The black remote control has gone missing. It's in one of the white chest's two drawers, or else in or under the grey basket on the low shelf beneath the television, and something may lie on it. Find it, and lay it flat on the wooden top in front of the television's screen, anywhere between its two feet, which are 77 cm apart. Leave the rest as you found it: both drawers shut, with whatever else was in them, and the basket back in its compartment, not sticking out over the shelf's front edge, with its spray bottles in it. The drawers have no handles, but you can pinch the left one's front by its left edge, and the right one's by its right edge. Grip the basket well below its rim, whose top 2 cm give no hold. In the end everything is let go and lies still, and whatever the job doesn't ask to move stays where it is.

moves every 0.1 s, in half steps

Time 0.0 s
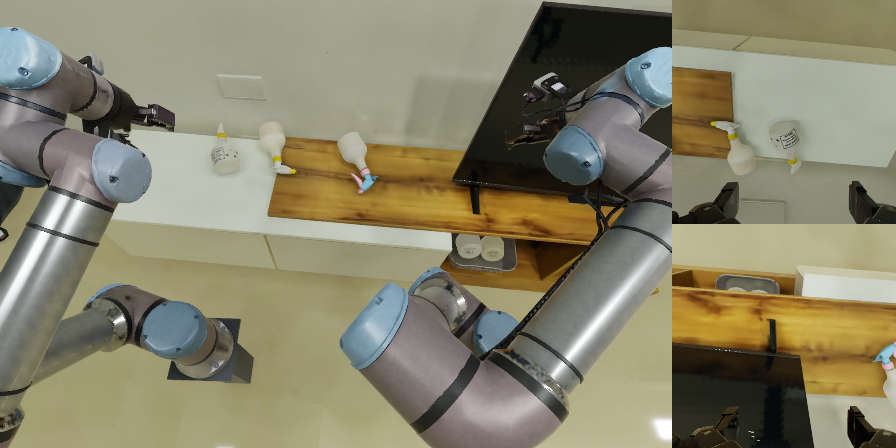C560 R609645385500589545400499503087 L405639390504586551400503502088

L484512501502504500460
L468524502502508498460
L434548507504518498460
L407570511506526496490
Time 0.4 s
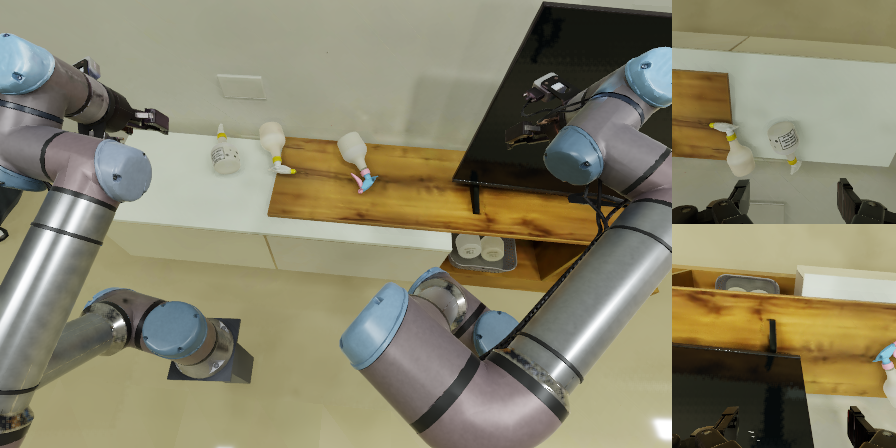C560 R609645385500589545400499503087 L401641390506586551400503506065

L375594513508534495462
L351610514510542495478
L333622516512546493487
L323628514514548493487
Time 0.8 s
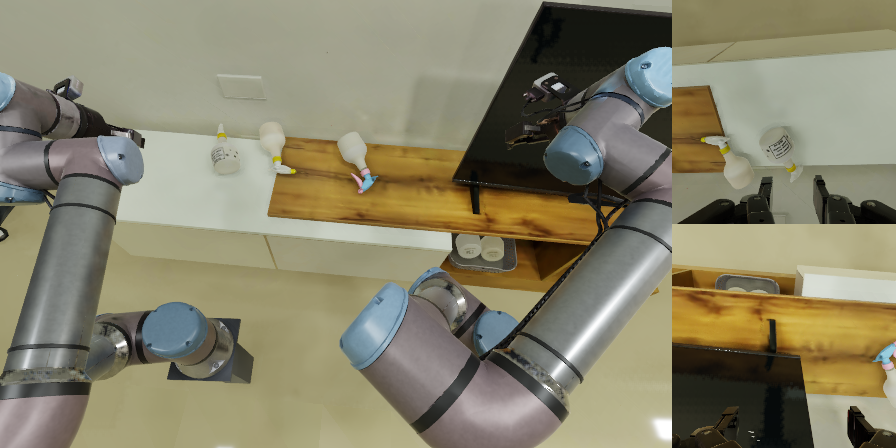C560 R609645385500589545400499503087 L385654392516584551403505522035

L317632515516550493500
L312634513515552491500
L312636513515552491500
L310636513515552491500
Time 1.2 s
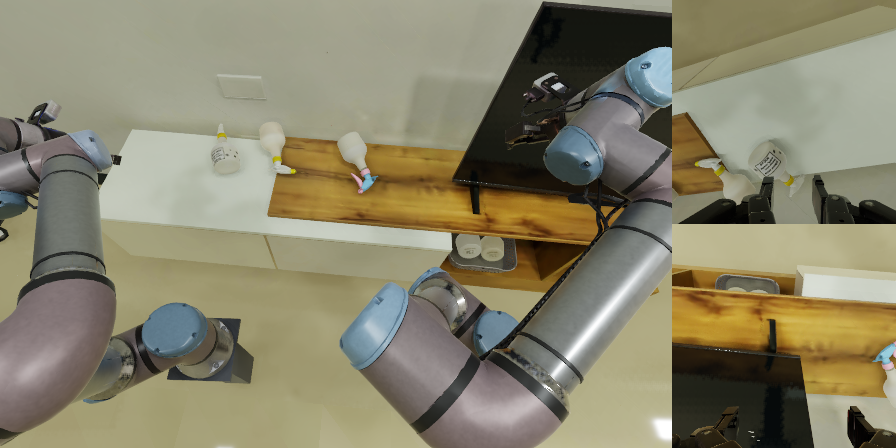C560 R609645385500589545400499503087 L363670394530581550410507543034

L310634513515552491500
L312636513515552491500
L312636513516552493500
L312638513516552493500
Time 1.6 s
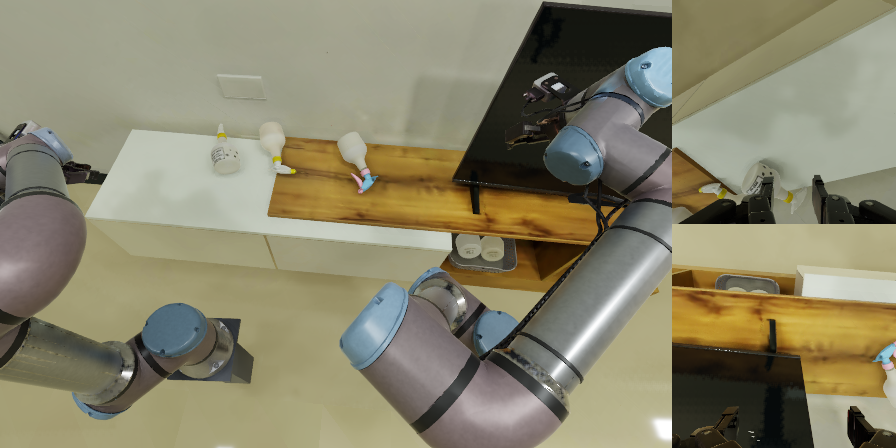C560 R609645385500589545400499503087 L341686396544577547422507562034

L312638513516552493500
L312638513515552491500
L312638513513552491500
L314640513513552491500
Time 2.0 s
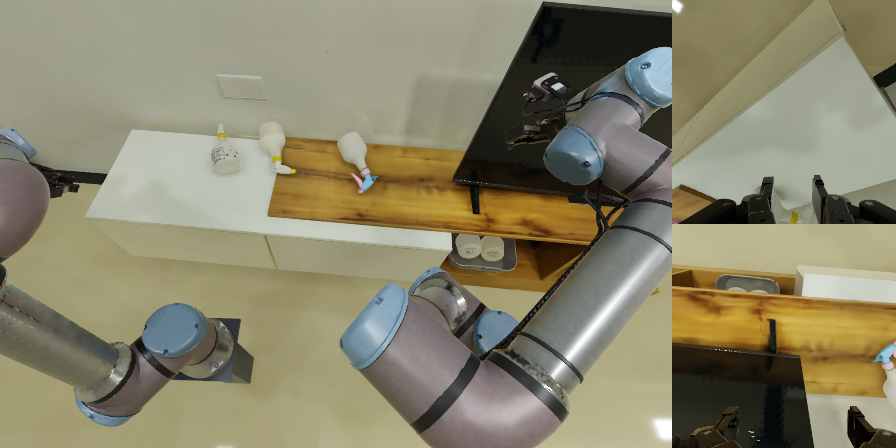C560 R609645385500589545400499503087 L321701398554573541435505576034

L316642513513552491500
L318644513513554491500
L340660509513558487500
L362676508513564485500
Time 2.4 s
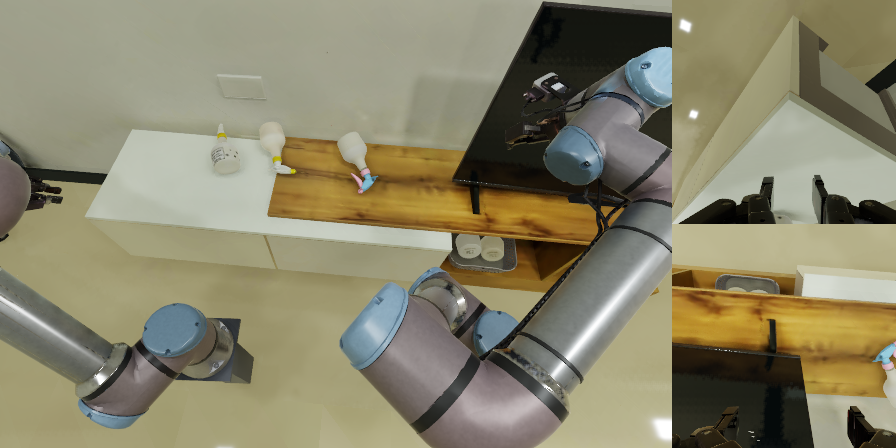C560 R609645385500589545400499503087 L297720400566569530457503590034

L412696502511572479500
L458710499510576473500
L496702494508574471500
L522690494506570472500
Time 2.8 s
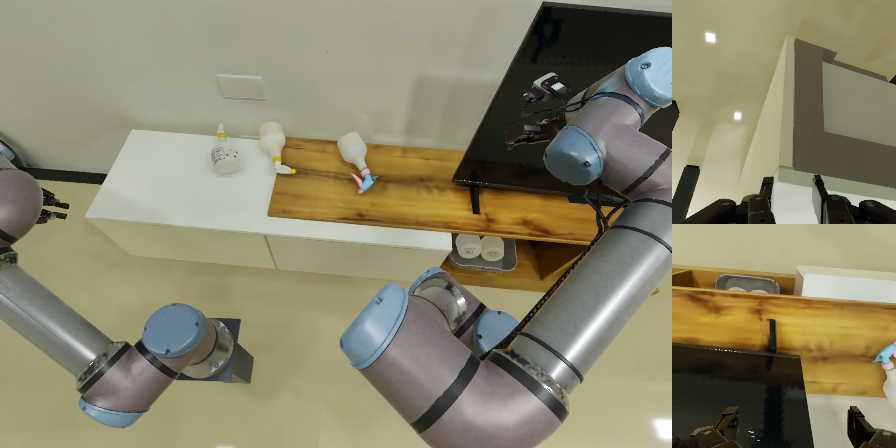C560 R609645385500589545400499503087 L289744400579561510486502599034

L530654494504558478500
L528624494503546482500
L522582496501530488500
L514550499501518492500
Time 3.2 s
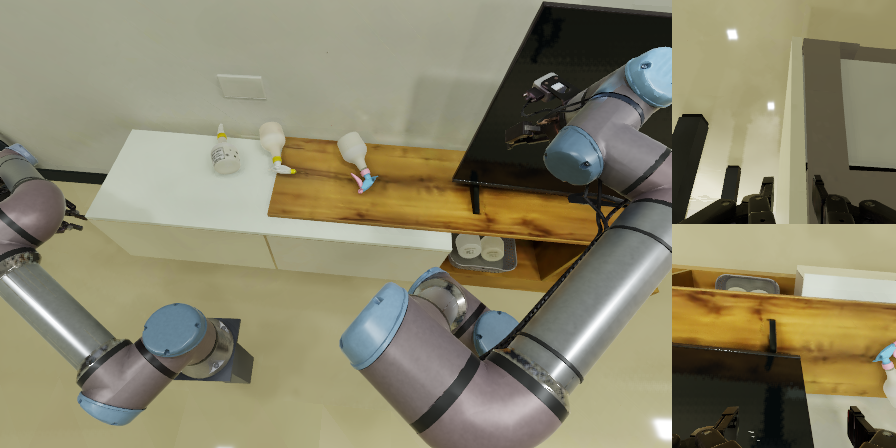C560 R609645385500589545400499503087 L292759399584554495506501600034

L508528499502510496500
L504514500
L502508500
L502504500
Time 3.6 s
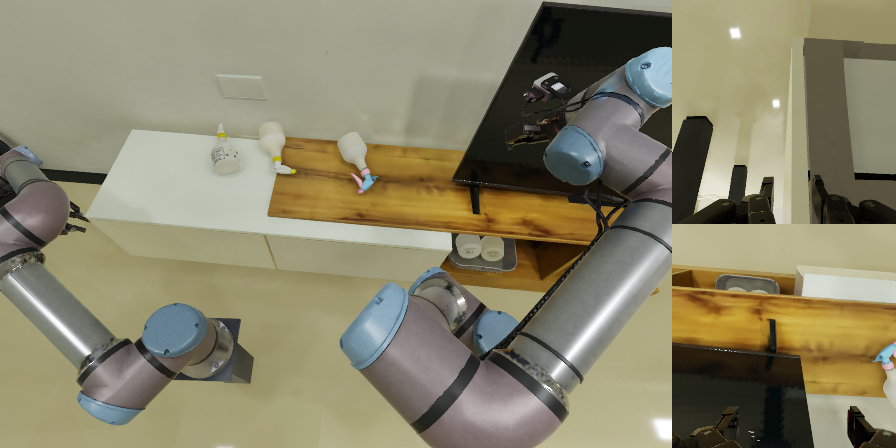C560 R609645385500589545400499503087 L293762399584553492509500600034

hold
hold
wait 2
L510502501
L520506503
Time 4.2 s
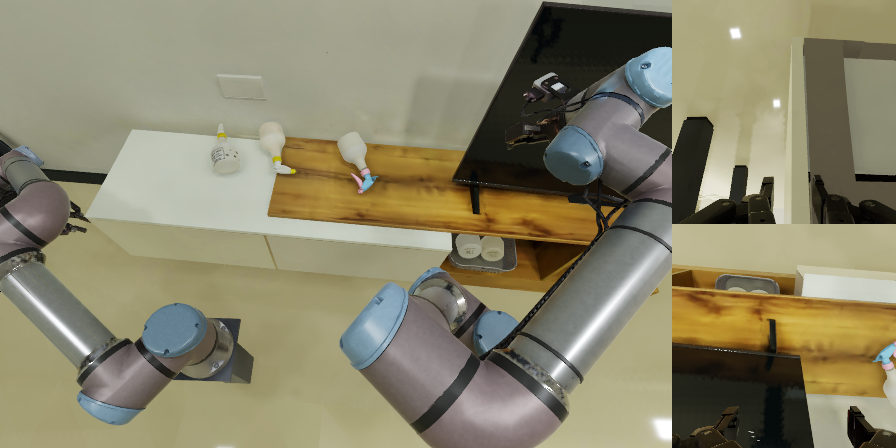C560 R609645385500589545400499503087 L293763399585553492510500600034

L528506502
L532500504
L534498502
L534496500
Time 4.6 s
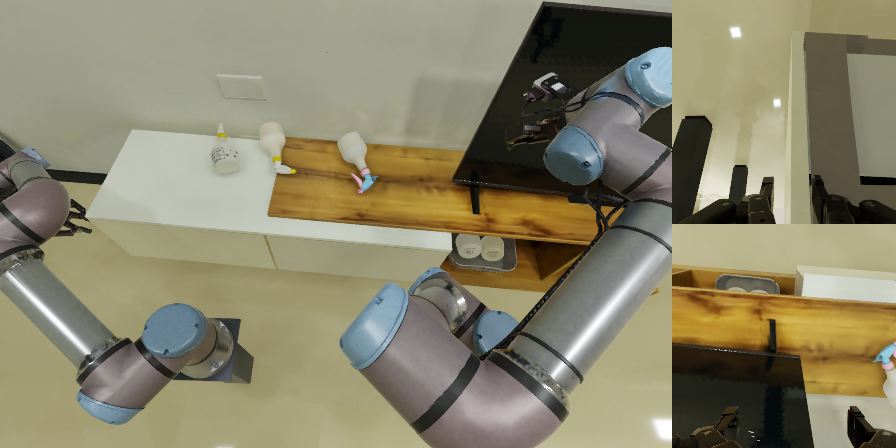C560 R609645385500589545400499503087 L297764399585553492510500600034

L534494500
L532494500
L524494500
L516494501
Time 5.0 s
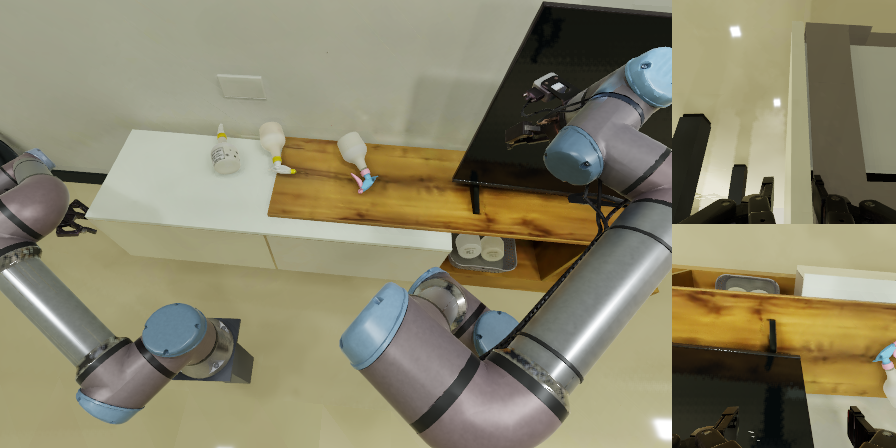C560 R609645385500589545400499503087 L301764399585553492510500600034

L508494501
L502494502
L500494502
L498494502
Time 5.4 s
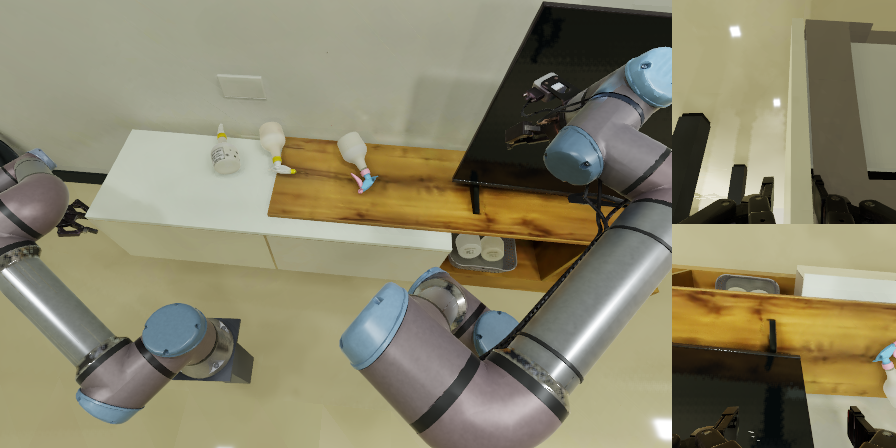C560 R609645385500589545400499503087 L302763399585553492510500600034

L498494502
L498496500
hold
hold
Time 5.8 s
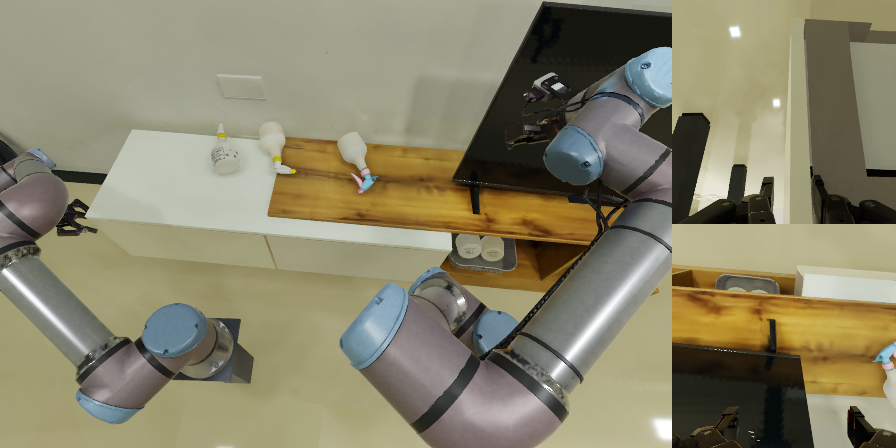C560 R609645385500589545400499503087 L302763399584553492509500600034

L500500494500500500488
L499500490500500500488
L499502480500500500488
L496502470
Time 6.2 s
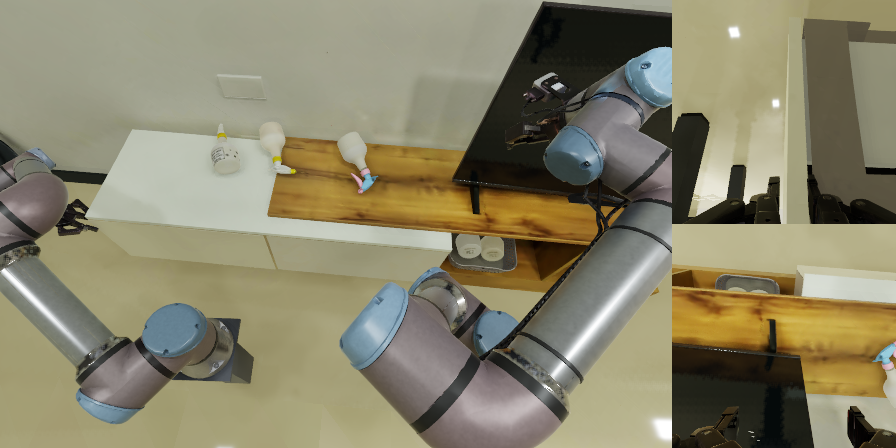C560 R609645385500589545400499503087 L302763399584553492509500600023

L495504450
L492502438
L490502414
L489502397
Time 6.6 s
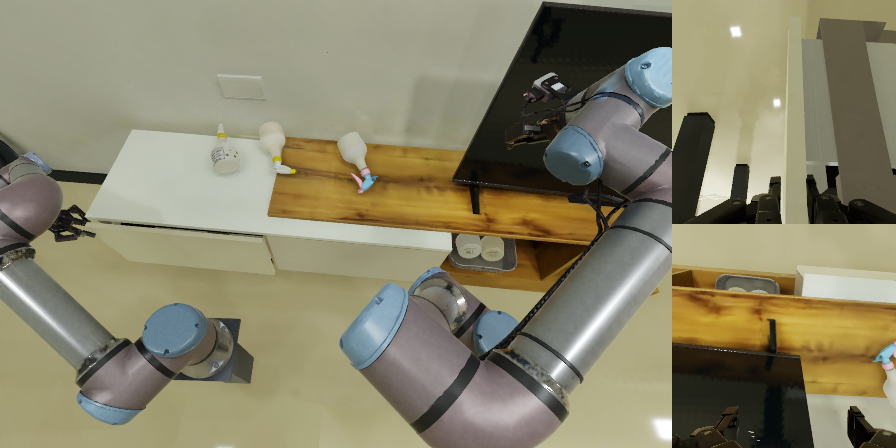C560 R609645385500589545400499503087 L301763392585553492509500600022

L487502377
L486502363
L486502353
L485502349
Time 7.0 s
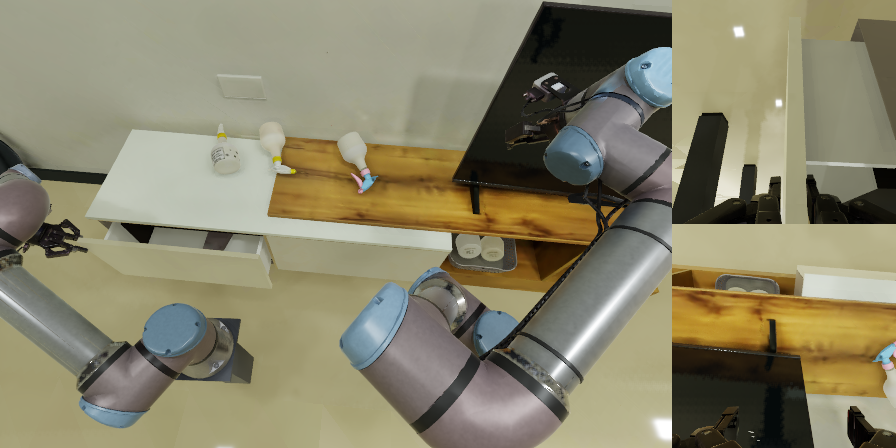C560 R609645385500589545400499503087 L300763377584553492509500600022

L485502345
L485502345
L485502345
L485502347
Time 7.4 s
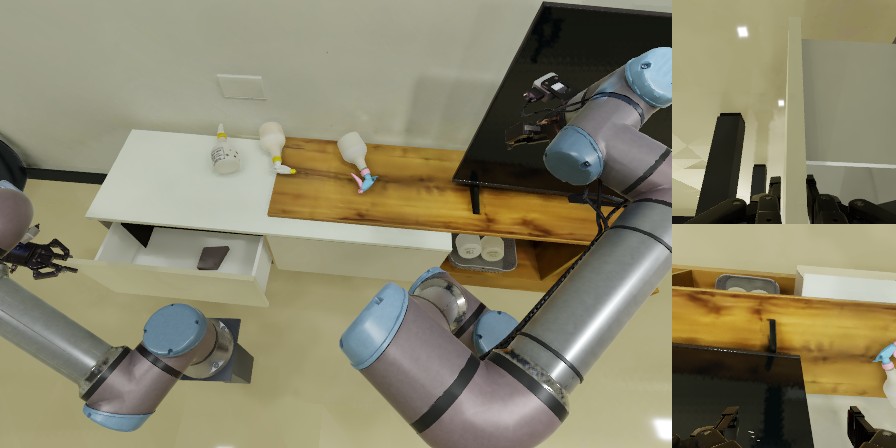C560 R609645385500589545400499503087 L298763359584553492509500600022

L486502359
L489502368
L490502386
L491502400
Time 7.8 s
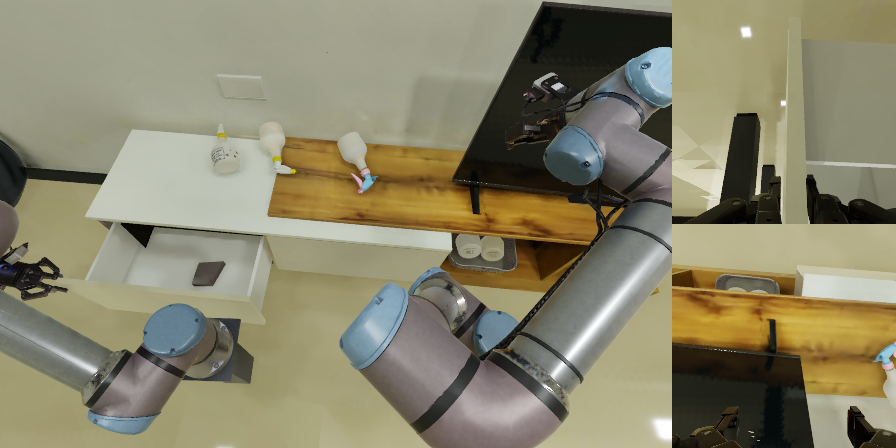C560 R609645385500589545400499503087 L297763344584553492509500600022

L492502420
L495502434
L497502454
L498502470
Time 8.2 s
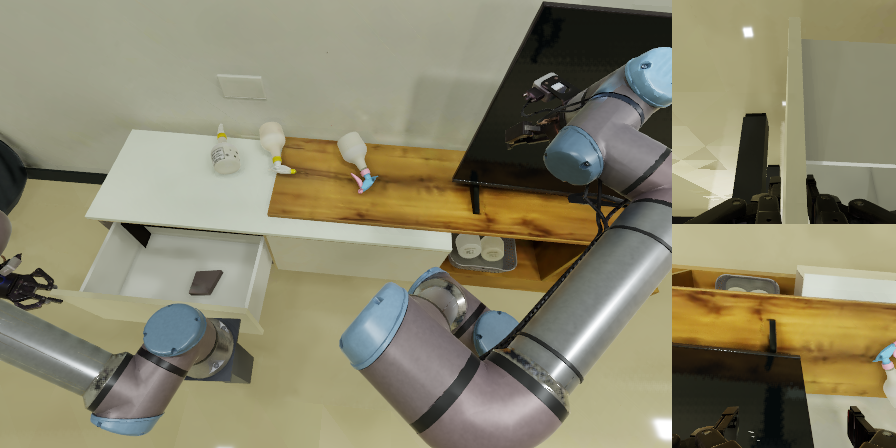C560 R609645385500589545400499503087 L296763336584553492509500600022

L499502482
L499502490
L499502492
L500502496
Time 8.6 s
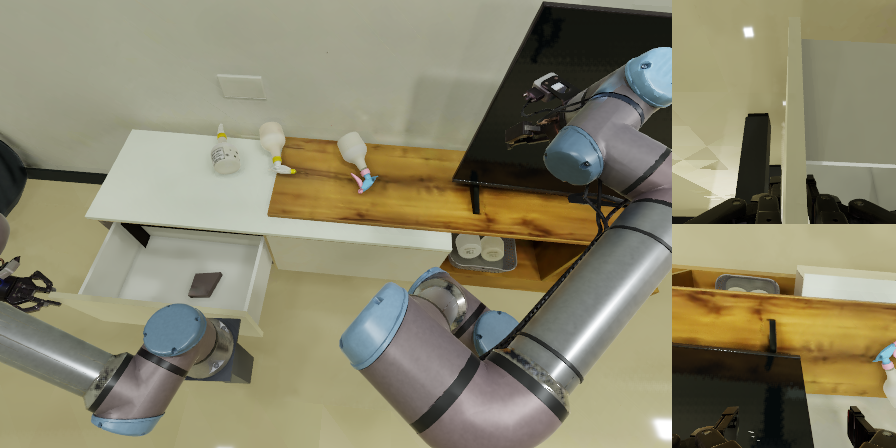C560 R609645385500589545400499503087 L296763334584553492509500600022

hold
hold
hold
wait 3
R500500500500500500460 L501500508
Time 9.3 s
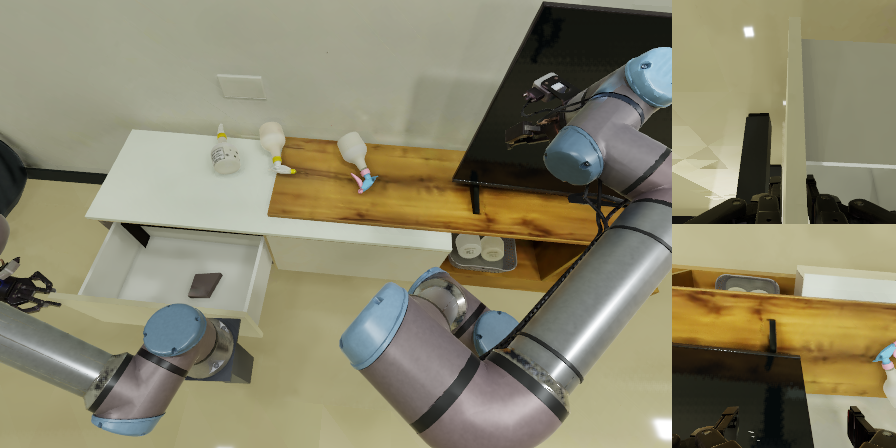C560 R609645385500589545400499503087 L296763334584553492509500600023

R500500500500500500460 L501500514
R500500500500500500460 L502500522
L502500528
R500500500500500500460 L505500540
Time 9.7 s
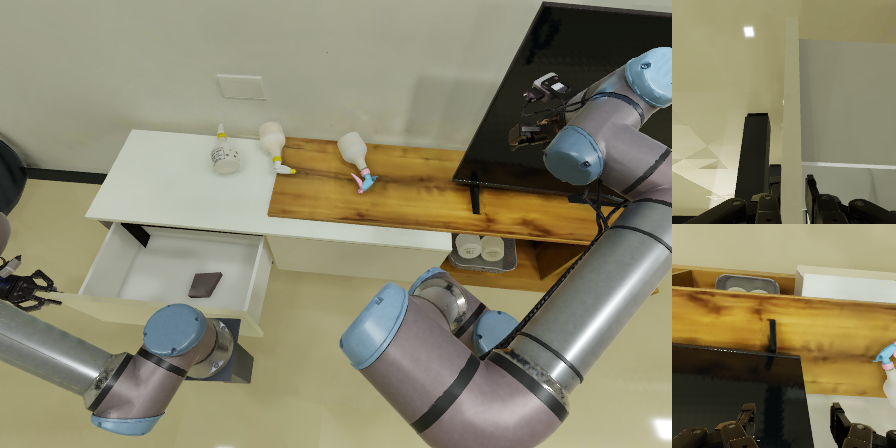C560 R609645385500589545400499503057 L296763335585553492510500600023

R500500500500500500470 L506498552
R500500500500500500485 L507498570
R500500500500500500487 L508498586
R500500500500500500490 L510500608
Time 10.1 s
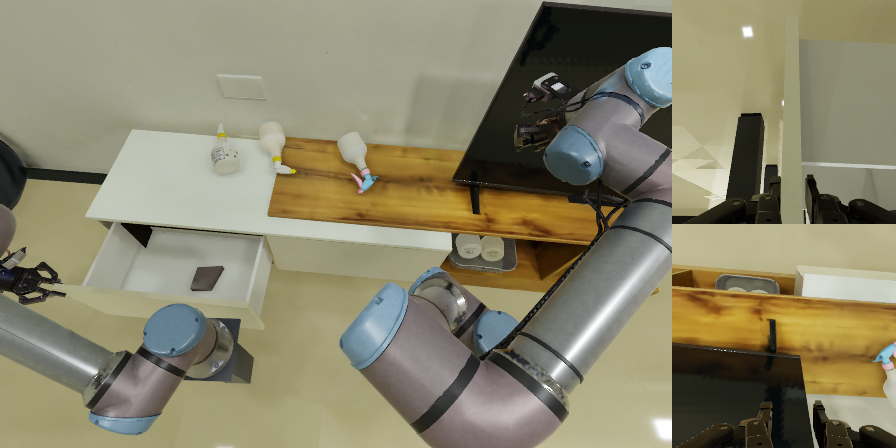C560 R609645385500589545400499503035 L297763343584553492510500600023

L511500624
L512500638
L512500646
R504518496502498500500 L514498649
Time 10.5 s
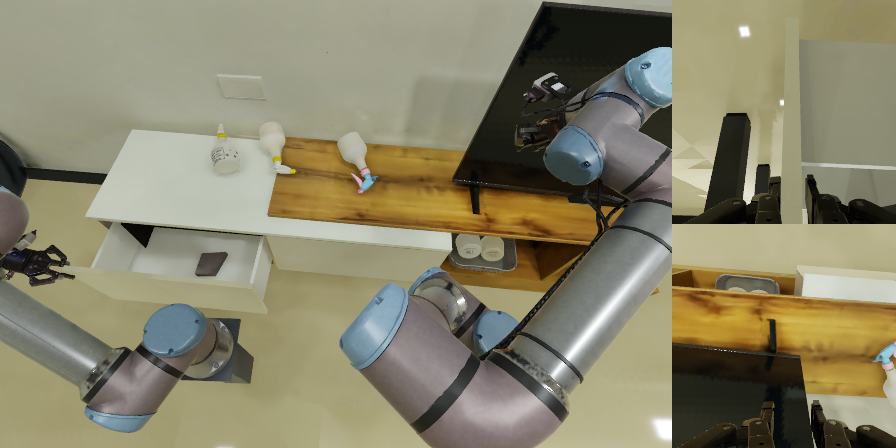C560 R609645385500589545400499503033 L298763358585553492510500600023

R509536491502496500500 L515498651
R519580483506490500500 L515498651
R528616474508486501500 L515498651
R538656465510480501500 L514498643
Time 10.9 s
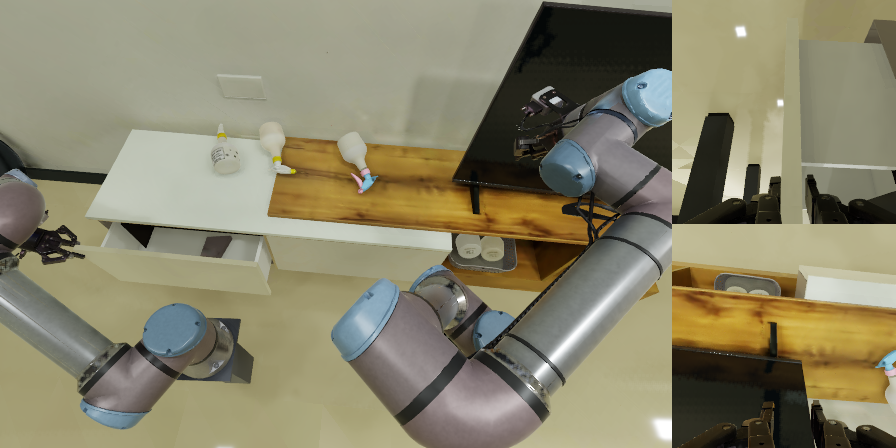C560 R611653383499588547400499500033 L299763376585553492510500600023

R545686457512476501500 L513500635
R551704452514474501500 L512500619
R553714450516474501500 L510500608
R553720450516472501500 L508500588
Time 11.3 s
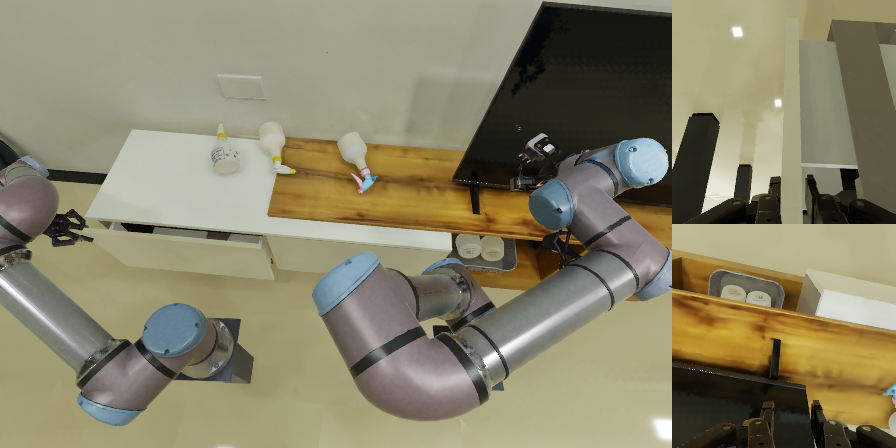C560 R617677377493586551401498489033 L301763391584553492510500600023

R553722450516472501500 L507498572
R553722450516472501500 L506498556
R553722448516472503500 L505498544
R553722448516472503500 L504498536
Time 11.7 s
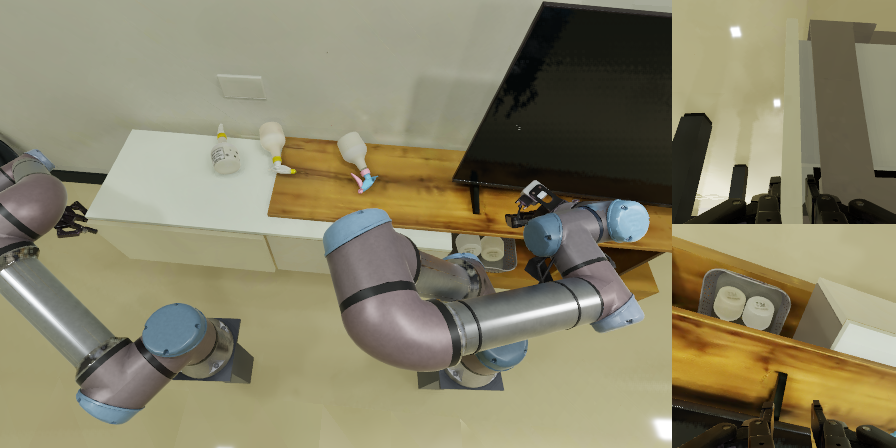C560 R624703371486583555403498477033 L301763398584553492510500600023

R551722448516472503500 L504498530
R545706451516474503500 L504498522
R541692455514476501500 L501498516
R532656464512482501500 L489498511
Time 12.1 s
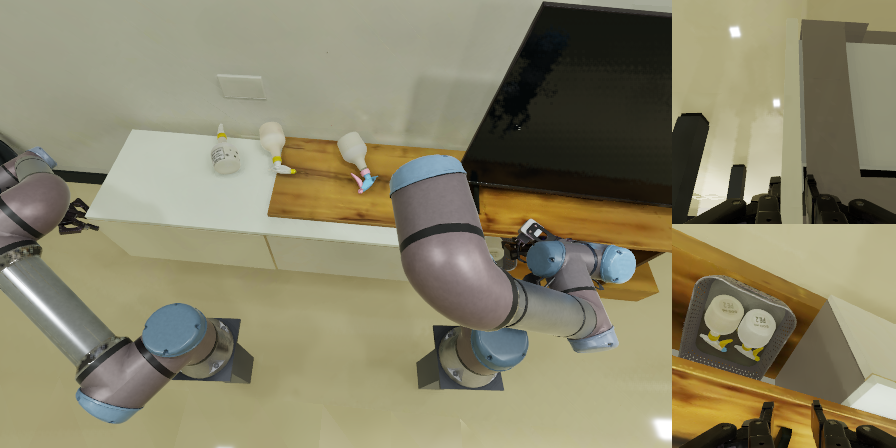C560 R631729365479579558406499467033 L302763401584553492510500600023

R524624470510486501500 L478496508
R513582481506490502500 L464494501
R507548487504494500500 L452490495
R504526494 L447482460
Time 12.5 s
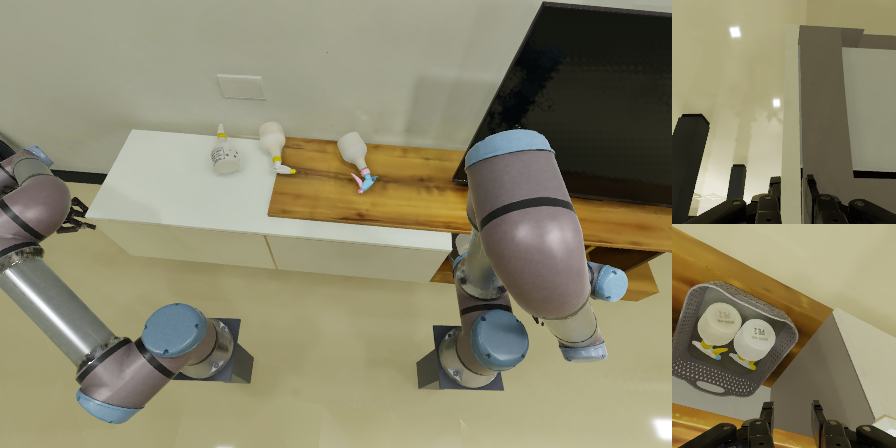C560 R633740363476577559407500462033 L299763401585553492510500600023

R502512496 L447474426
R500506498 L449470401
L452466385
L459466399
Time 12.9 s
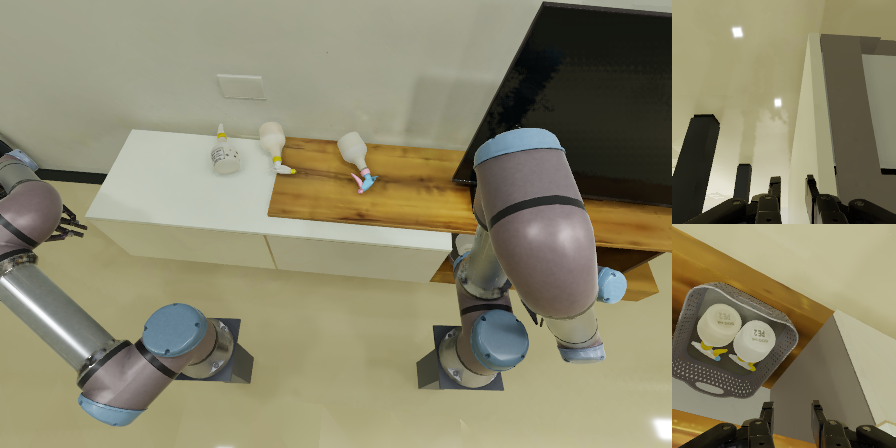C560 R633741362476577559408500462033 L292760391585553492509500600023

L466470412
L476478440
L485484463
L490488479
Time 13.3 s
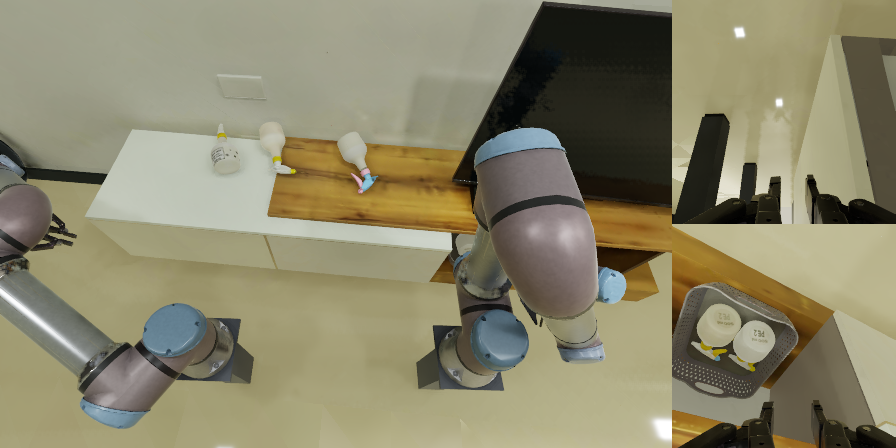C560 R633741362476577559408500462033 L289758383585553492509500600023

L495492490
L498492494
L498494496
L498494498
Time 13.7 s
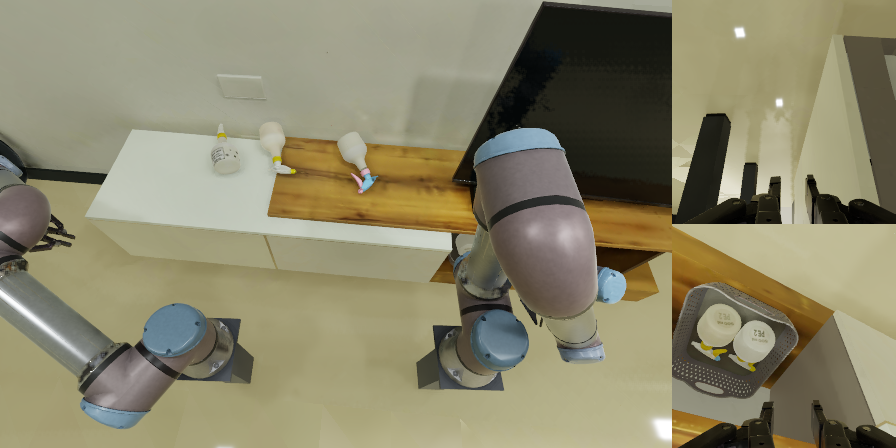C560 R633741362476577559408500462033 L289757382585553492509500600023

L498496500
hold
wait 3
R492512503504492504500
R484522505507486510500
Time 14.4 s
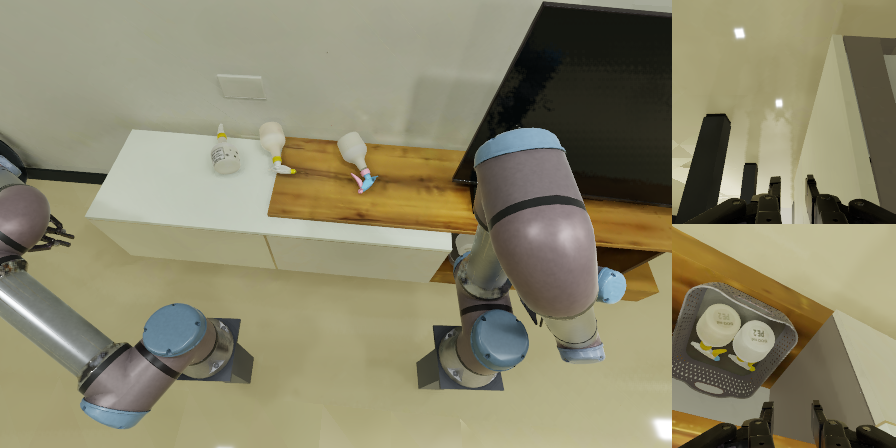C560 R632742362475576559408500461033 L289757382584553492509500600023

R465548510513468517500
R447568516520452527500
R429594521527434536500
R415612524533420544500
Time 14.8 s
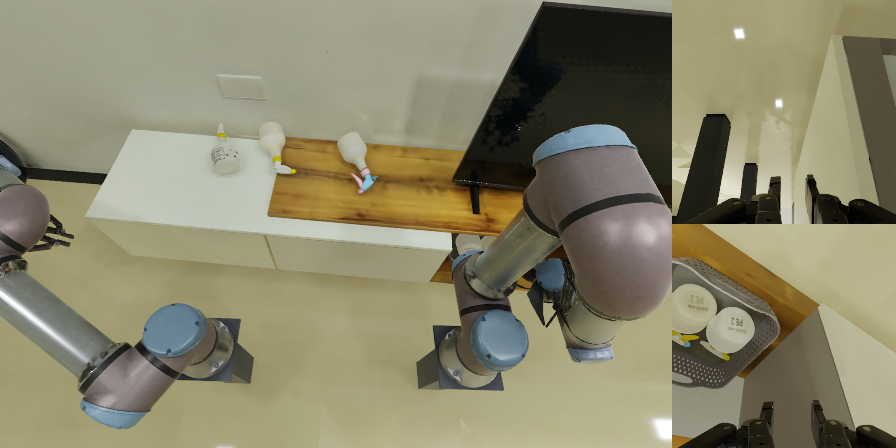C560 R627749364457569558417495445033 L289756382584553492509500600023

R403624525535410548500
R397632523538406552500
R395636523540404551500
R395638521540404553500
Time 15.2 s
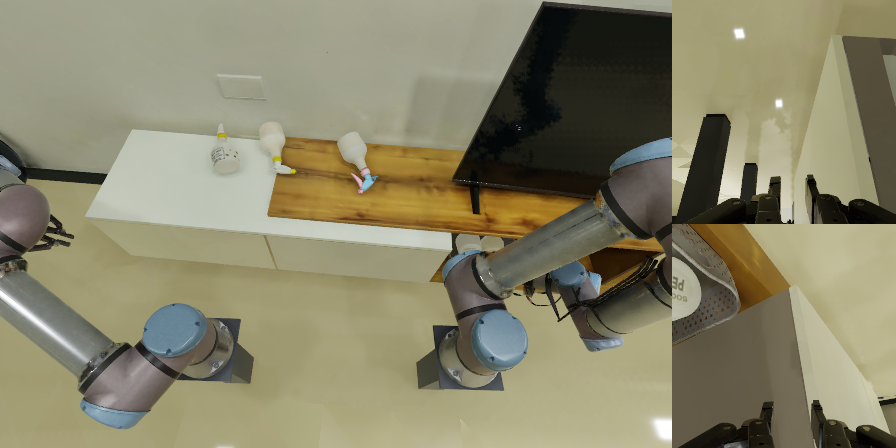C560 R617762367428552547441491420033 L289756382584553492509500600023

R403628519536410550500
R411618516533418546500
R427596513527434536500
R441578510520448529500
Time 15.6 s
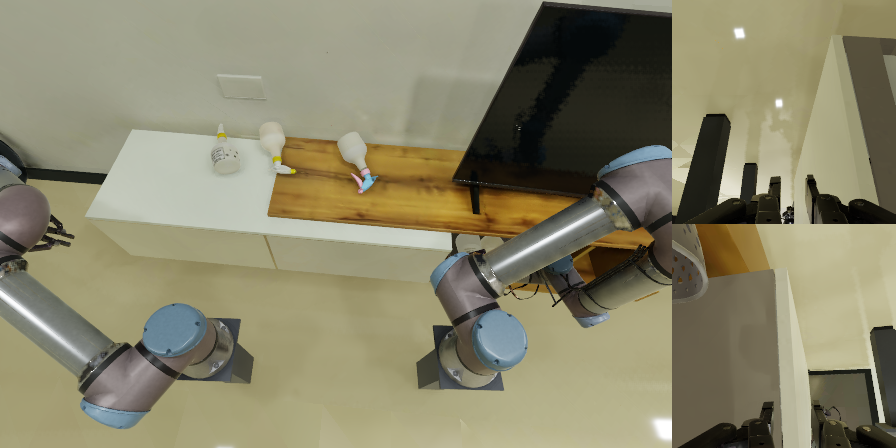C560 R606778369406528520478496402033 L289757382584553492509500600023

R460552507513466519500
R474532504509480511500
R486518501505490508500
R492508499502496504500
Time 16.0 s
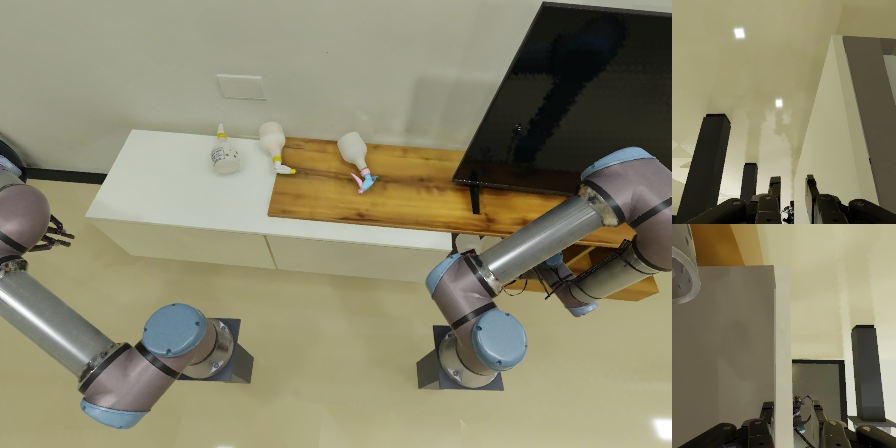C560 R602783370403521510489500401033 L289757382584553492509500600023

R496504498
hold
hold
hold
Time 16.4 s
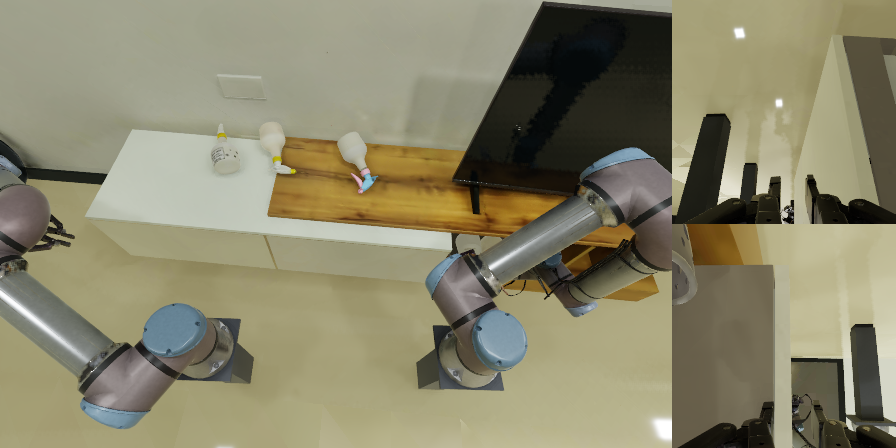C560 R601783370403521510490500401033 L289757382584553492509500600023

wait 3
R490502505
R480506507
R473506510
R465506508
R462504507
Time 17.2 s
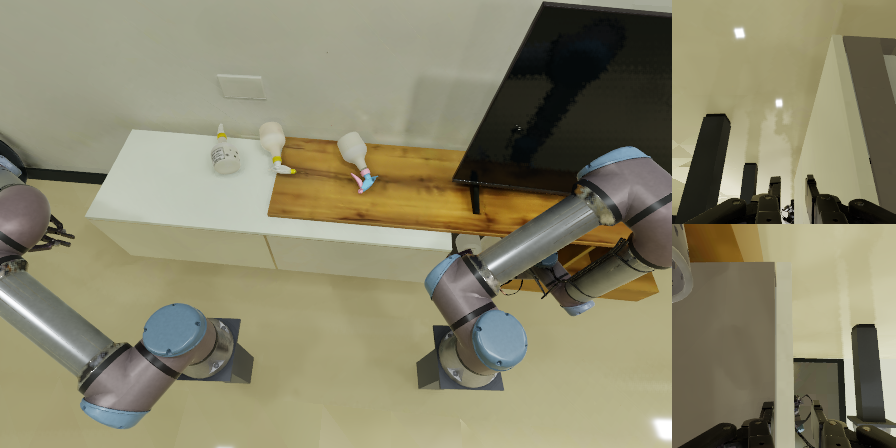C560 R599784371403521510490500401033 L289757382584553492509500600023

R462504507
R464502504
R466502504
R474500504
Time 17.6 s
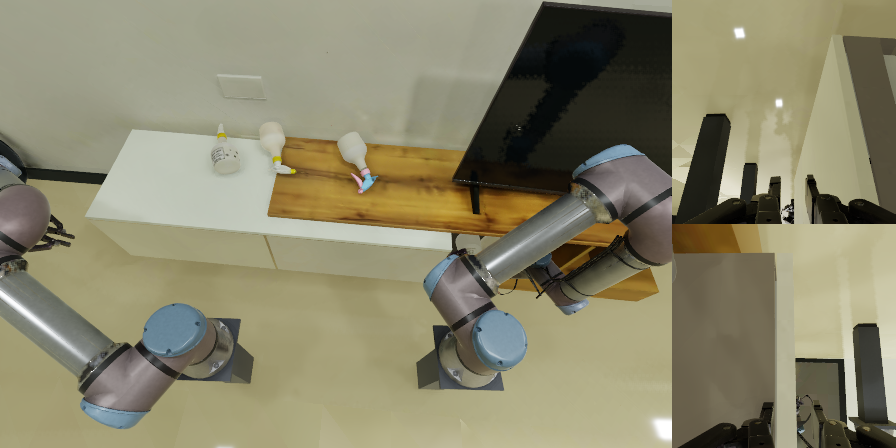C560 R595784371403521510490500401033 L289757382584553492509500600023

R482500501
R490500501
R494500500
hold
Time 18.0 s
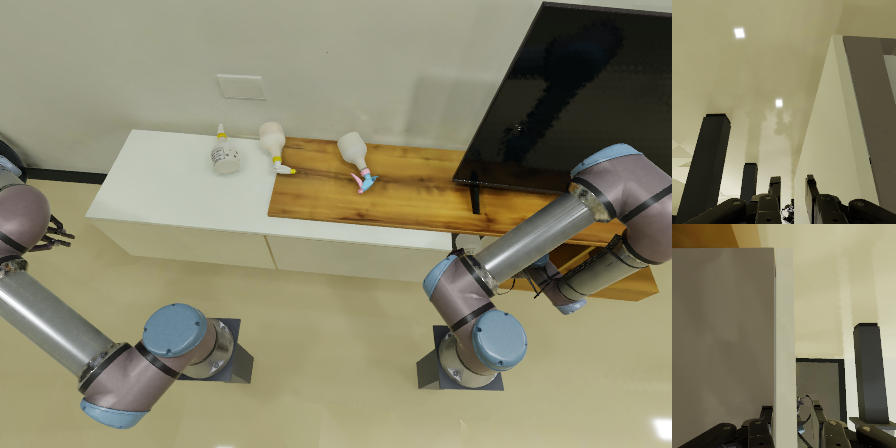C560 R593784371403521510490500401033 L289757382584553492509500600023

hold
R498500496500500500488
R499500490500500500488
R499500480500498500488
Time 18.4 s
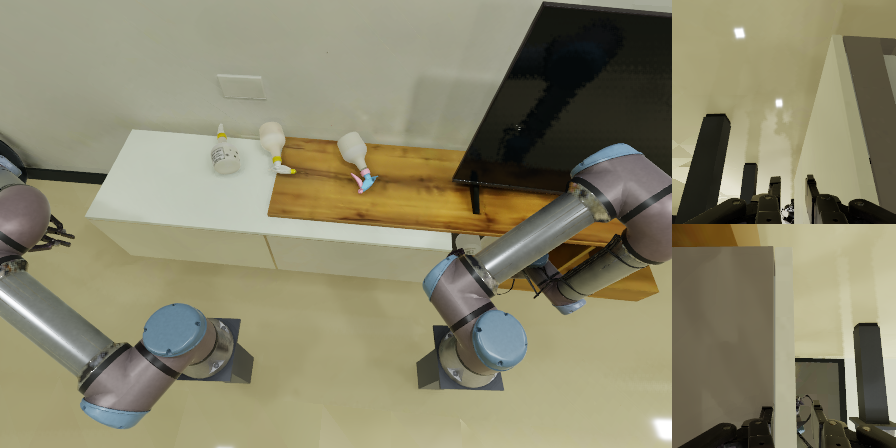C560 R593784371403521510490500401031 L289757382584553492509500600023

R498500470
R497500450500492500494
R496500438500490500500
R494500416500486500500
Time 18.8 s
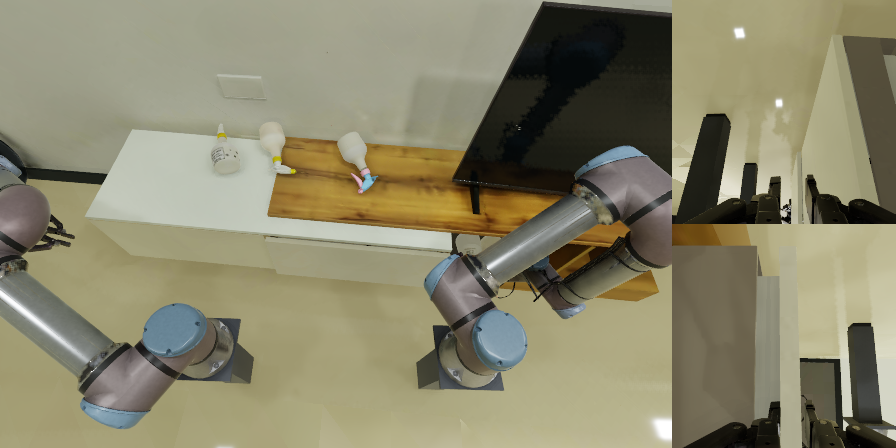C560 R592784366402521508492500400022 L289757382584553492509500600023

R493500396500484500500
R492500378500482500500
R490500362500480500500
R490500352500478500500
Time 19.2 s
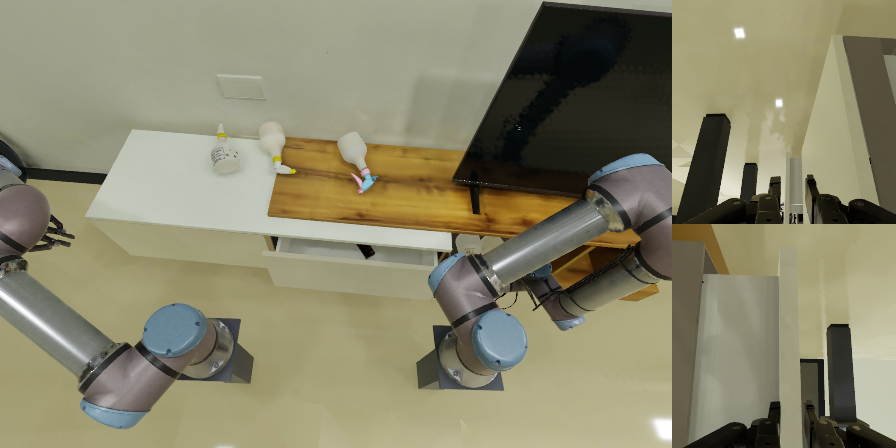C560 R591784353402521501499500400022 L289757382584553492509500600023

R489500346500476500500
R489500346500476500500
R489498348500476500500
R488498358500478500500
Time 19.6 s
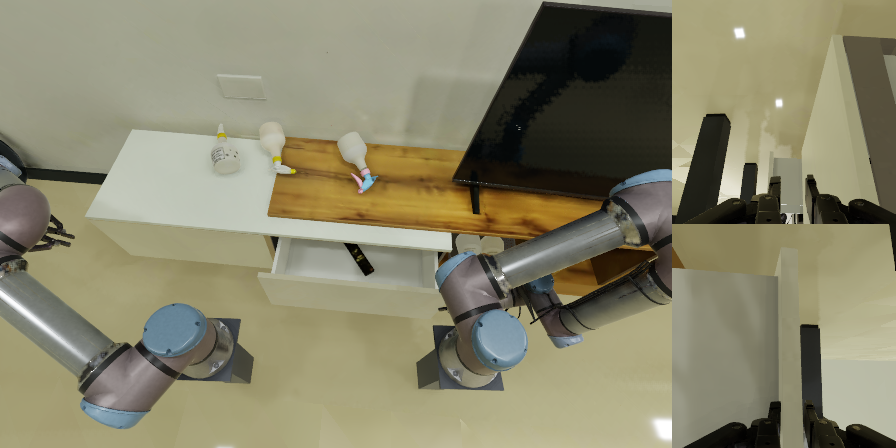C560 R590784335403521491509500400022 L289757382584553492509500600023

R489498368500480500500
R490498386500482500500
R491498400500484502500
R494498420500488502500
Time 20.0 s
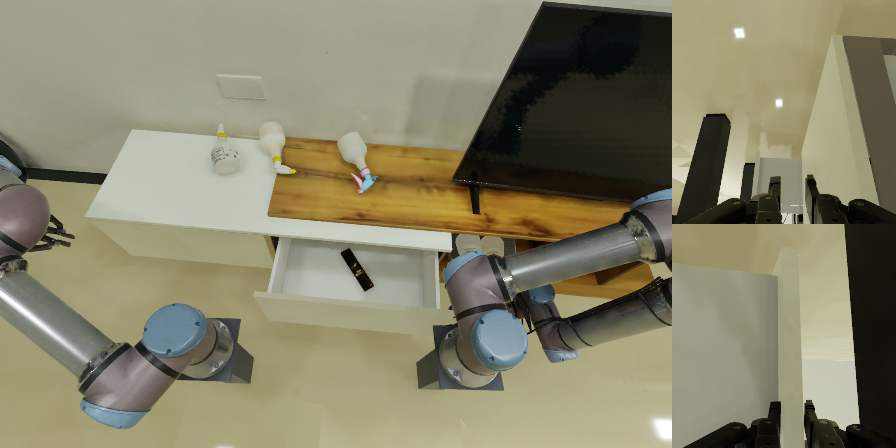C560 R588784320404521484517500401022 L289757382584553492509500600023

R496500436500490502500
R497500458500494500500
R498500474
R499500486
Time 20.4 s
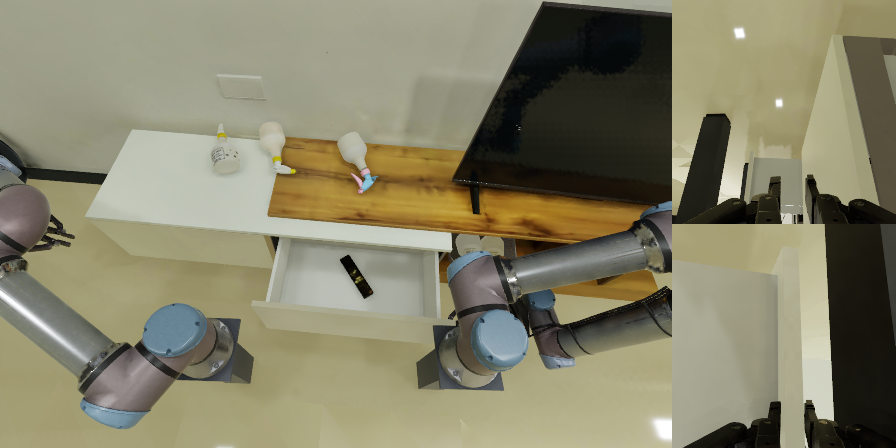C560 R588784314404521481520500402022 L289757382584553492509500600023

R499500492
R502500496
hold
hold
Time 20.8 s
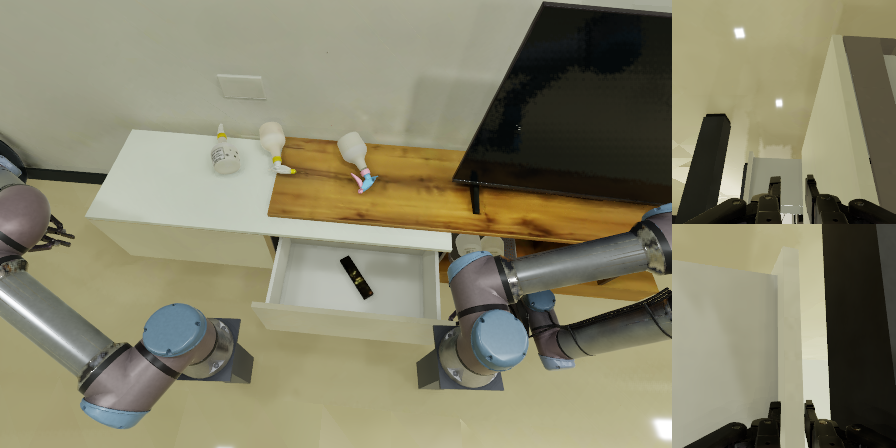C560 R588784314404521480520500402022 L289757382584553492509500600023

hold
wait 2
R514498503
R530496504
R543482513499498490500
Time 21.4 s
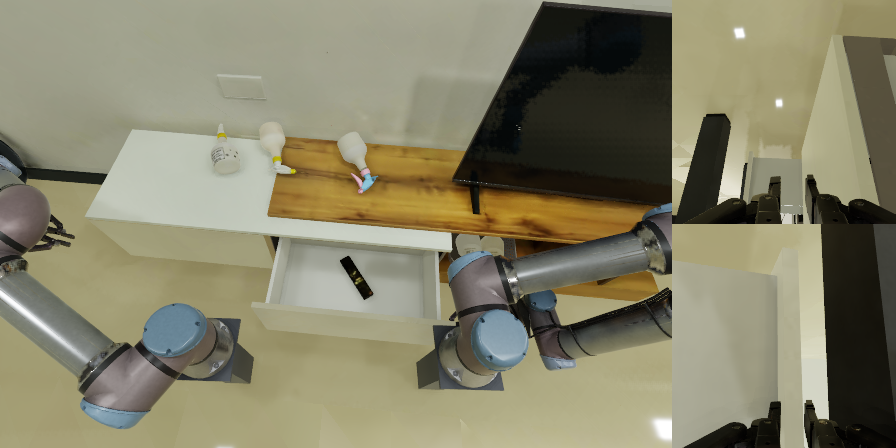C560 R589784314404521480520500402022 L289757382584553492509500600023

R554468522499498480500
R545434539495494454500
R536406554493490430500
R523380565490486410500
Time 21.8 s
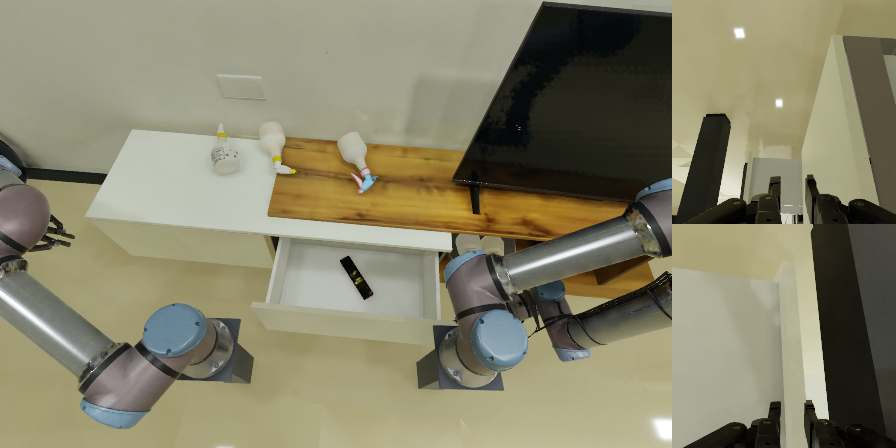C560 R595777318409535477522494403022 L289757382584553492509500600023

R513366573489484397500
R502366580488486387500
R492368583488490383500
R466392587488502383500
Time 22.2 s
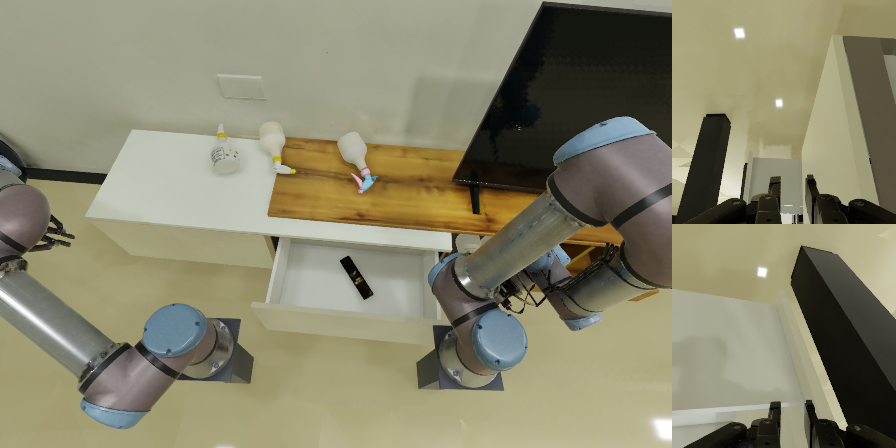C560 R597761327435569468522478405022 L289757382584553492509500600023

R442414590490514382500
R406468591495536394500
R376516587501552406500
R353562580511568423500
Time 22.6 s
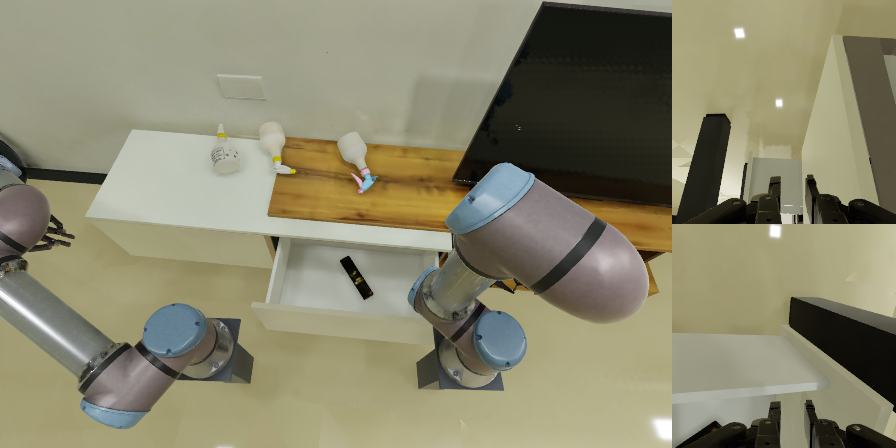C560 R589755337470590470499468405022 L289757382584553492509500600023

R341594571516576437500
R332614564520582446500
R326624560521584450500
R323632556523586452500
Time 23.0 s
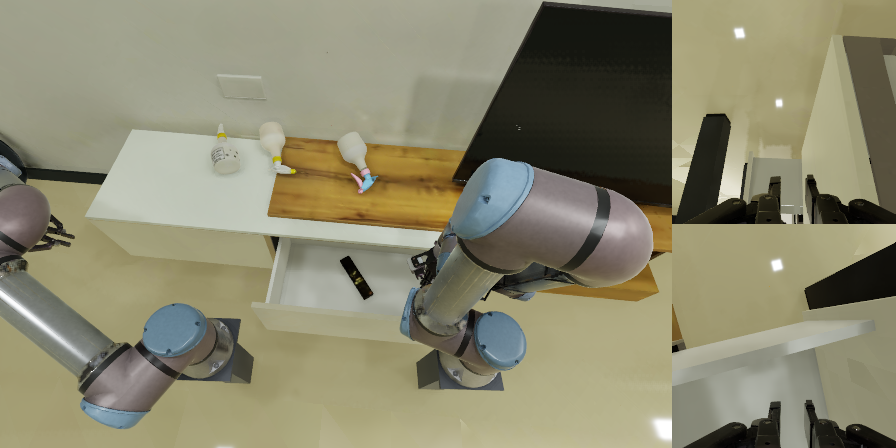C560 R572767346486597482464478409022 L289757382584553492509500600023

R319636555523588452500
R315642555525590452500
R310648557527592452500
R317644555525586454500
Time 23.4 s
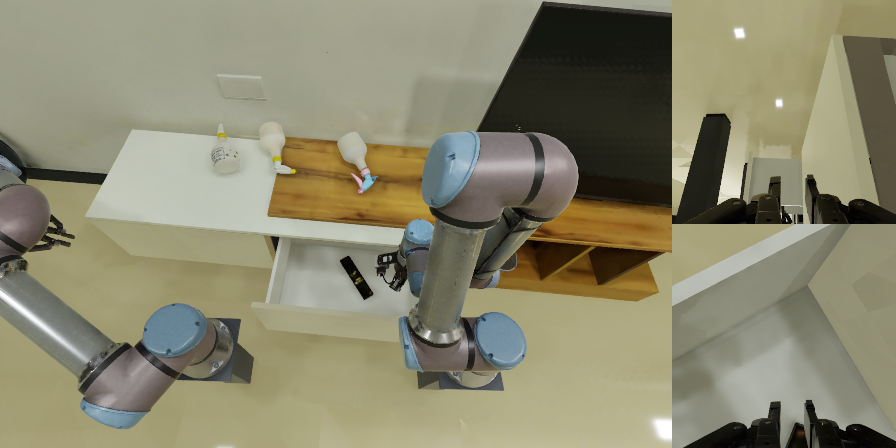C560 R555780352499600491436492423022 L289757382584553492509500600023

R323640550525582456500
R346620541522570464500
R372600533518556471500
R409568520513538481500
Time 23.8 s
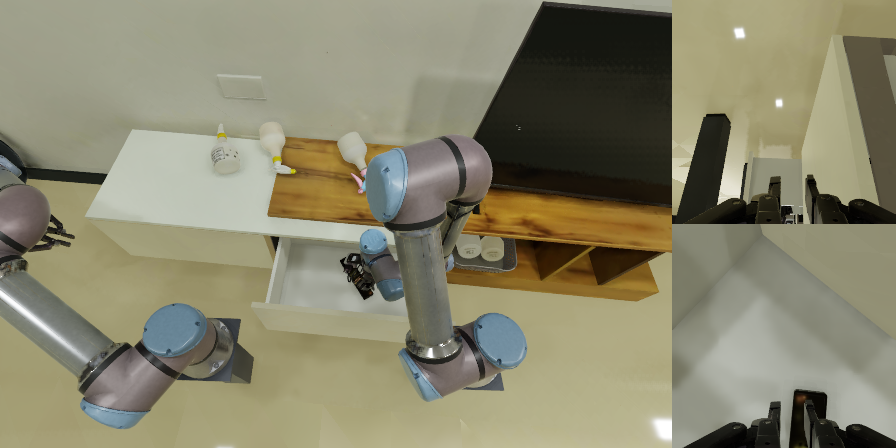C560 R538793358513599497417509444022 L289757382584553492509500600023

R445542510509522487500
R470522504506512494500
R486512501502506498500
R492506499
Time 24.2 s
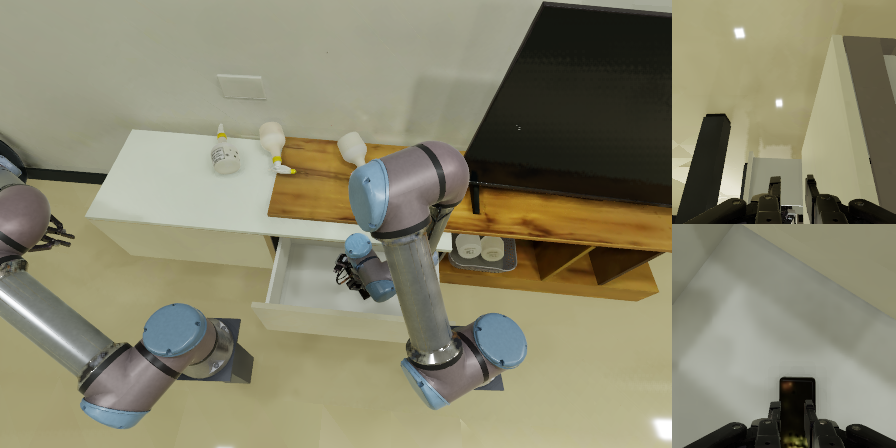C560 R533797359517599499414514451022 L289757382584553492509500600023

R496504498
hold
hold
hold
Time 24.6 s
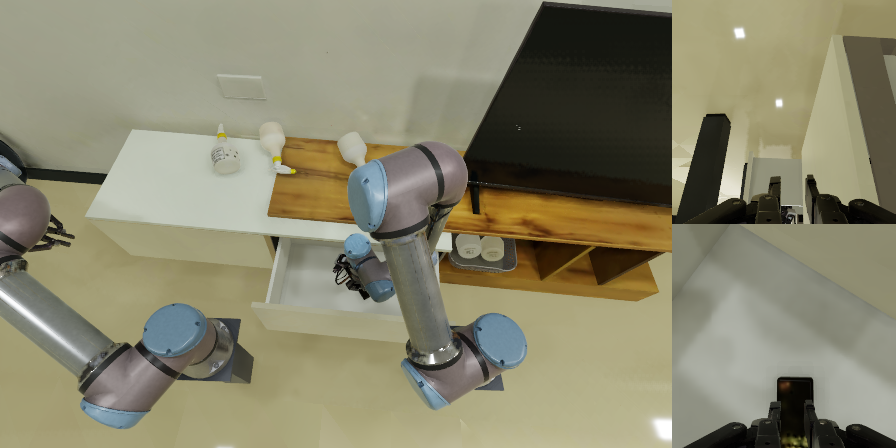C560 R532798359516599499414514451022 L289757382584553492509500600023

hold
hold
R502502502500500500540
R502508504500500500540
R502512506500500500540
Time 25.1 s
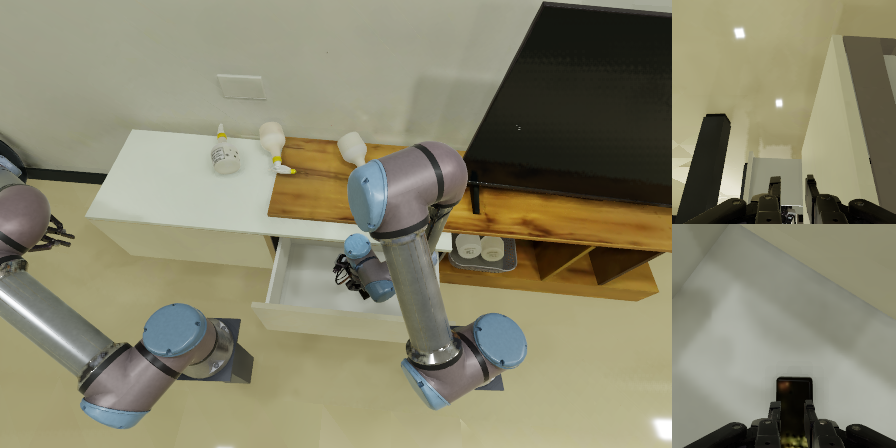C560 R532798358516599499414514451026 L289757382584553492509500600023

R503516508500502500540
R503532508502502500535
R502548506502502500521
R502562504500502498506
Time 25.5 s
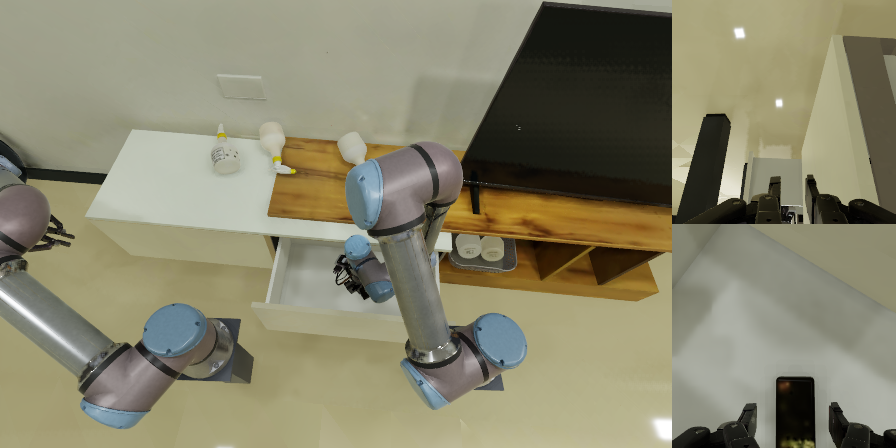C560 R532801359516599499414514451062 L289757382584553492509500600023

R502572502
R502570502
R500564502
R500546500
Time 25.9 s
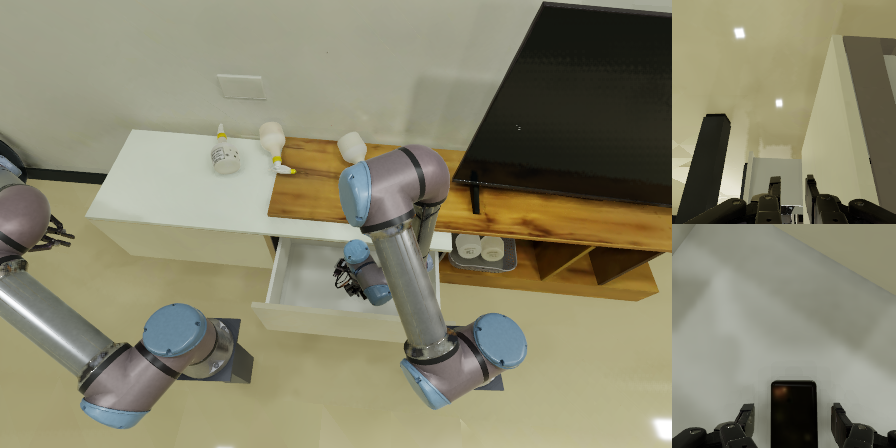C560 R533810359517599498413514452065 L289757382584553492509500600023

R500530500
R500516500
R500508500
R500504502
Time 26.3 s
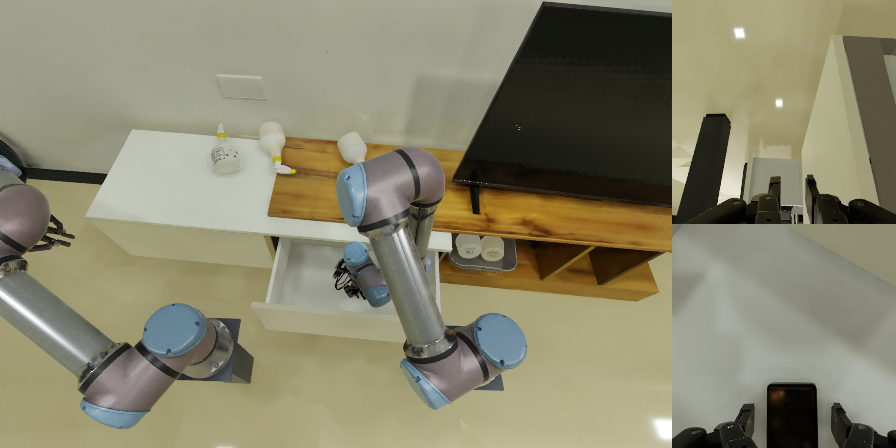C560 R532812359517599498413514452065 L289757382584553492509500600023

hold
hold
R500500500502500500460
R500498500502500500460
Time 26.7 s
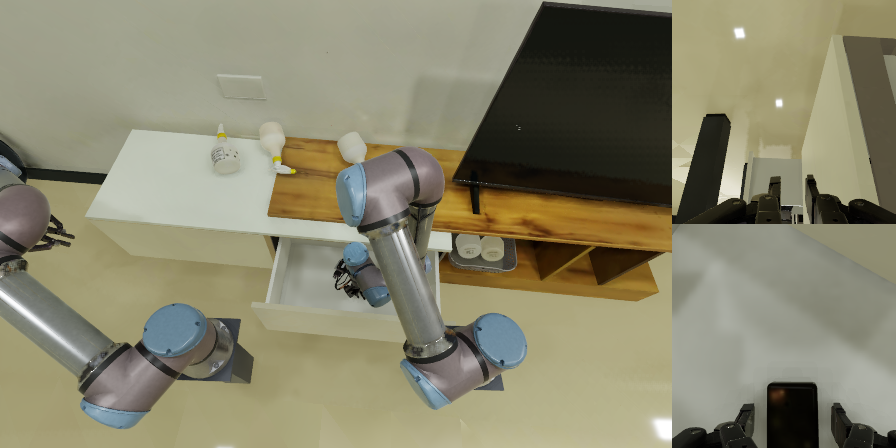C560 R532813360517599499413514452065 L289757382584553492509500600023

R500498500500500500460
hold
R502500498500500500460
R502500498500500500460
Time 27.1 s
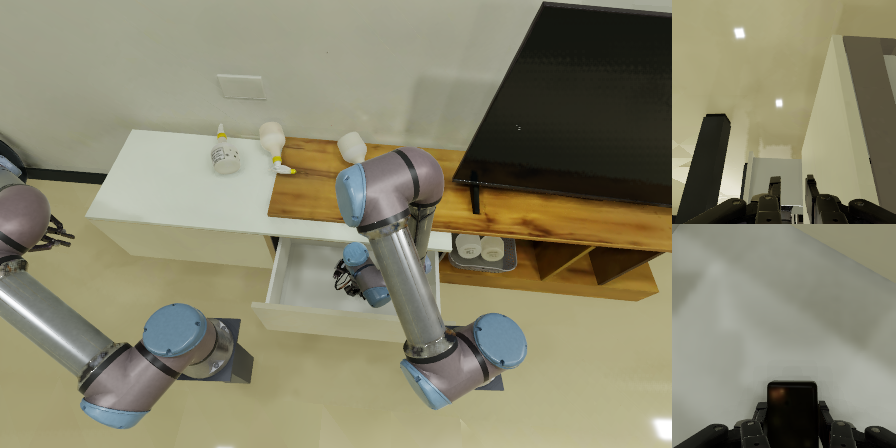C560 R532813359517599499413515452043 L289757382584553492509500600023

R502500498500500500460
R500500500500500502460
hold
hold
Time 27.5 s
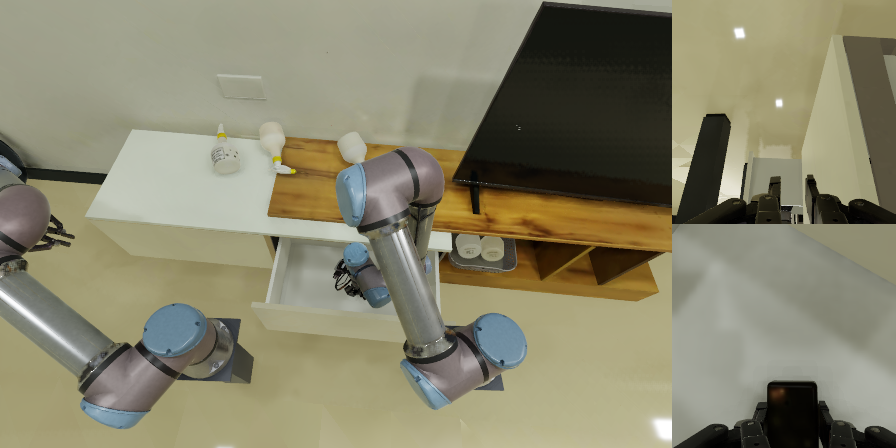C560 R532813359517599499413514452043 L289757382584553492509500600023

hold
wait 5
R500482500
R500464500
R510426495498496500490
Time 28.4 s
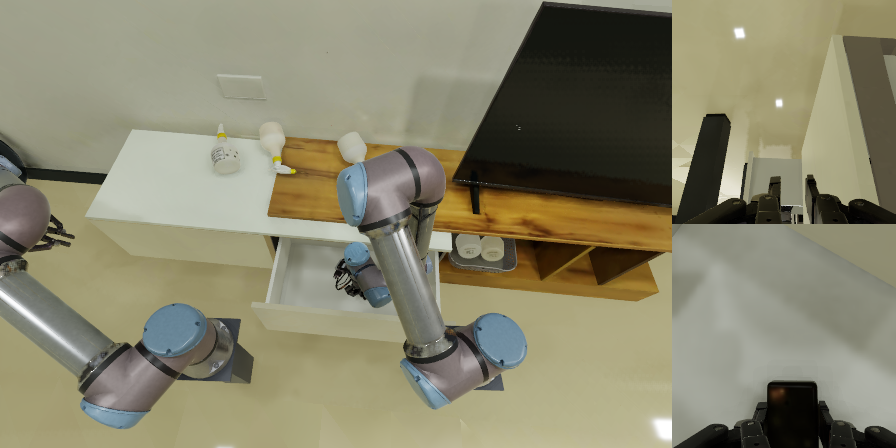C560 R533811359516599499413514452043 L289757382584553492509500600023

R520394493498492500490
R549364481496480502490
R576344469494470504490
R599332457492460507490
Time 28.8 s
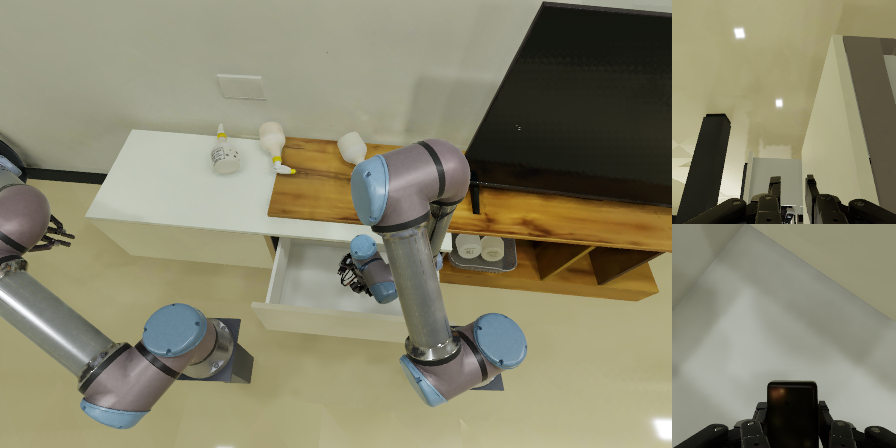C560 R538796357516599498417512446043 L289757382584553492509500600023

R615326450491456509490
R622324445491452509490
R626324443491450511490
R626324441491450511490
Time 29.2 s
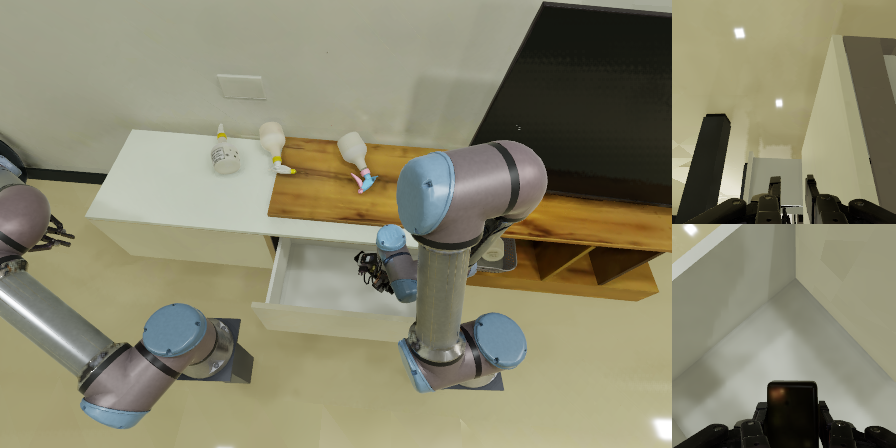C560 R552775352512599497428507430043 L289757382584553492509500600023

R626326441491450511490
R628328443491450509490
R632330445491450509490
R641336454491454509490
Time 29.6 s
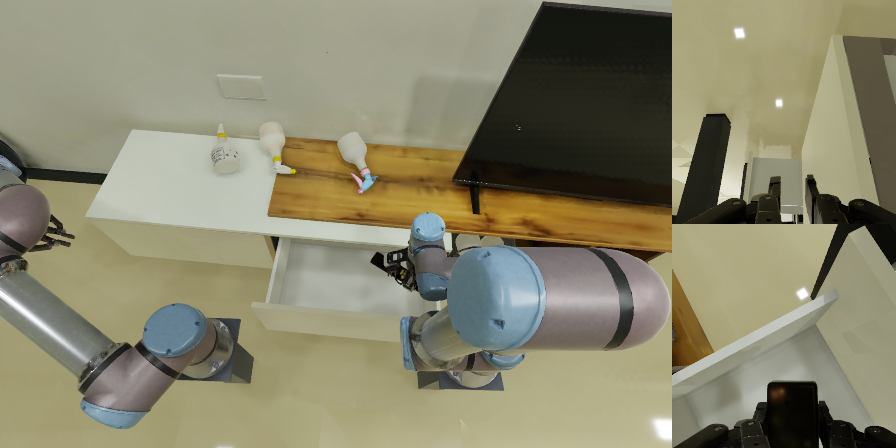C560 R568753346509599495444501417043 L289757382584553492509500600023

R650342463492456507490
R663356485494462506490
R673368504498468504490
R684390527500478502490
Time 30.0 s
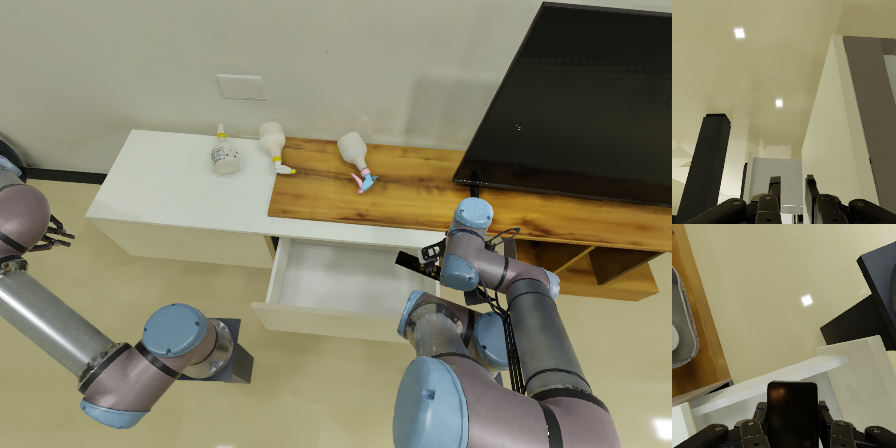C560 R587736344507600494459497409043 L289757382584553492509500600023

R692408549504484500490
R697434570506494498490
R699454588508500495490
R700474602510506495490
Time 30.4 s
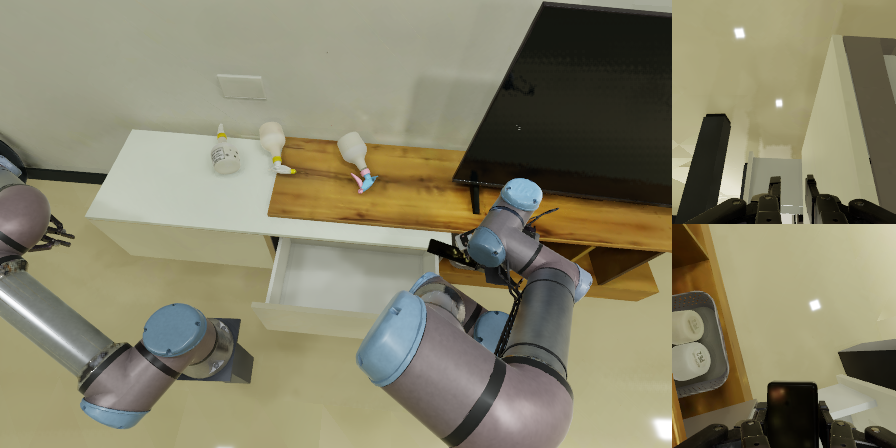C560 R610727352508600496462499407043 L289757382584553492509500600023

R698488612512512493490
R697496621514514493490
R695502623514516493490
R695504627514516493490
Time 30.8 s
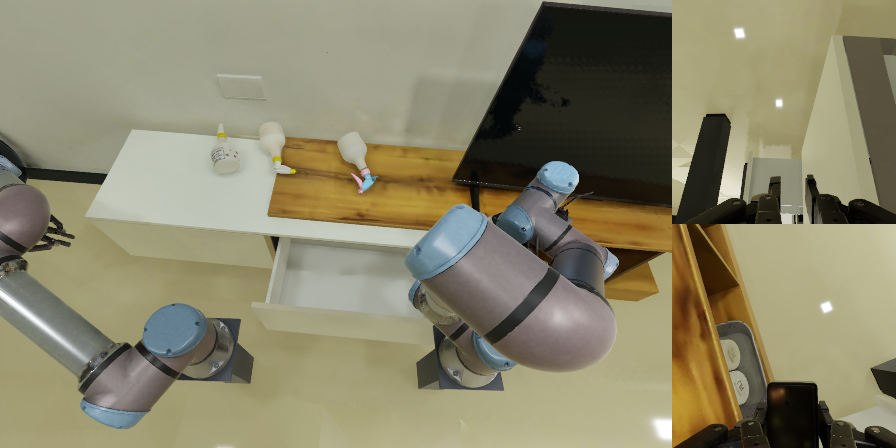C560 R633726366510600500458504410043 L289757382584553492509500600023

R693506627514516493490
R691506625514516493490
R687506623514516493490
R660522605512514495490
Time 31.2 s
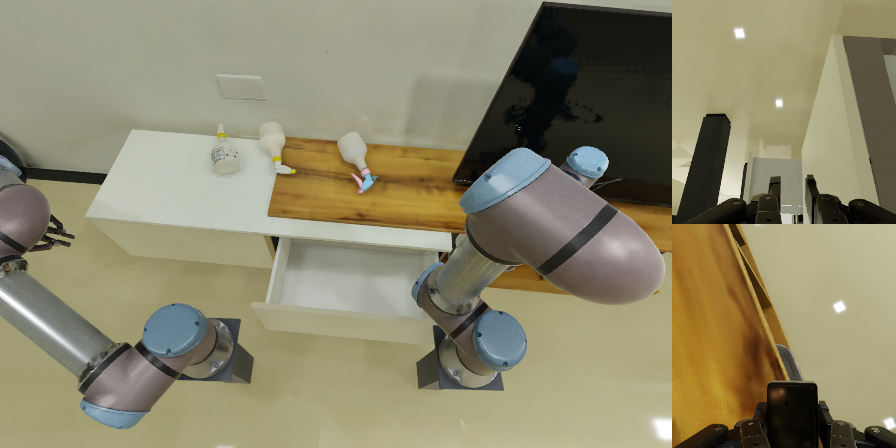C560 R655727381513599505452510413043 L289757382584553492509500600023

R632538587510512495490
R590552560506508498490
R557560538504504498490
R531558520
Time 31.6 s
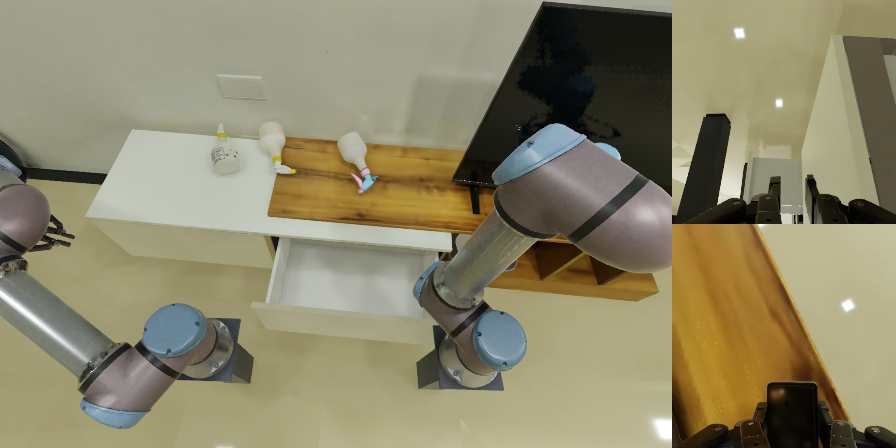C560 R667732388514599507449513415043 L289757382584553492509500600023

R517556511
R508540505
R502528502
R502514500
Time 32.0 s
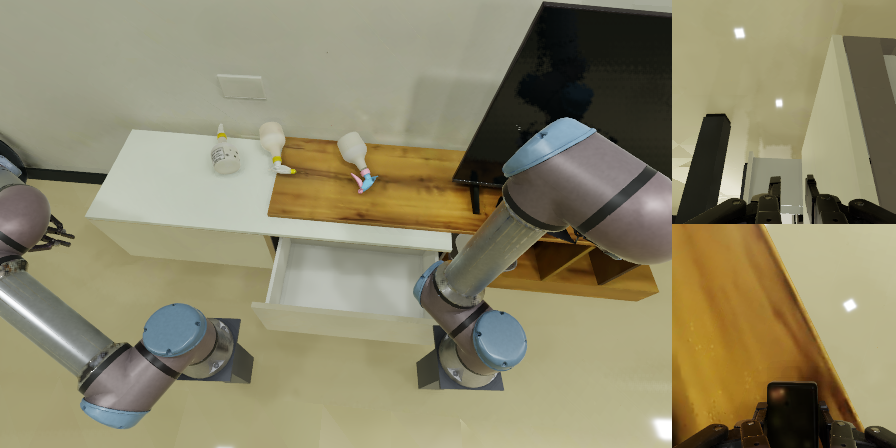C560 R669738390515599508449514415043 L289757382584553492509500600023

R500506500
hold
hold
hold
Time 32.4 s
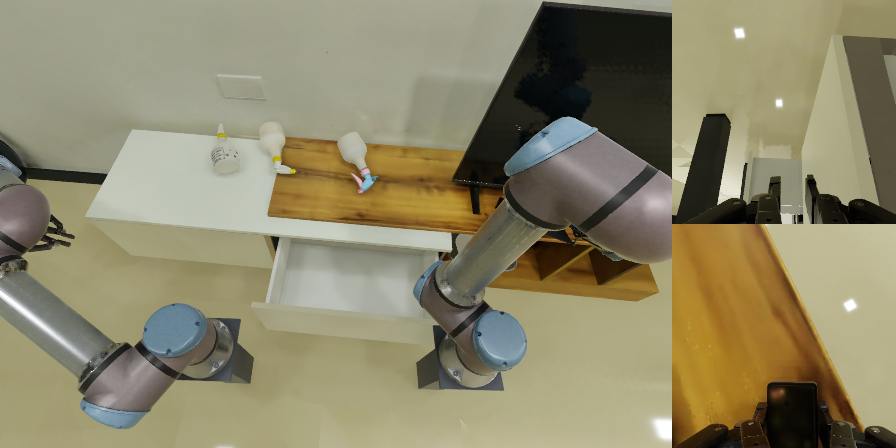C560 R669739390515599508449514415043 L289757382584553492509500600023

R500496500500500500517
R500494500500500500517
R500494500500500500517
R500492500500500500517
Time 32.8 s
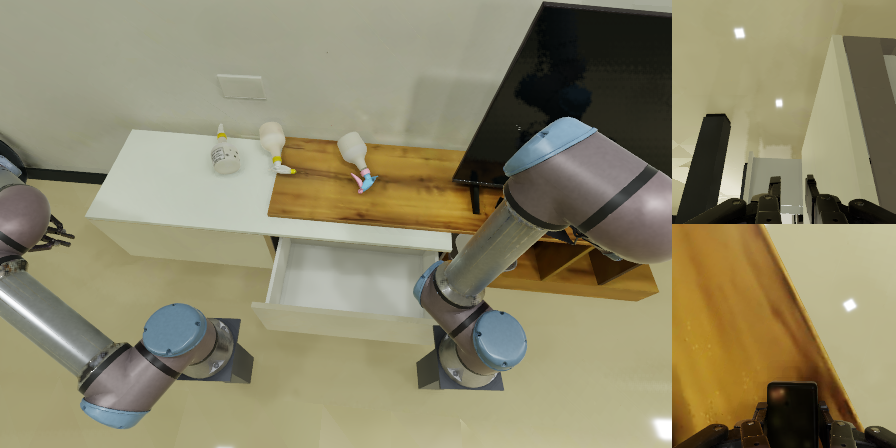C560 R669739390514599508449514415049 L289757382584553492509500600023

R502484502500500500517
R502474502
R502452502
R502432502
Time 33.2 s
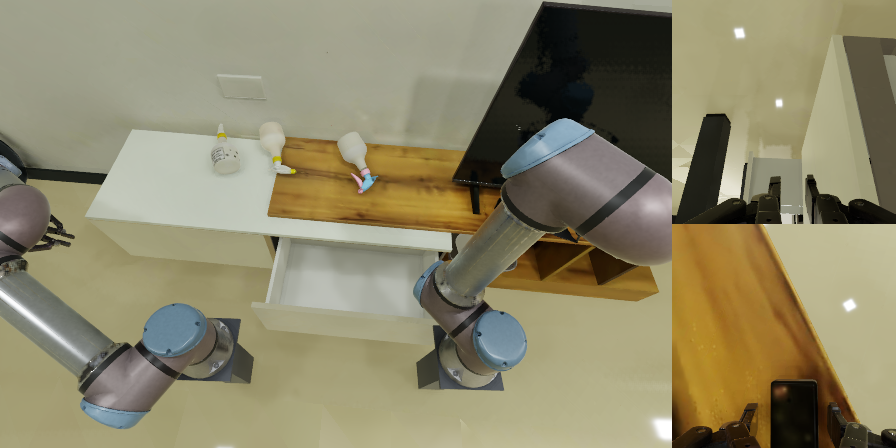C560 R669735390514599507449514415059 L289757382584553492509500600023

R500430500
R500432500
R500452500
R500468500
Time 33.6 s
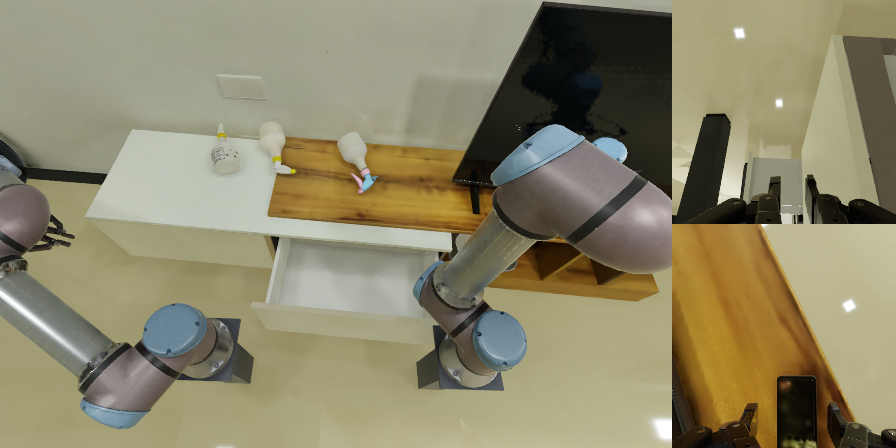C560 R669728390514599507449514415059 L289757382584553492509500600023

R502482502
R502492502
hold
hold
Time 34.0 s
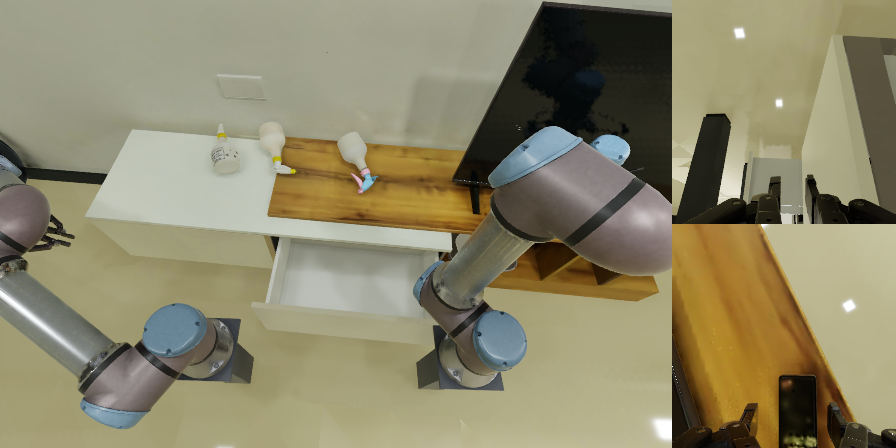C560 R669726390514599508449514415059 L289757382584553492509500600023

hold
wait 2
R483500489500502498460
R467500480502504498460
R429498457504506494460
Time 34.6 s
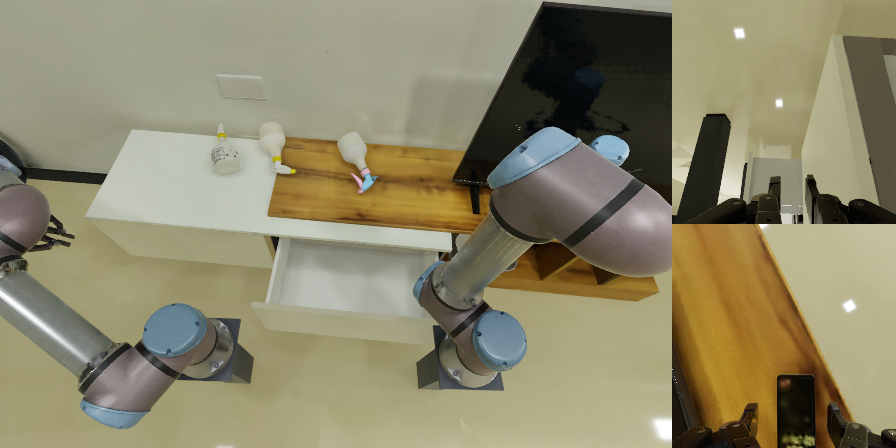C560 R668726389515599508448514416055 L289757382584553492509500600023

R395498437505508492490
R360496416507510489460
R335496399509512487464
R318496388511512487478
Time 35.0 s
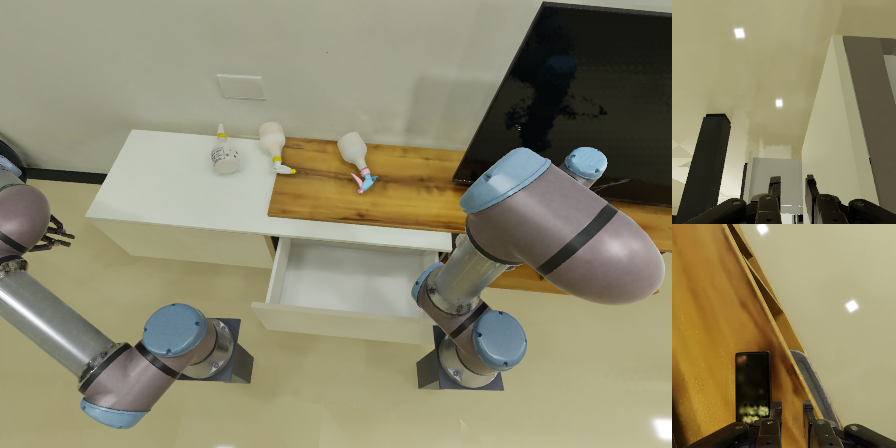C560 R653725380519598510446519418017 L289757382584553492509500600023

R307496381511514487480
R303496377511514485484
R301498376511514485494
R301500376511514485500
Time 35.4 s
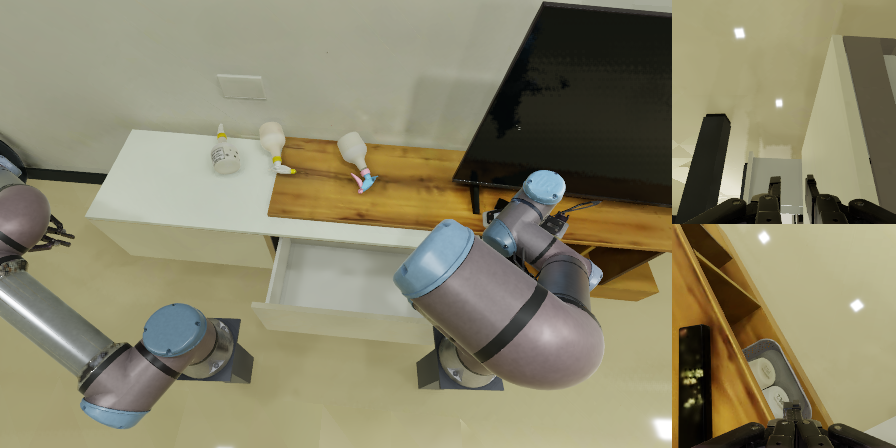C560 R630723366526596513443526422000 L289757382584553492509500600023

R301500376511514485500
R303500375511514485500
R303500373511514487500
R305500373511514487500
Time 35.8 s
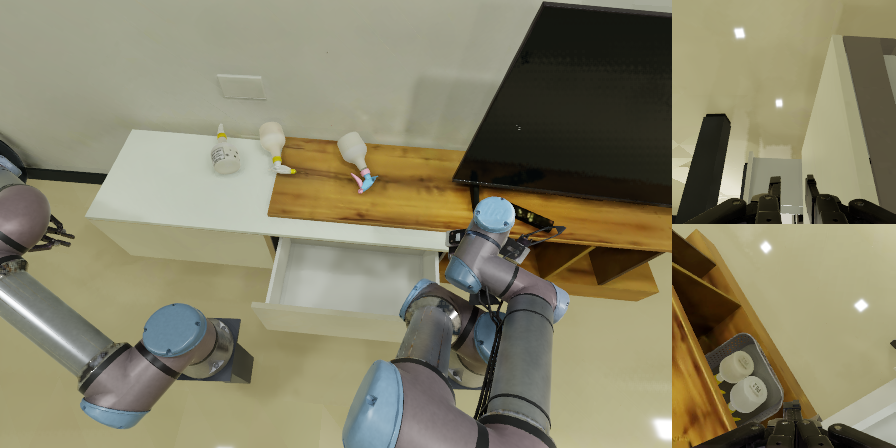C560 R605723352532593516440533427000 L289757382584553492509500600023

R305500373513514487500
R307508373517512491500
R307514375522512494500
R307526379532508502500
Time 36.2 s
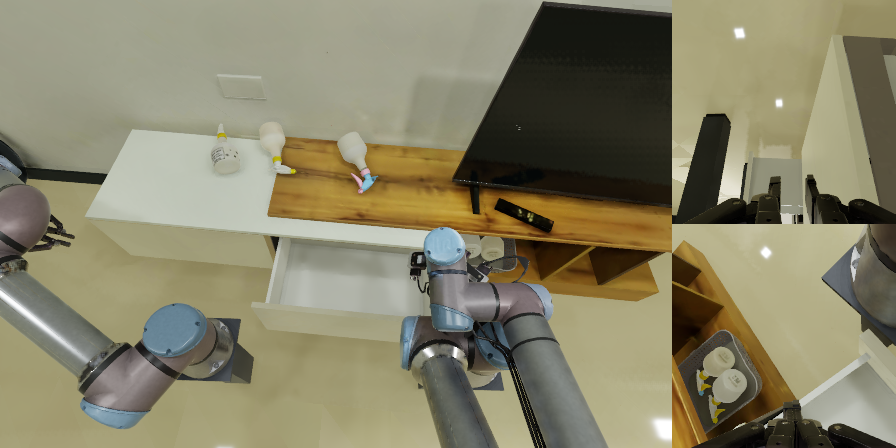C560 R582724338537591519437539433000 L289757382584553492509500600023

R303540381539504509500
R299560384549500519500
R295576384560496528500
R294594386571492539500
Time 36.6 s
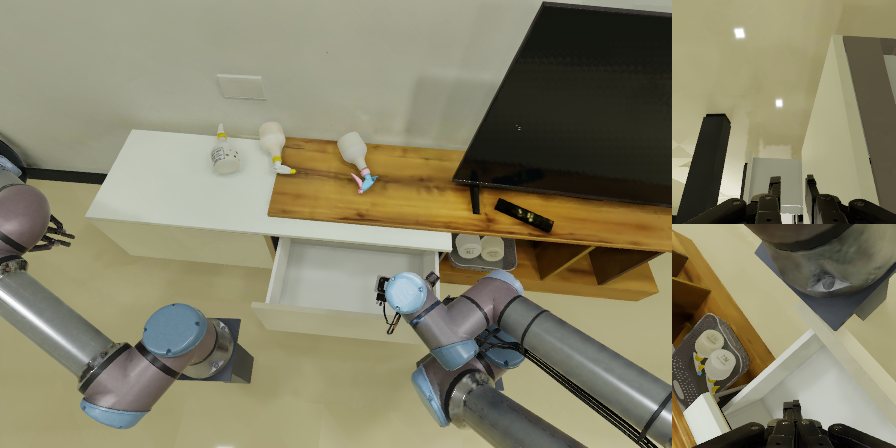C560 R560728327533588534435547441000 L289757382584553492509500600023

R293610384577488547500
R306624393576486549500
R321634402574486549500
R371638433555488540500
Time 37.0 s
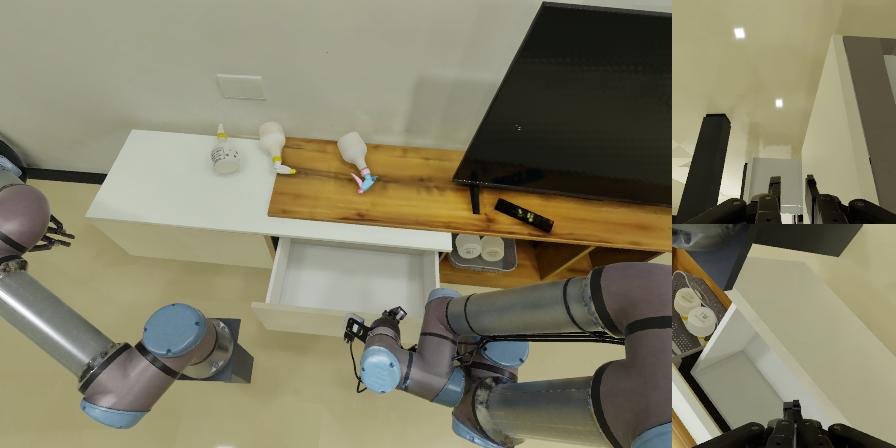C560 R537741316517578560429552452000 L289757382584553492509500600023

R413638462538490529500
R451622485523494518500
R478602504513496511500
R494570506506498506500
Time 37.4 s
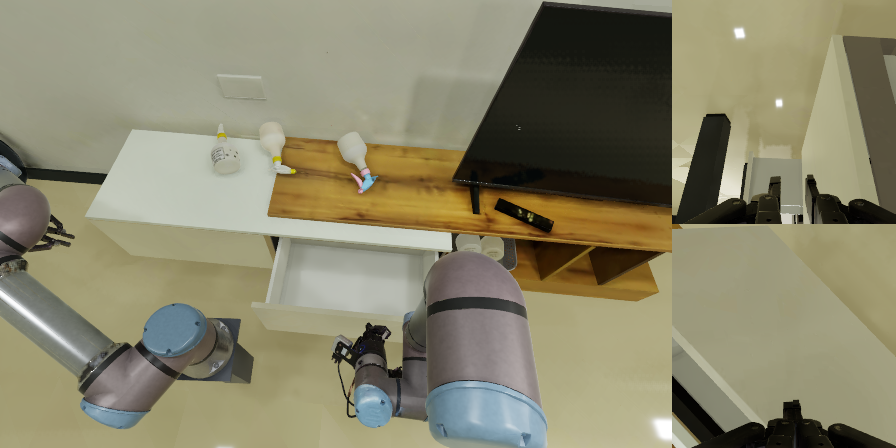C560 R529756313508571570425550457000 L289757382584553492509500600023

R500544506
R502524504
R502512502
R502504502
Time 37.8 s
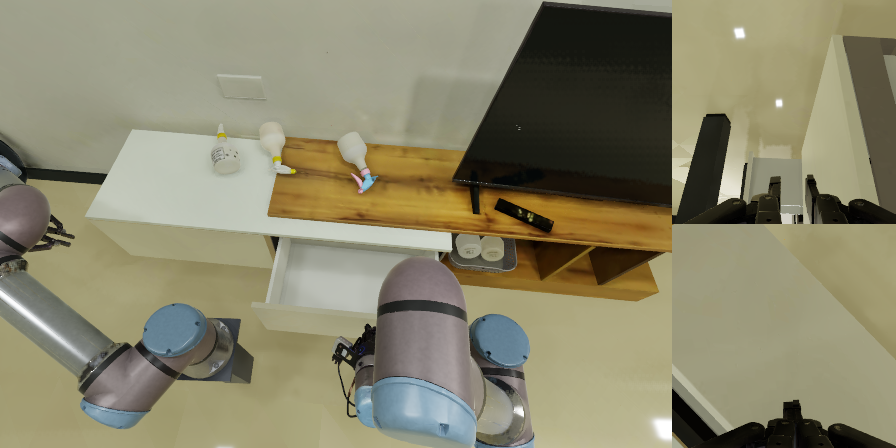C560 R528760313507571570425550457000 L289757382584553492509500600023

hold
hold
hold
R502500506
R503500512
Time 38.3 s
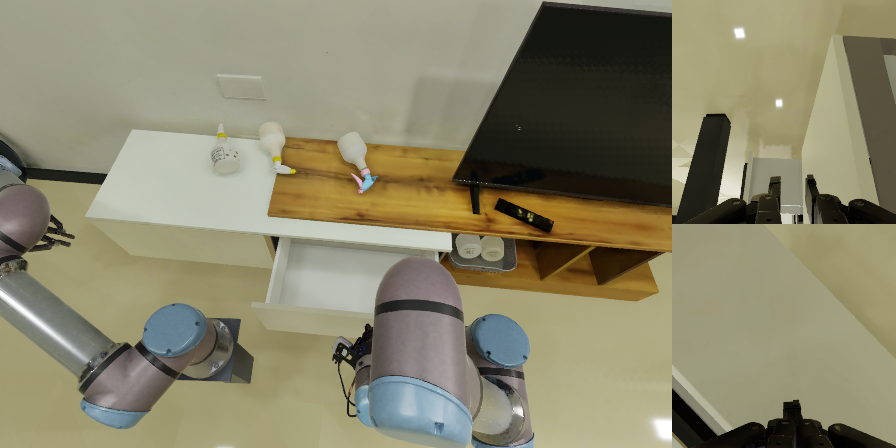C560 R529760314507571570425550457000 L289757382584553492509500600023

R503500516
R501500520
R502500524
R502500528
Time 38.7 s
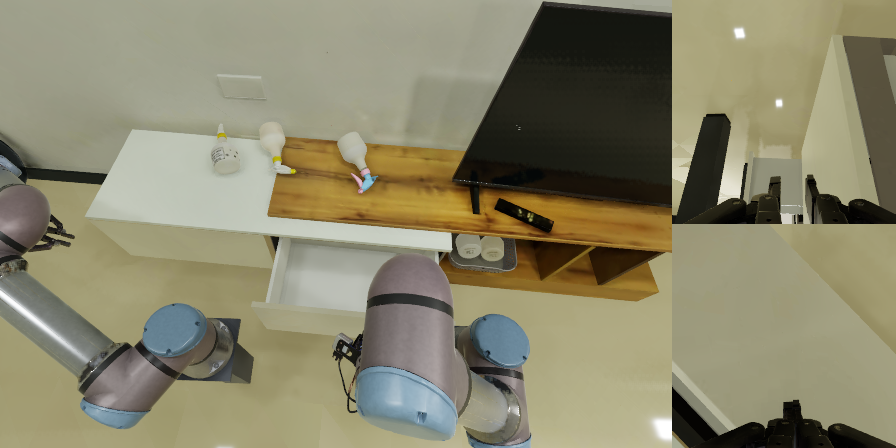C560 R529760316507571570425550457000 L289757382584553492509500600023

R503500536
R503500546
R506500564
R508500580
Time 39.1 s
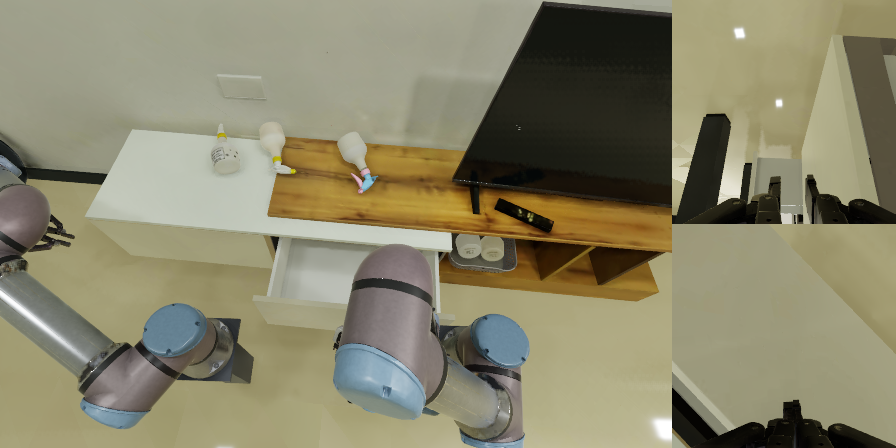C560 R529760321507571570425550457000 L289757382584553492509500600023

R509500604
R512500621
R513498635
R516498645
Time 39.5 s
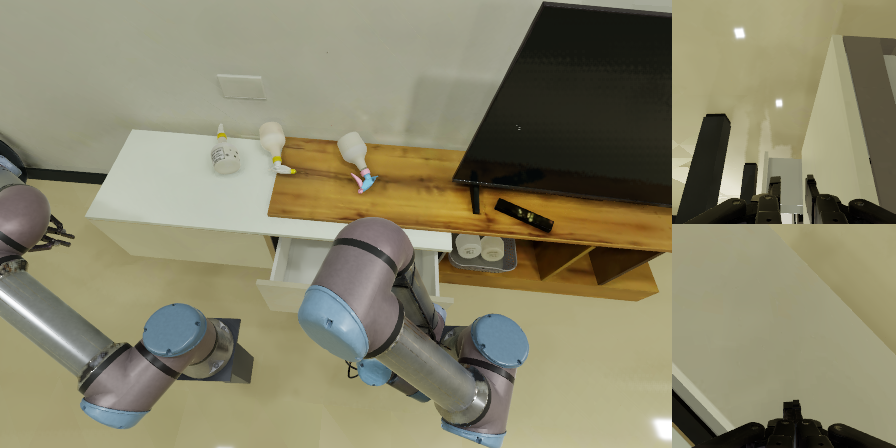C560 R530761335507571570425550457000 L289757382584553492509500600023

R516498649
R515498653
R514498647
R514498641
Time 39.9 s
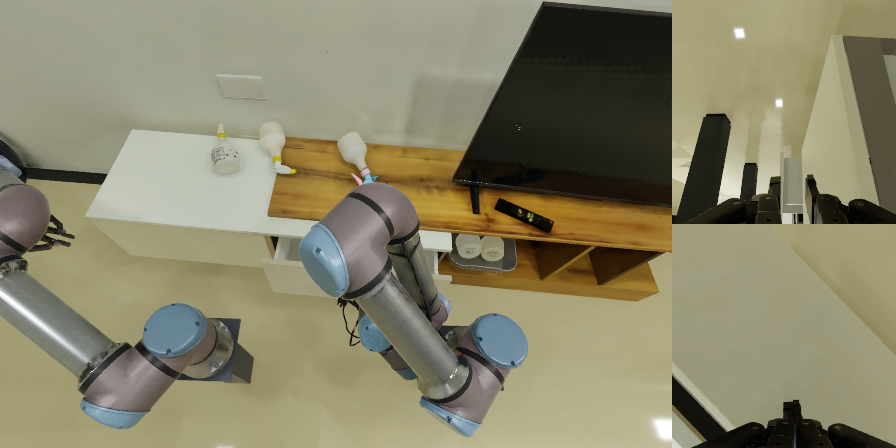C560 R532760353507571570425550457000 L289757382584553492509500600023

R513498625
R510498612
R508500592
R505498576
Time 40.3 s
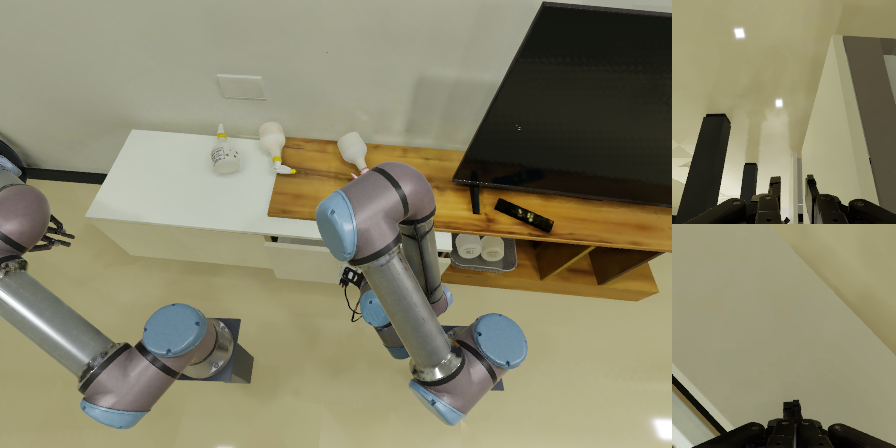C560 R534761366507571570425550457000 L289757382584553492509500600023

R504498560
R501498546
R501498536
R500498530
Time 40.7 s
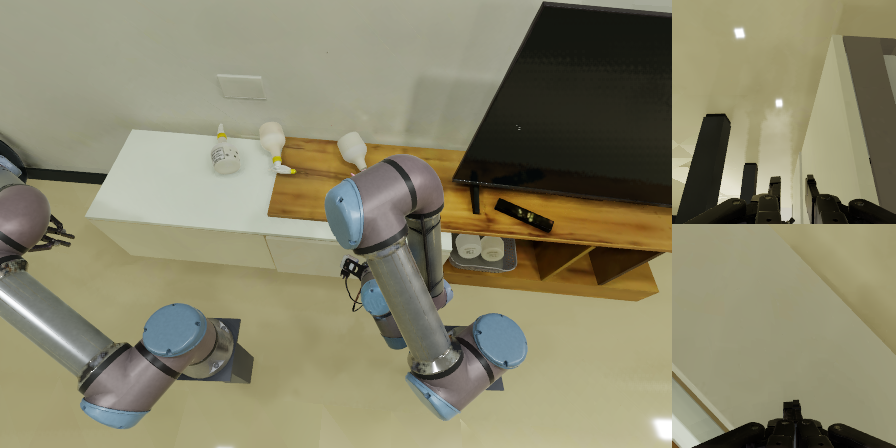C560 R534761372507571570425550457000 L289757382584553492509500600023

R499498520
R499498514
R499498508
R498498506
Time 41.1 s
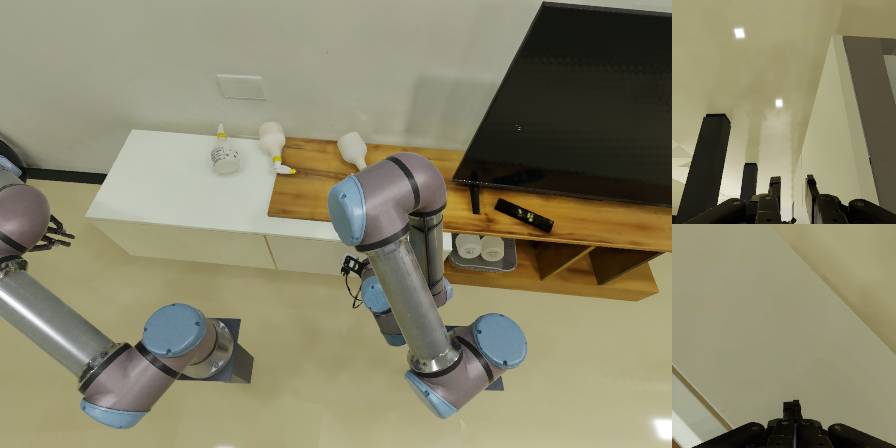C560 R535761374507571570425550457000 L289757382584553492509500600023

R498498504
R498498504
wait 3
R497492490
R496486478
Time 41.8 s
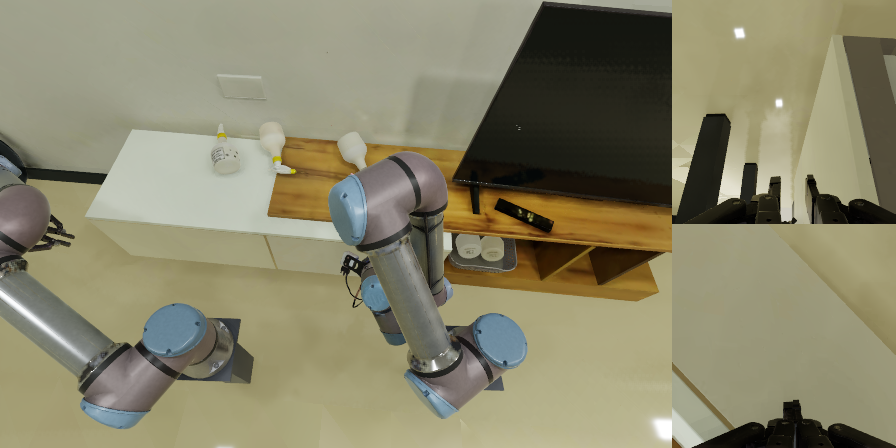C560 R534760374507571570425550457000 L289757382584553492509500600023

R495468452
R493456426
R492446410
R493442402
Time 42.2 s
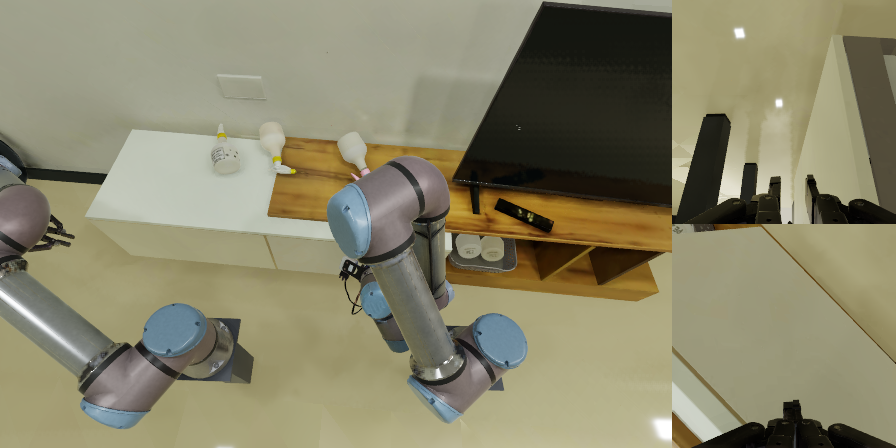C560 R533755367507571570425550457000 L289757382584553492509500600023

R494448412
R497456426
R498470448
R500482466
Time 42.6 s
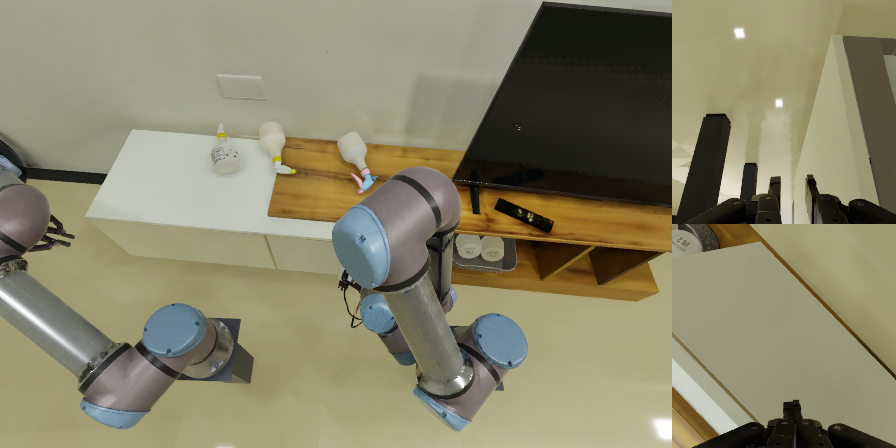C560 R533750359507571570425550457000 L289757382584553492509500600023

R501492480
R501496488
R501500492
R502500494
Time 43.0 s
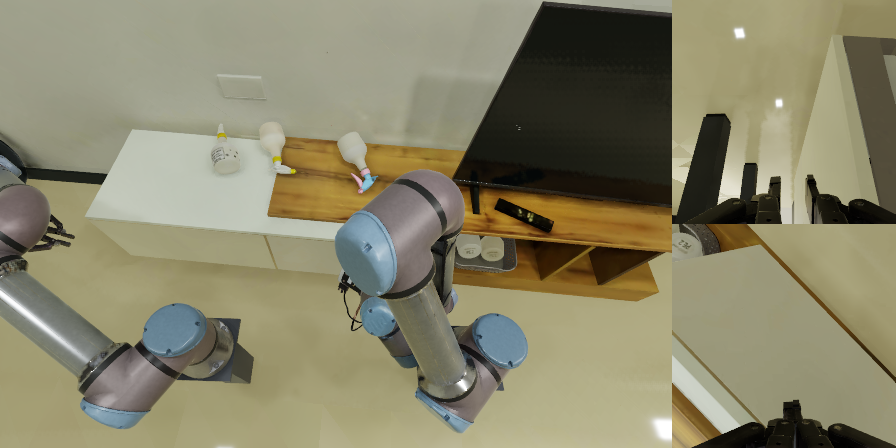C560 R532749357507571570425550457000 L289757382584553492509500600023

R502502496
hold
hold
hold
hold
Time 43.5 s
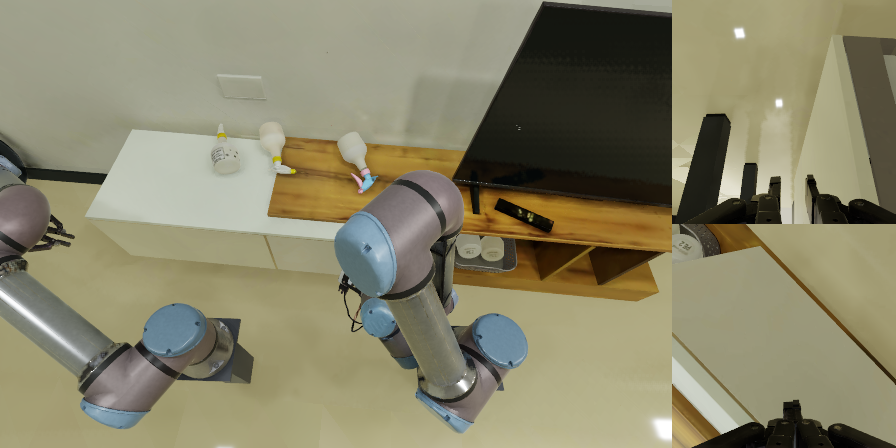C560 R533749356507571570425550457000 L289757382584553492509500600023

hold
hold
hold
R500498502500500500540
R500498502500500500540
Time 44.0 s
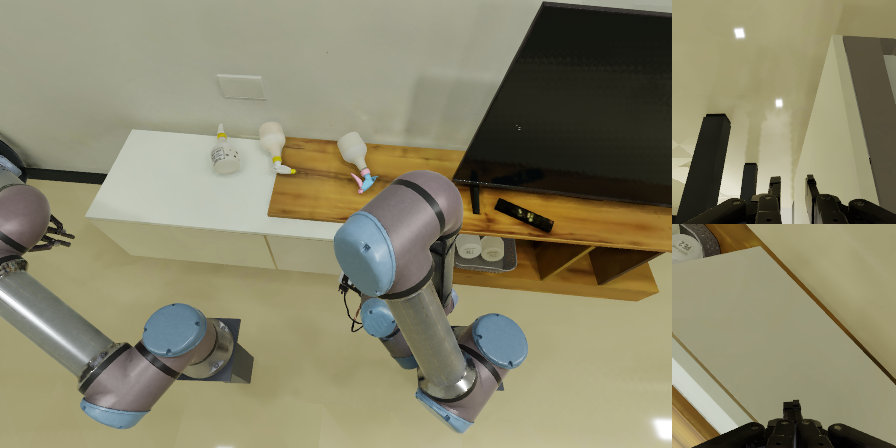C560 R533749356507571570425550457000 L289757382584553492509500600023

R500498502500500500540
R500498500500500500540
R498500500500500500540
R498500500500500500536
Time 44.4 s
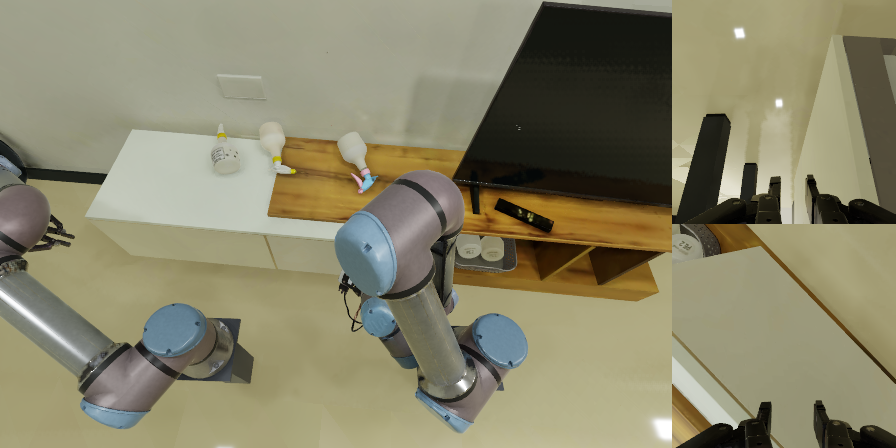C560 R533749357507571570425550457039 L289757382584553492509500600023

R500500500500500500522
R500500500500500500519
R500500500500500500516
R500500500500500500506
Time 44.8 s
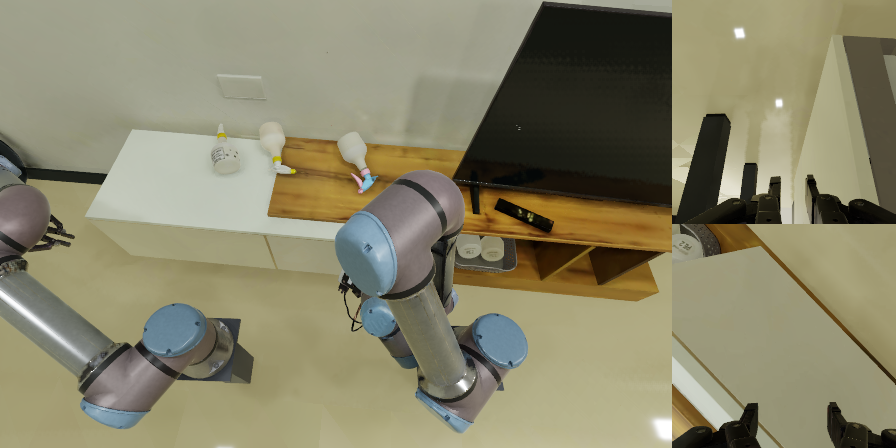C560 R533749357507571570425550457060 L289757382584553492509500600023

hold
hold
hold
hold
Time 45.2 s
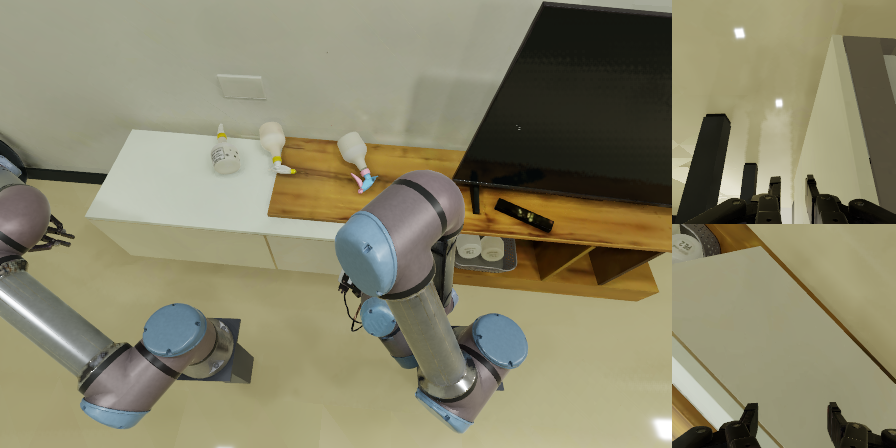C560 R533749357507571570425550457060 L289757382584553492509500600023

hold
hold
hold
hold
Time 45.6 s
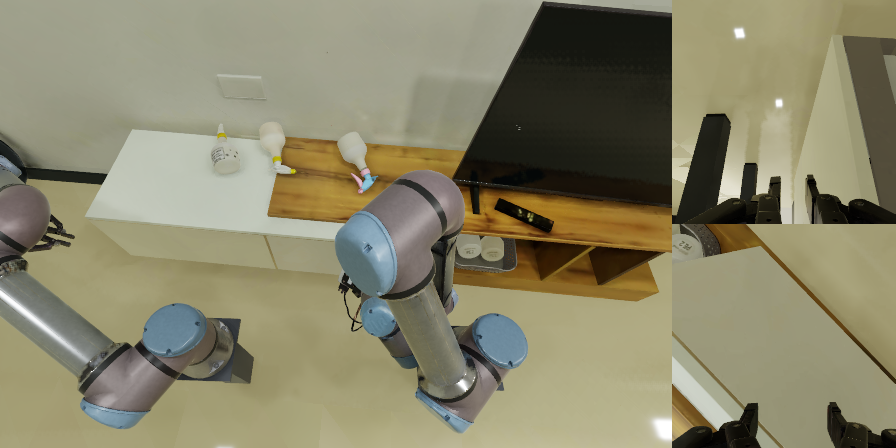C560 R533749357507571570425550457060 L289757382584553492509500600023

hold
hold
hold
hold
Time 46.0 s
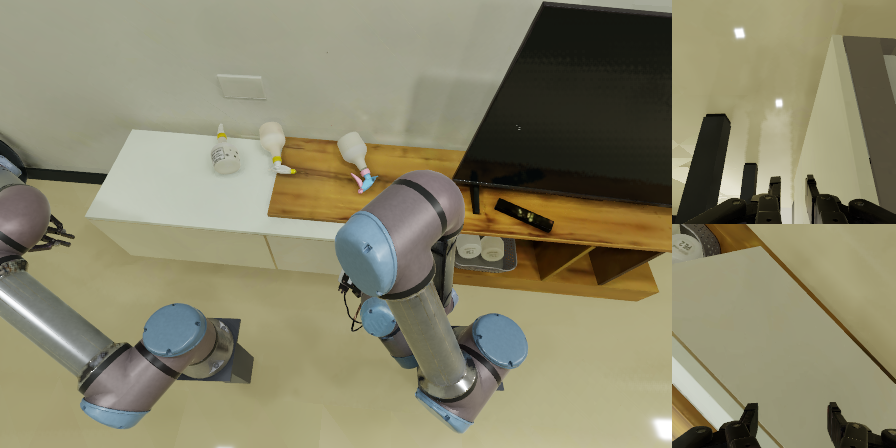C560 R533749357507571570425550457060 L289757382584553492509500600023

done
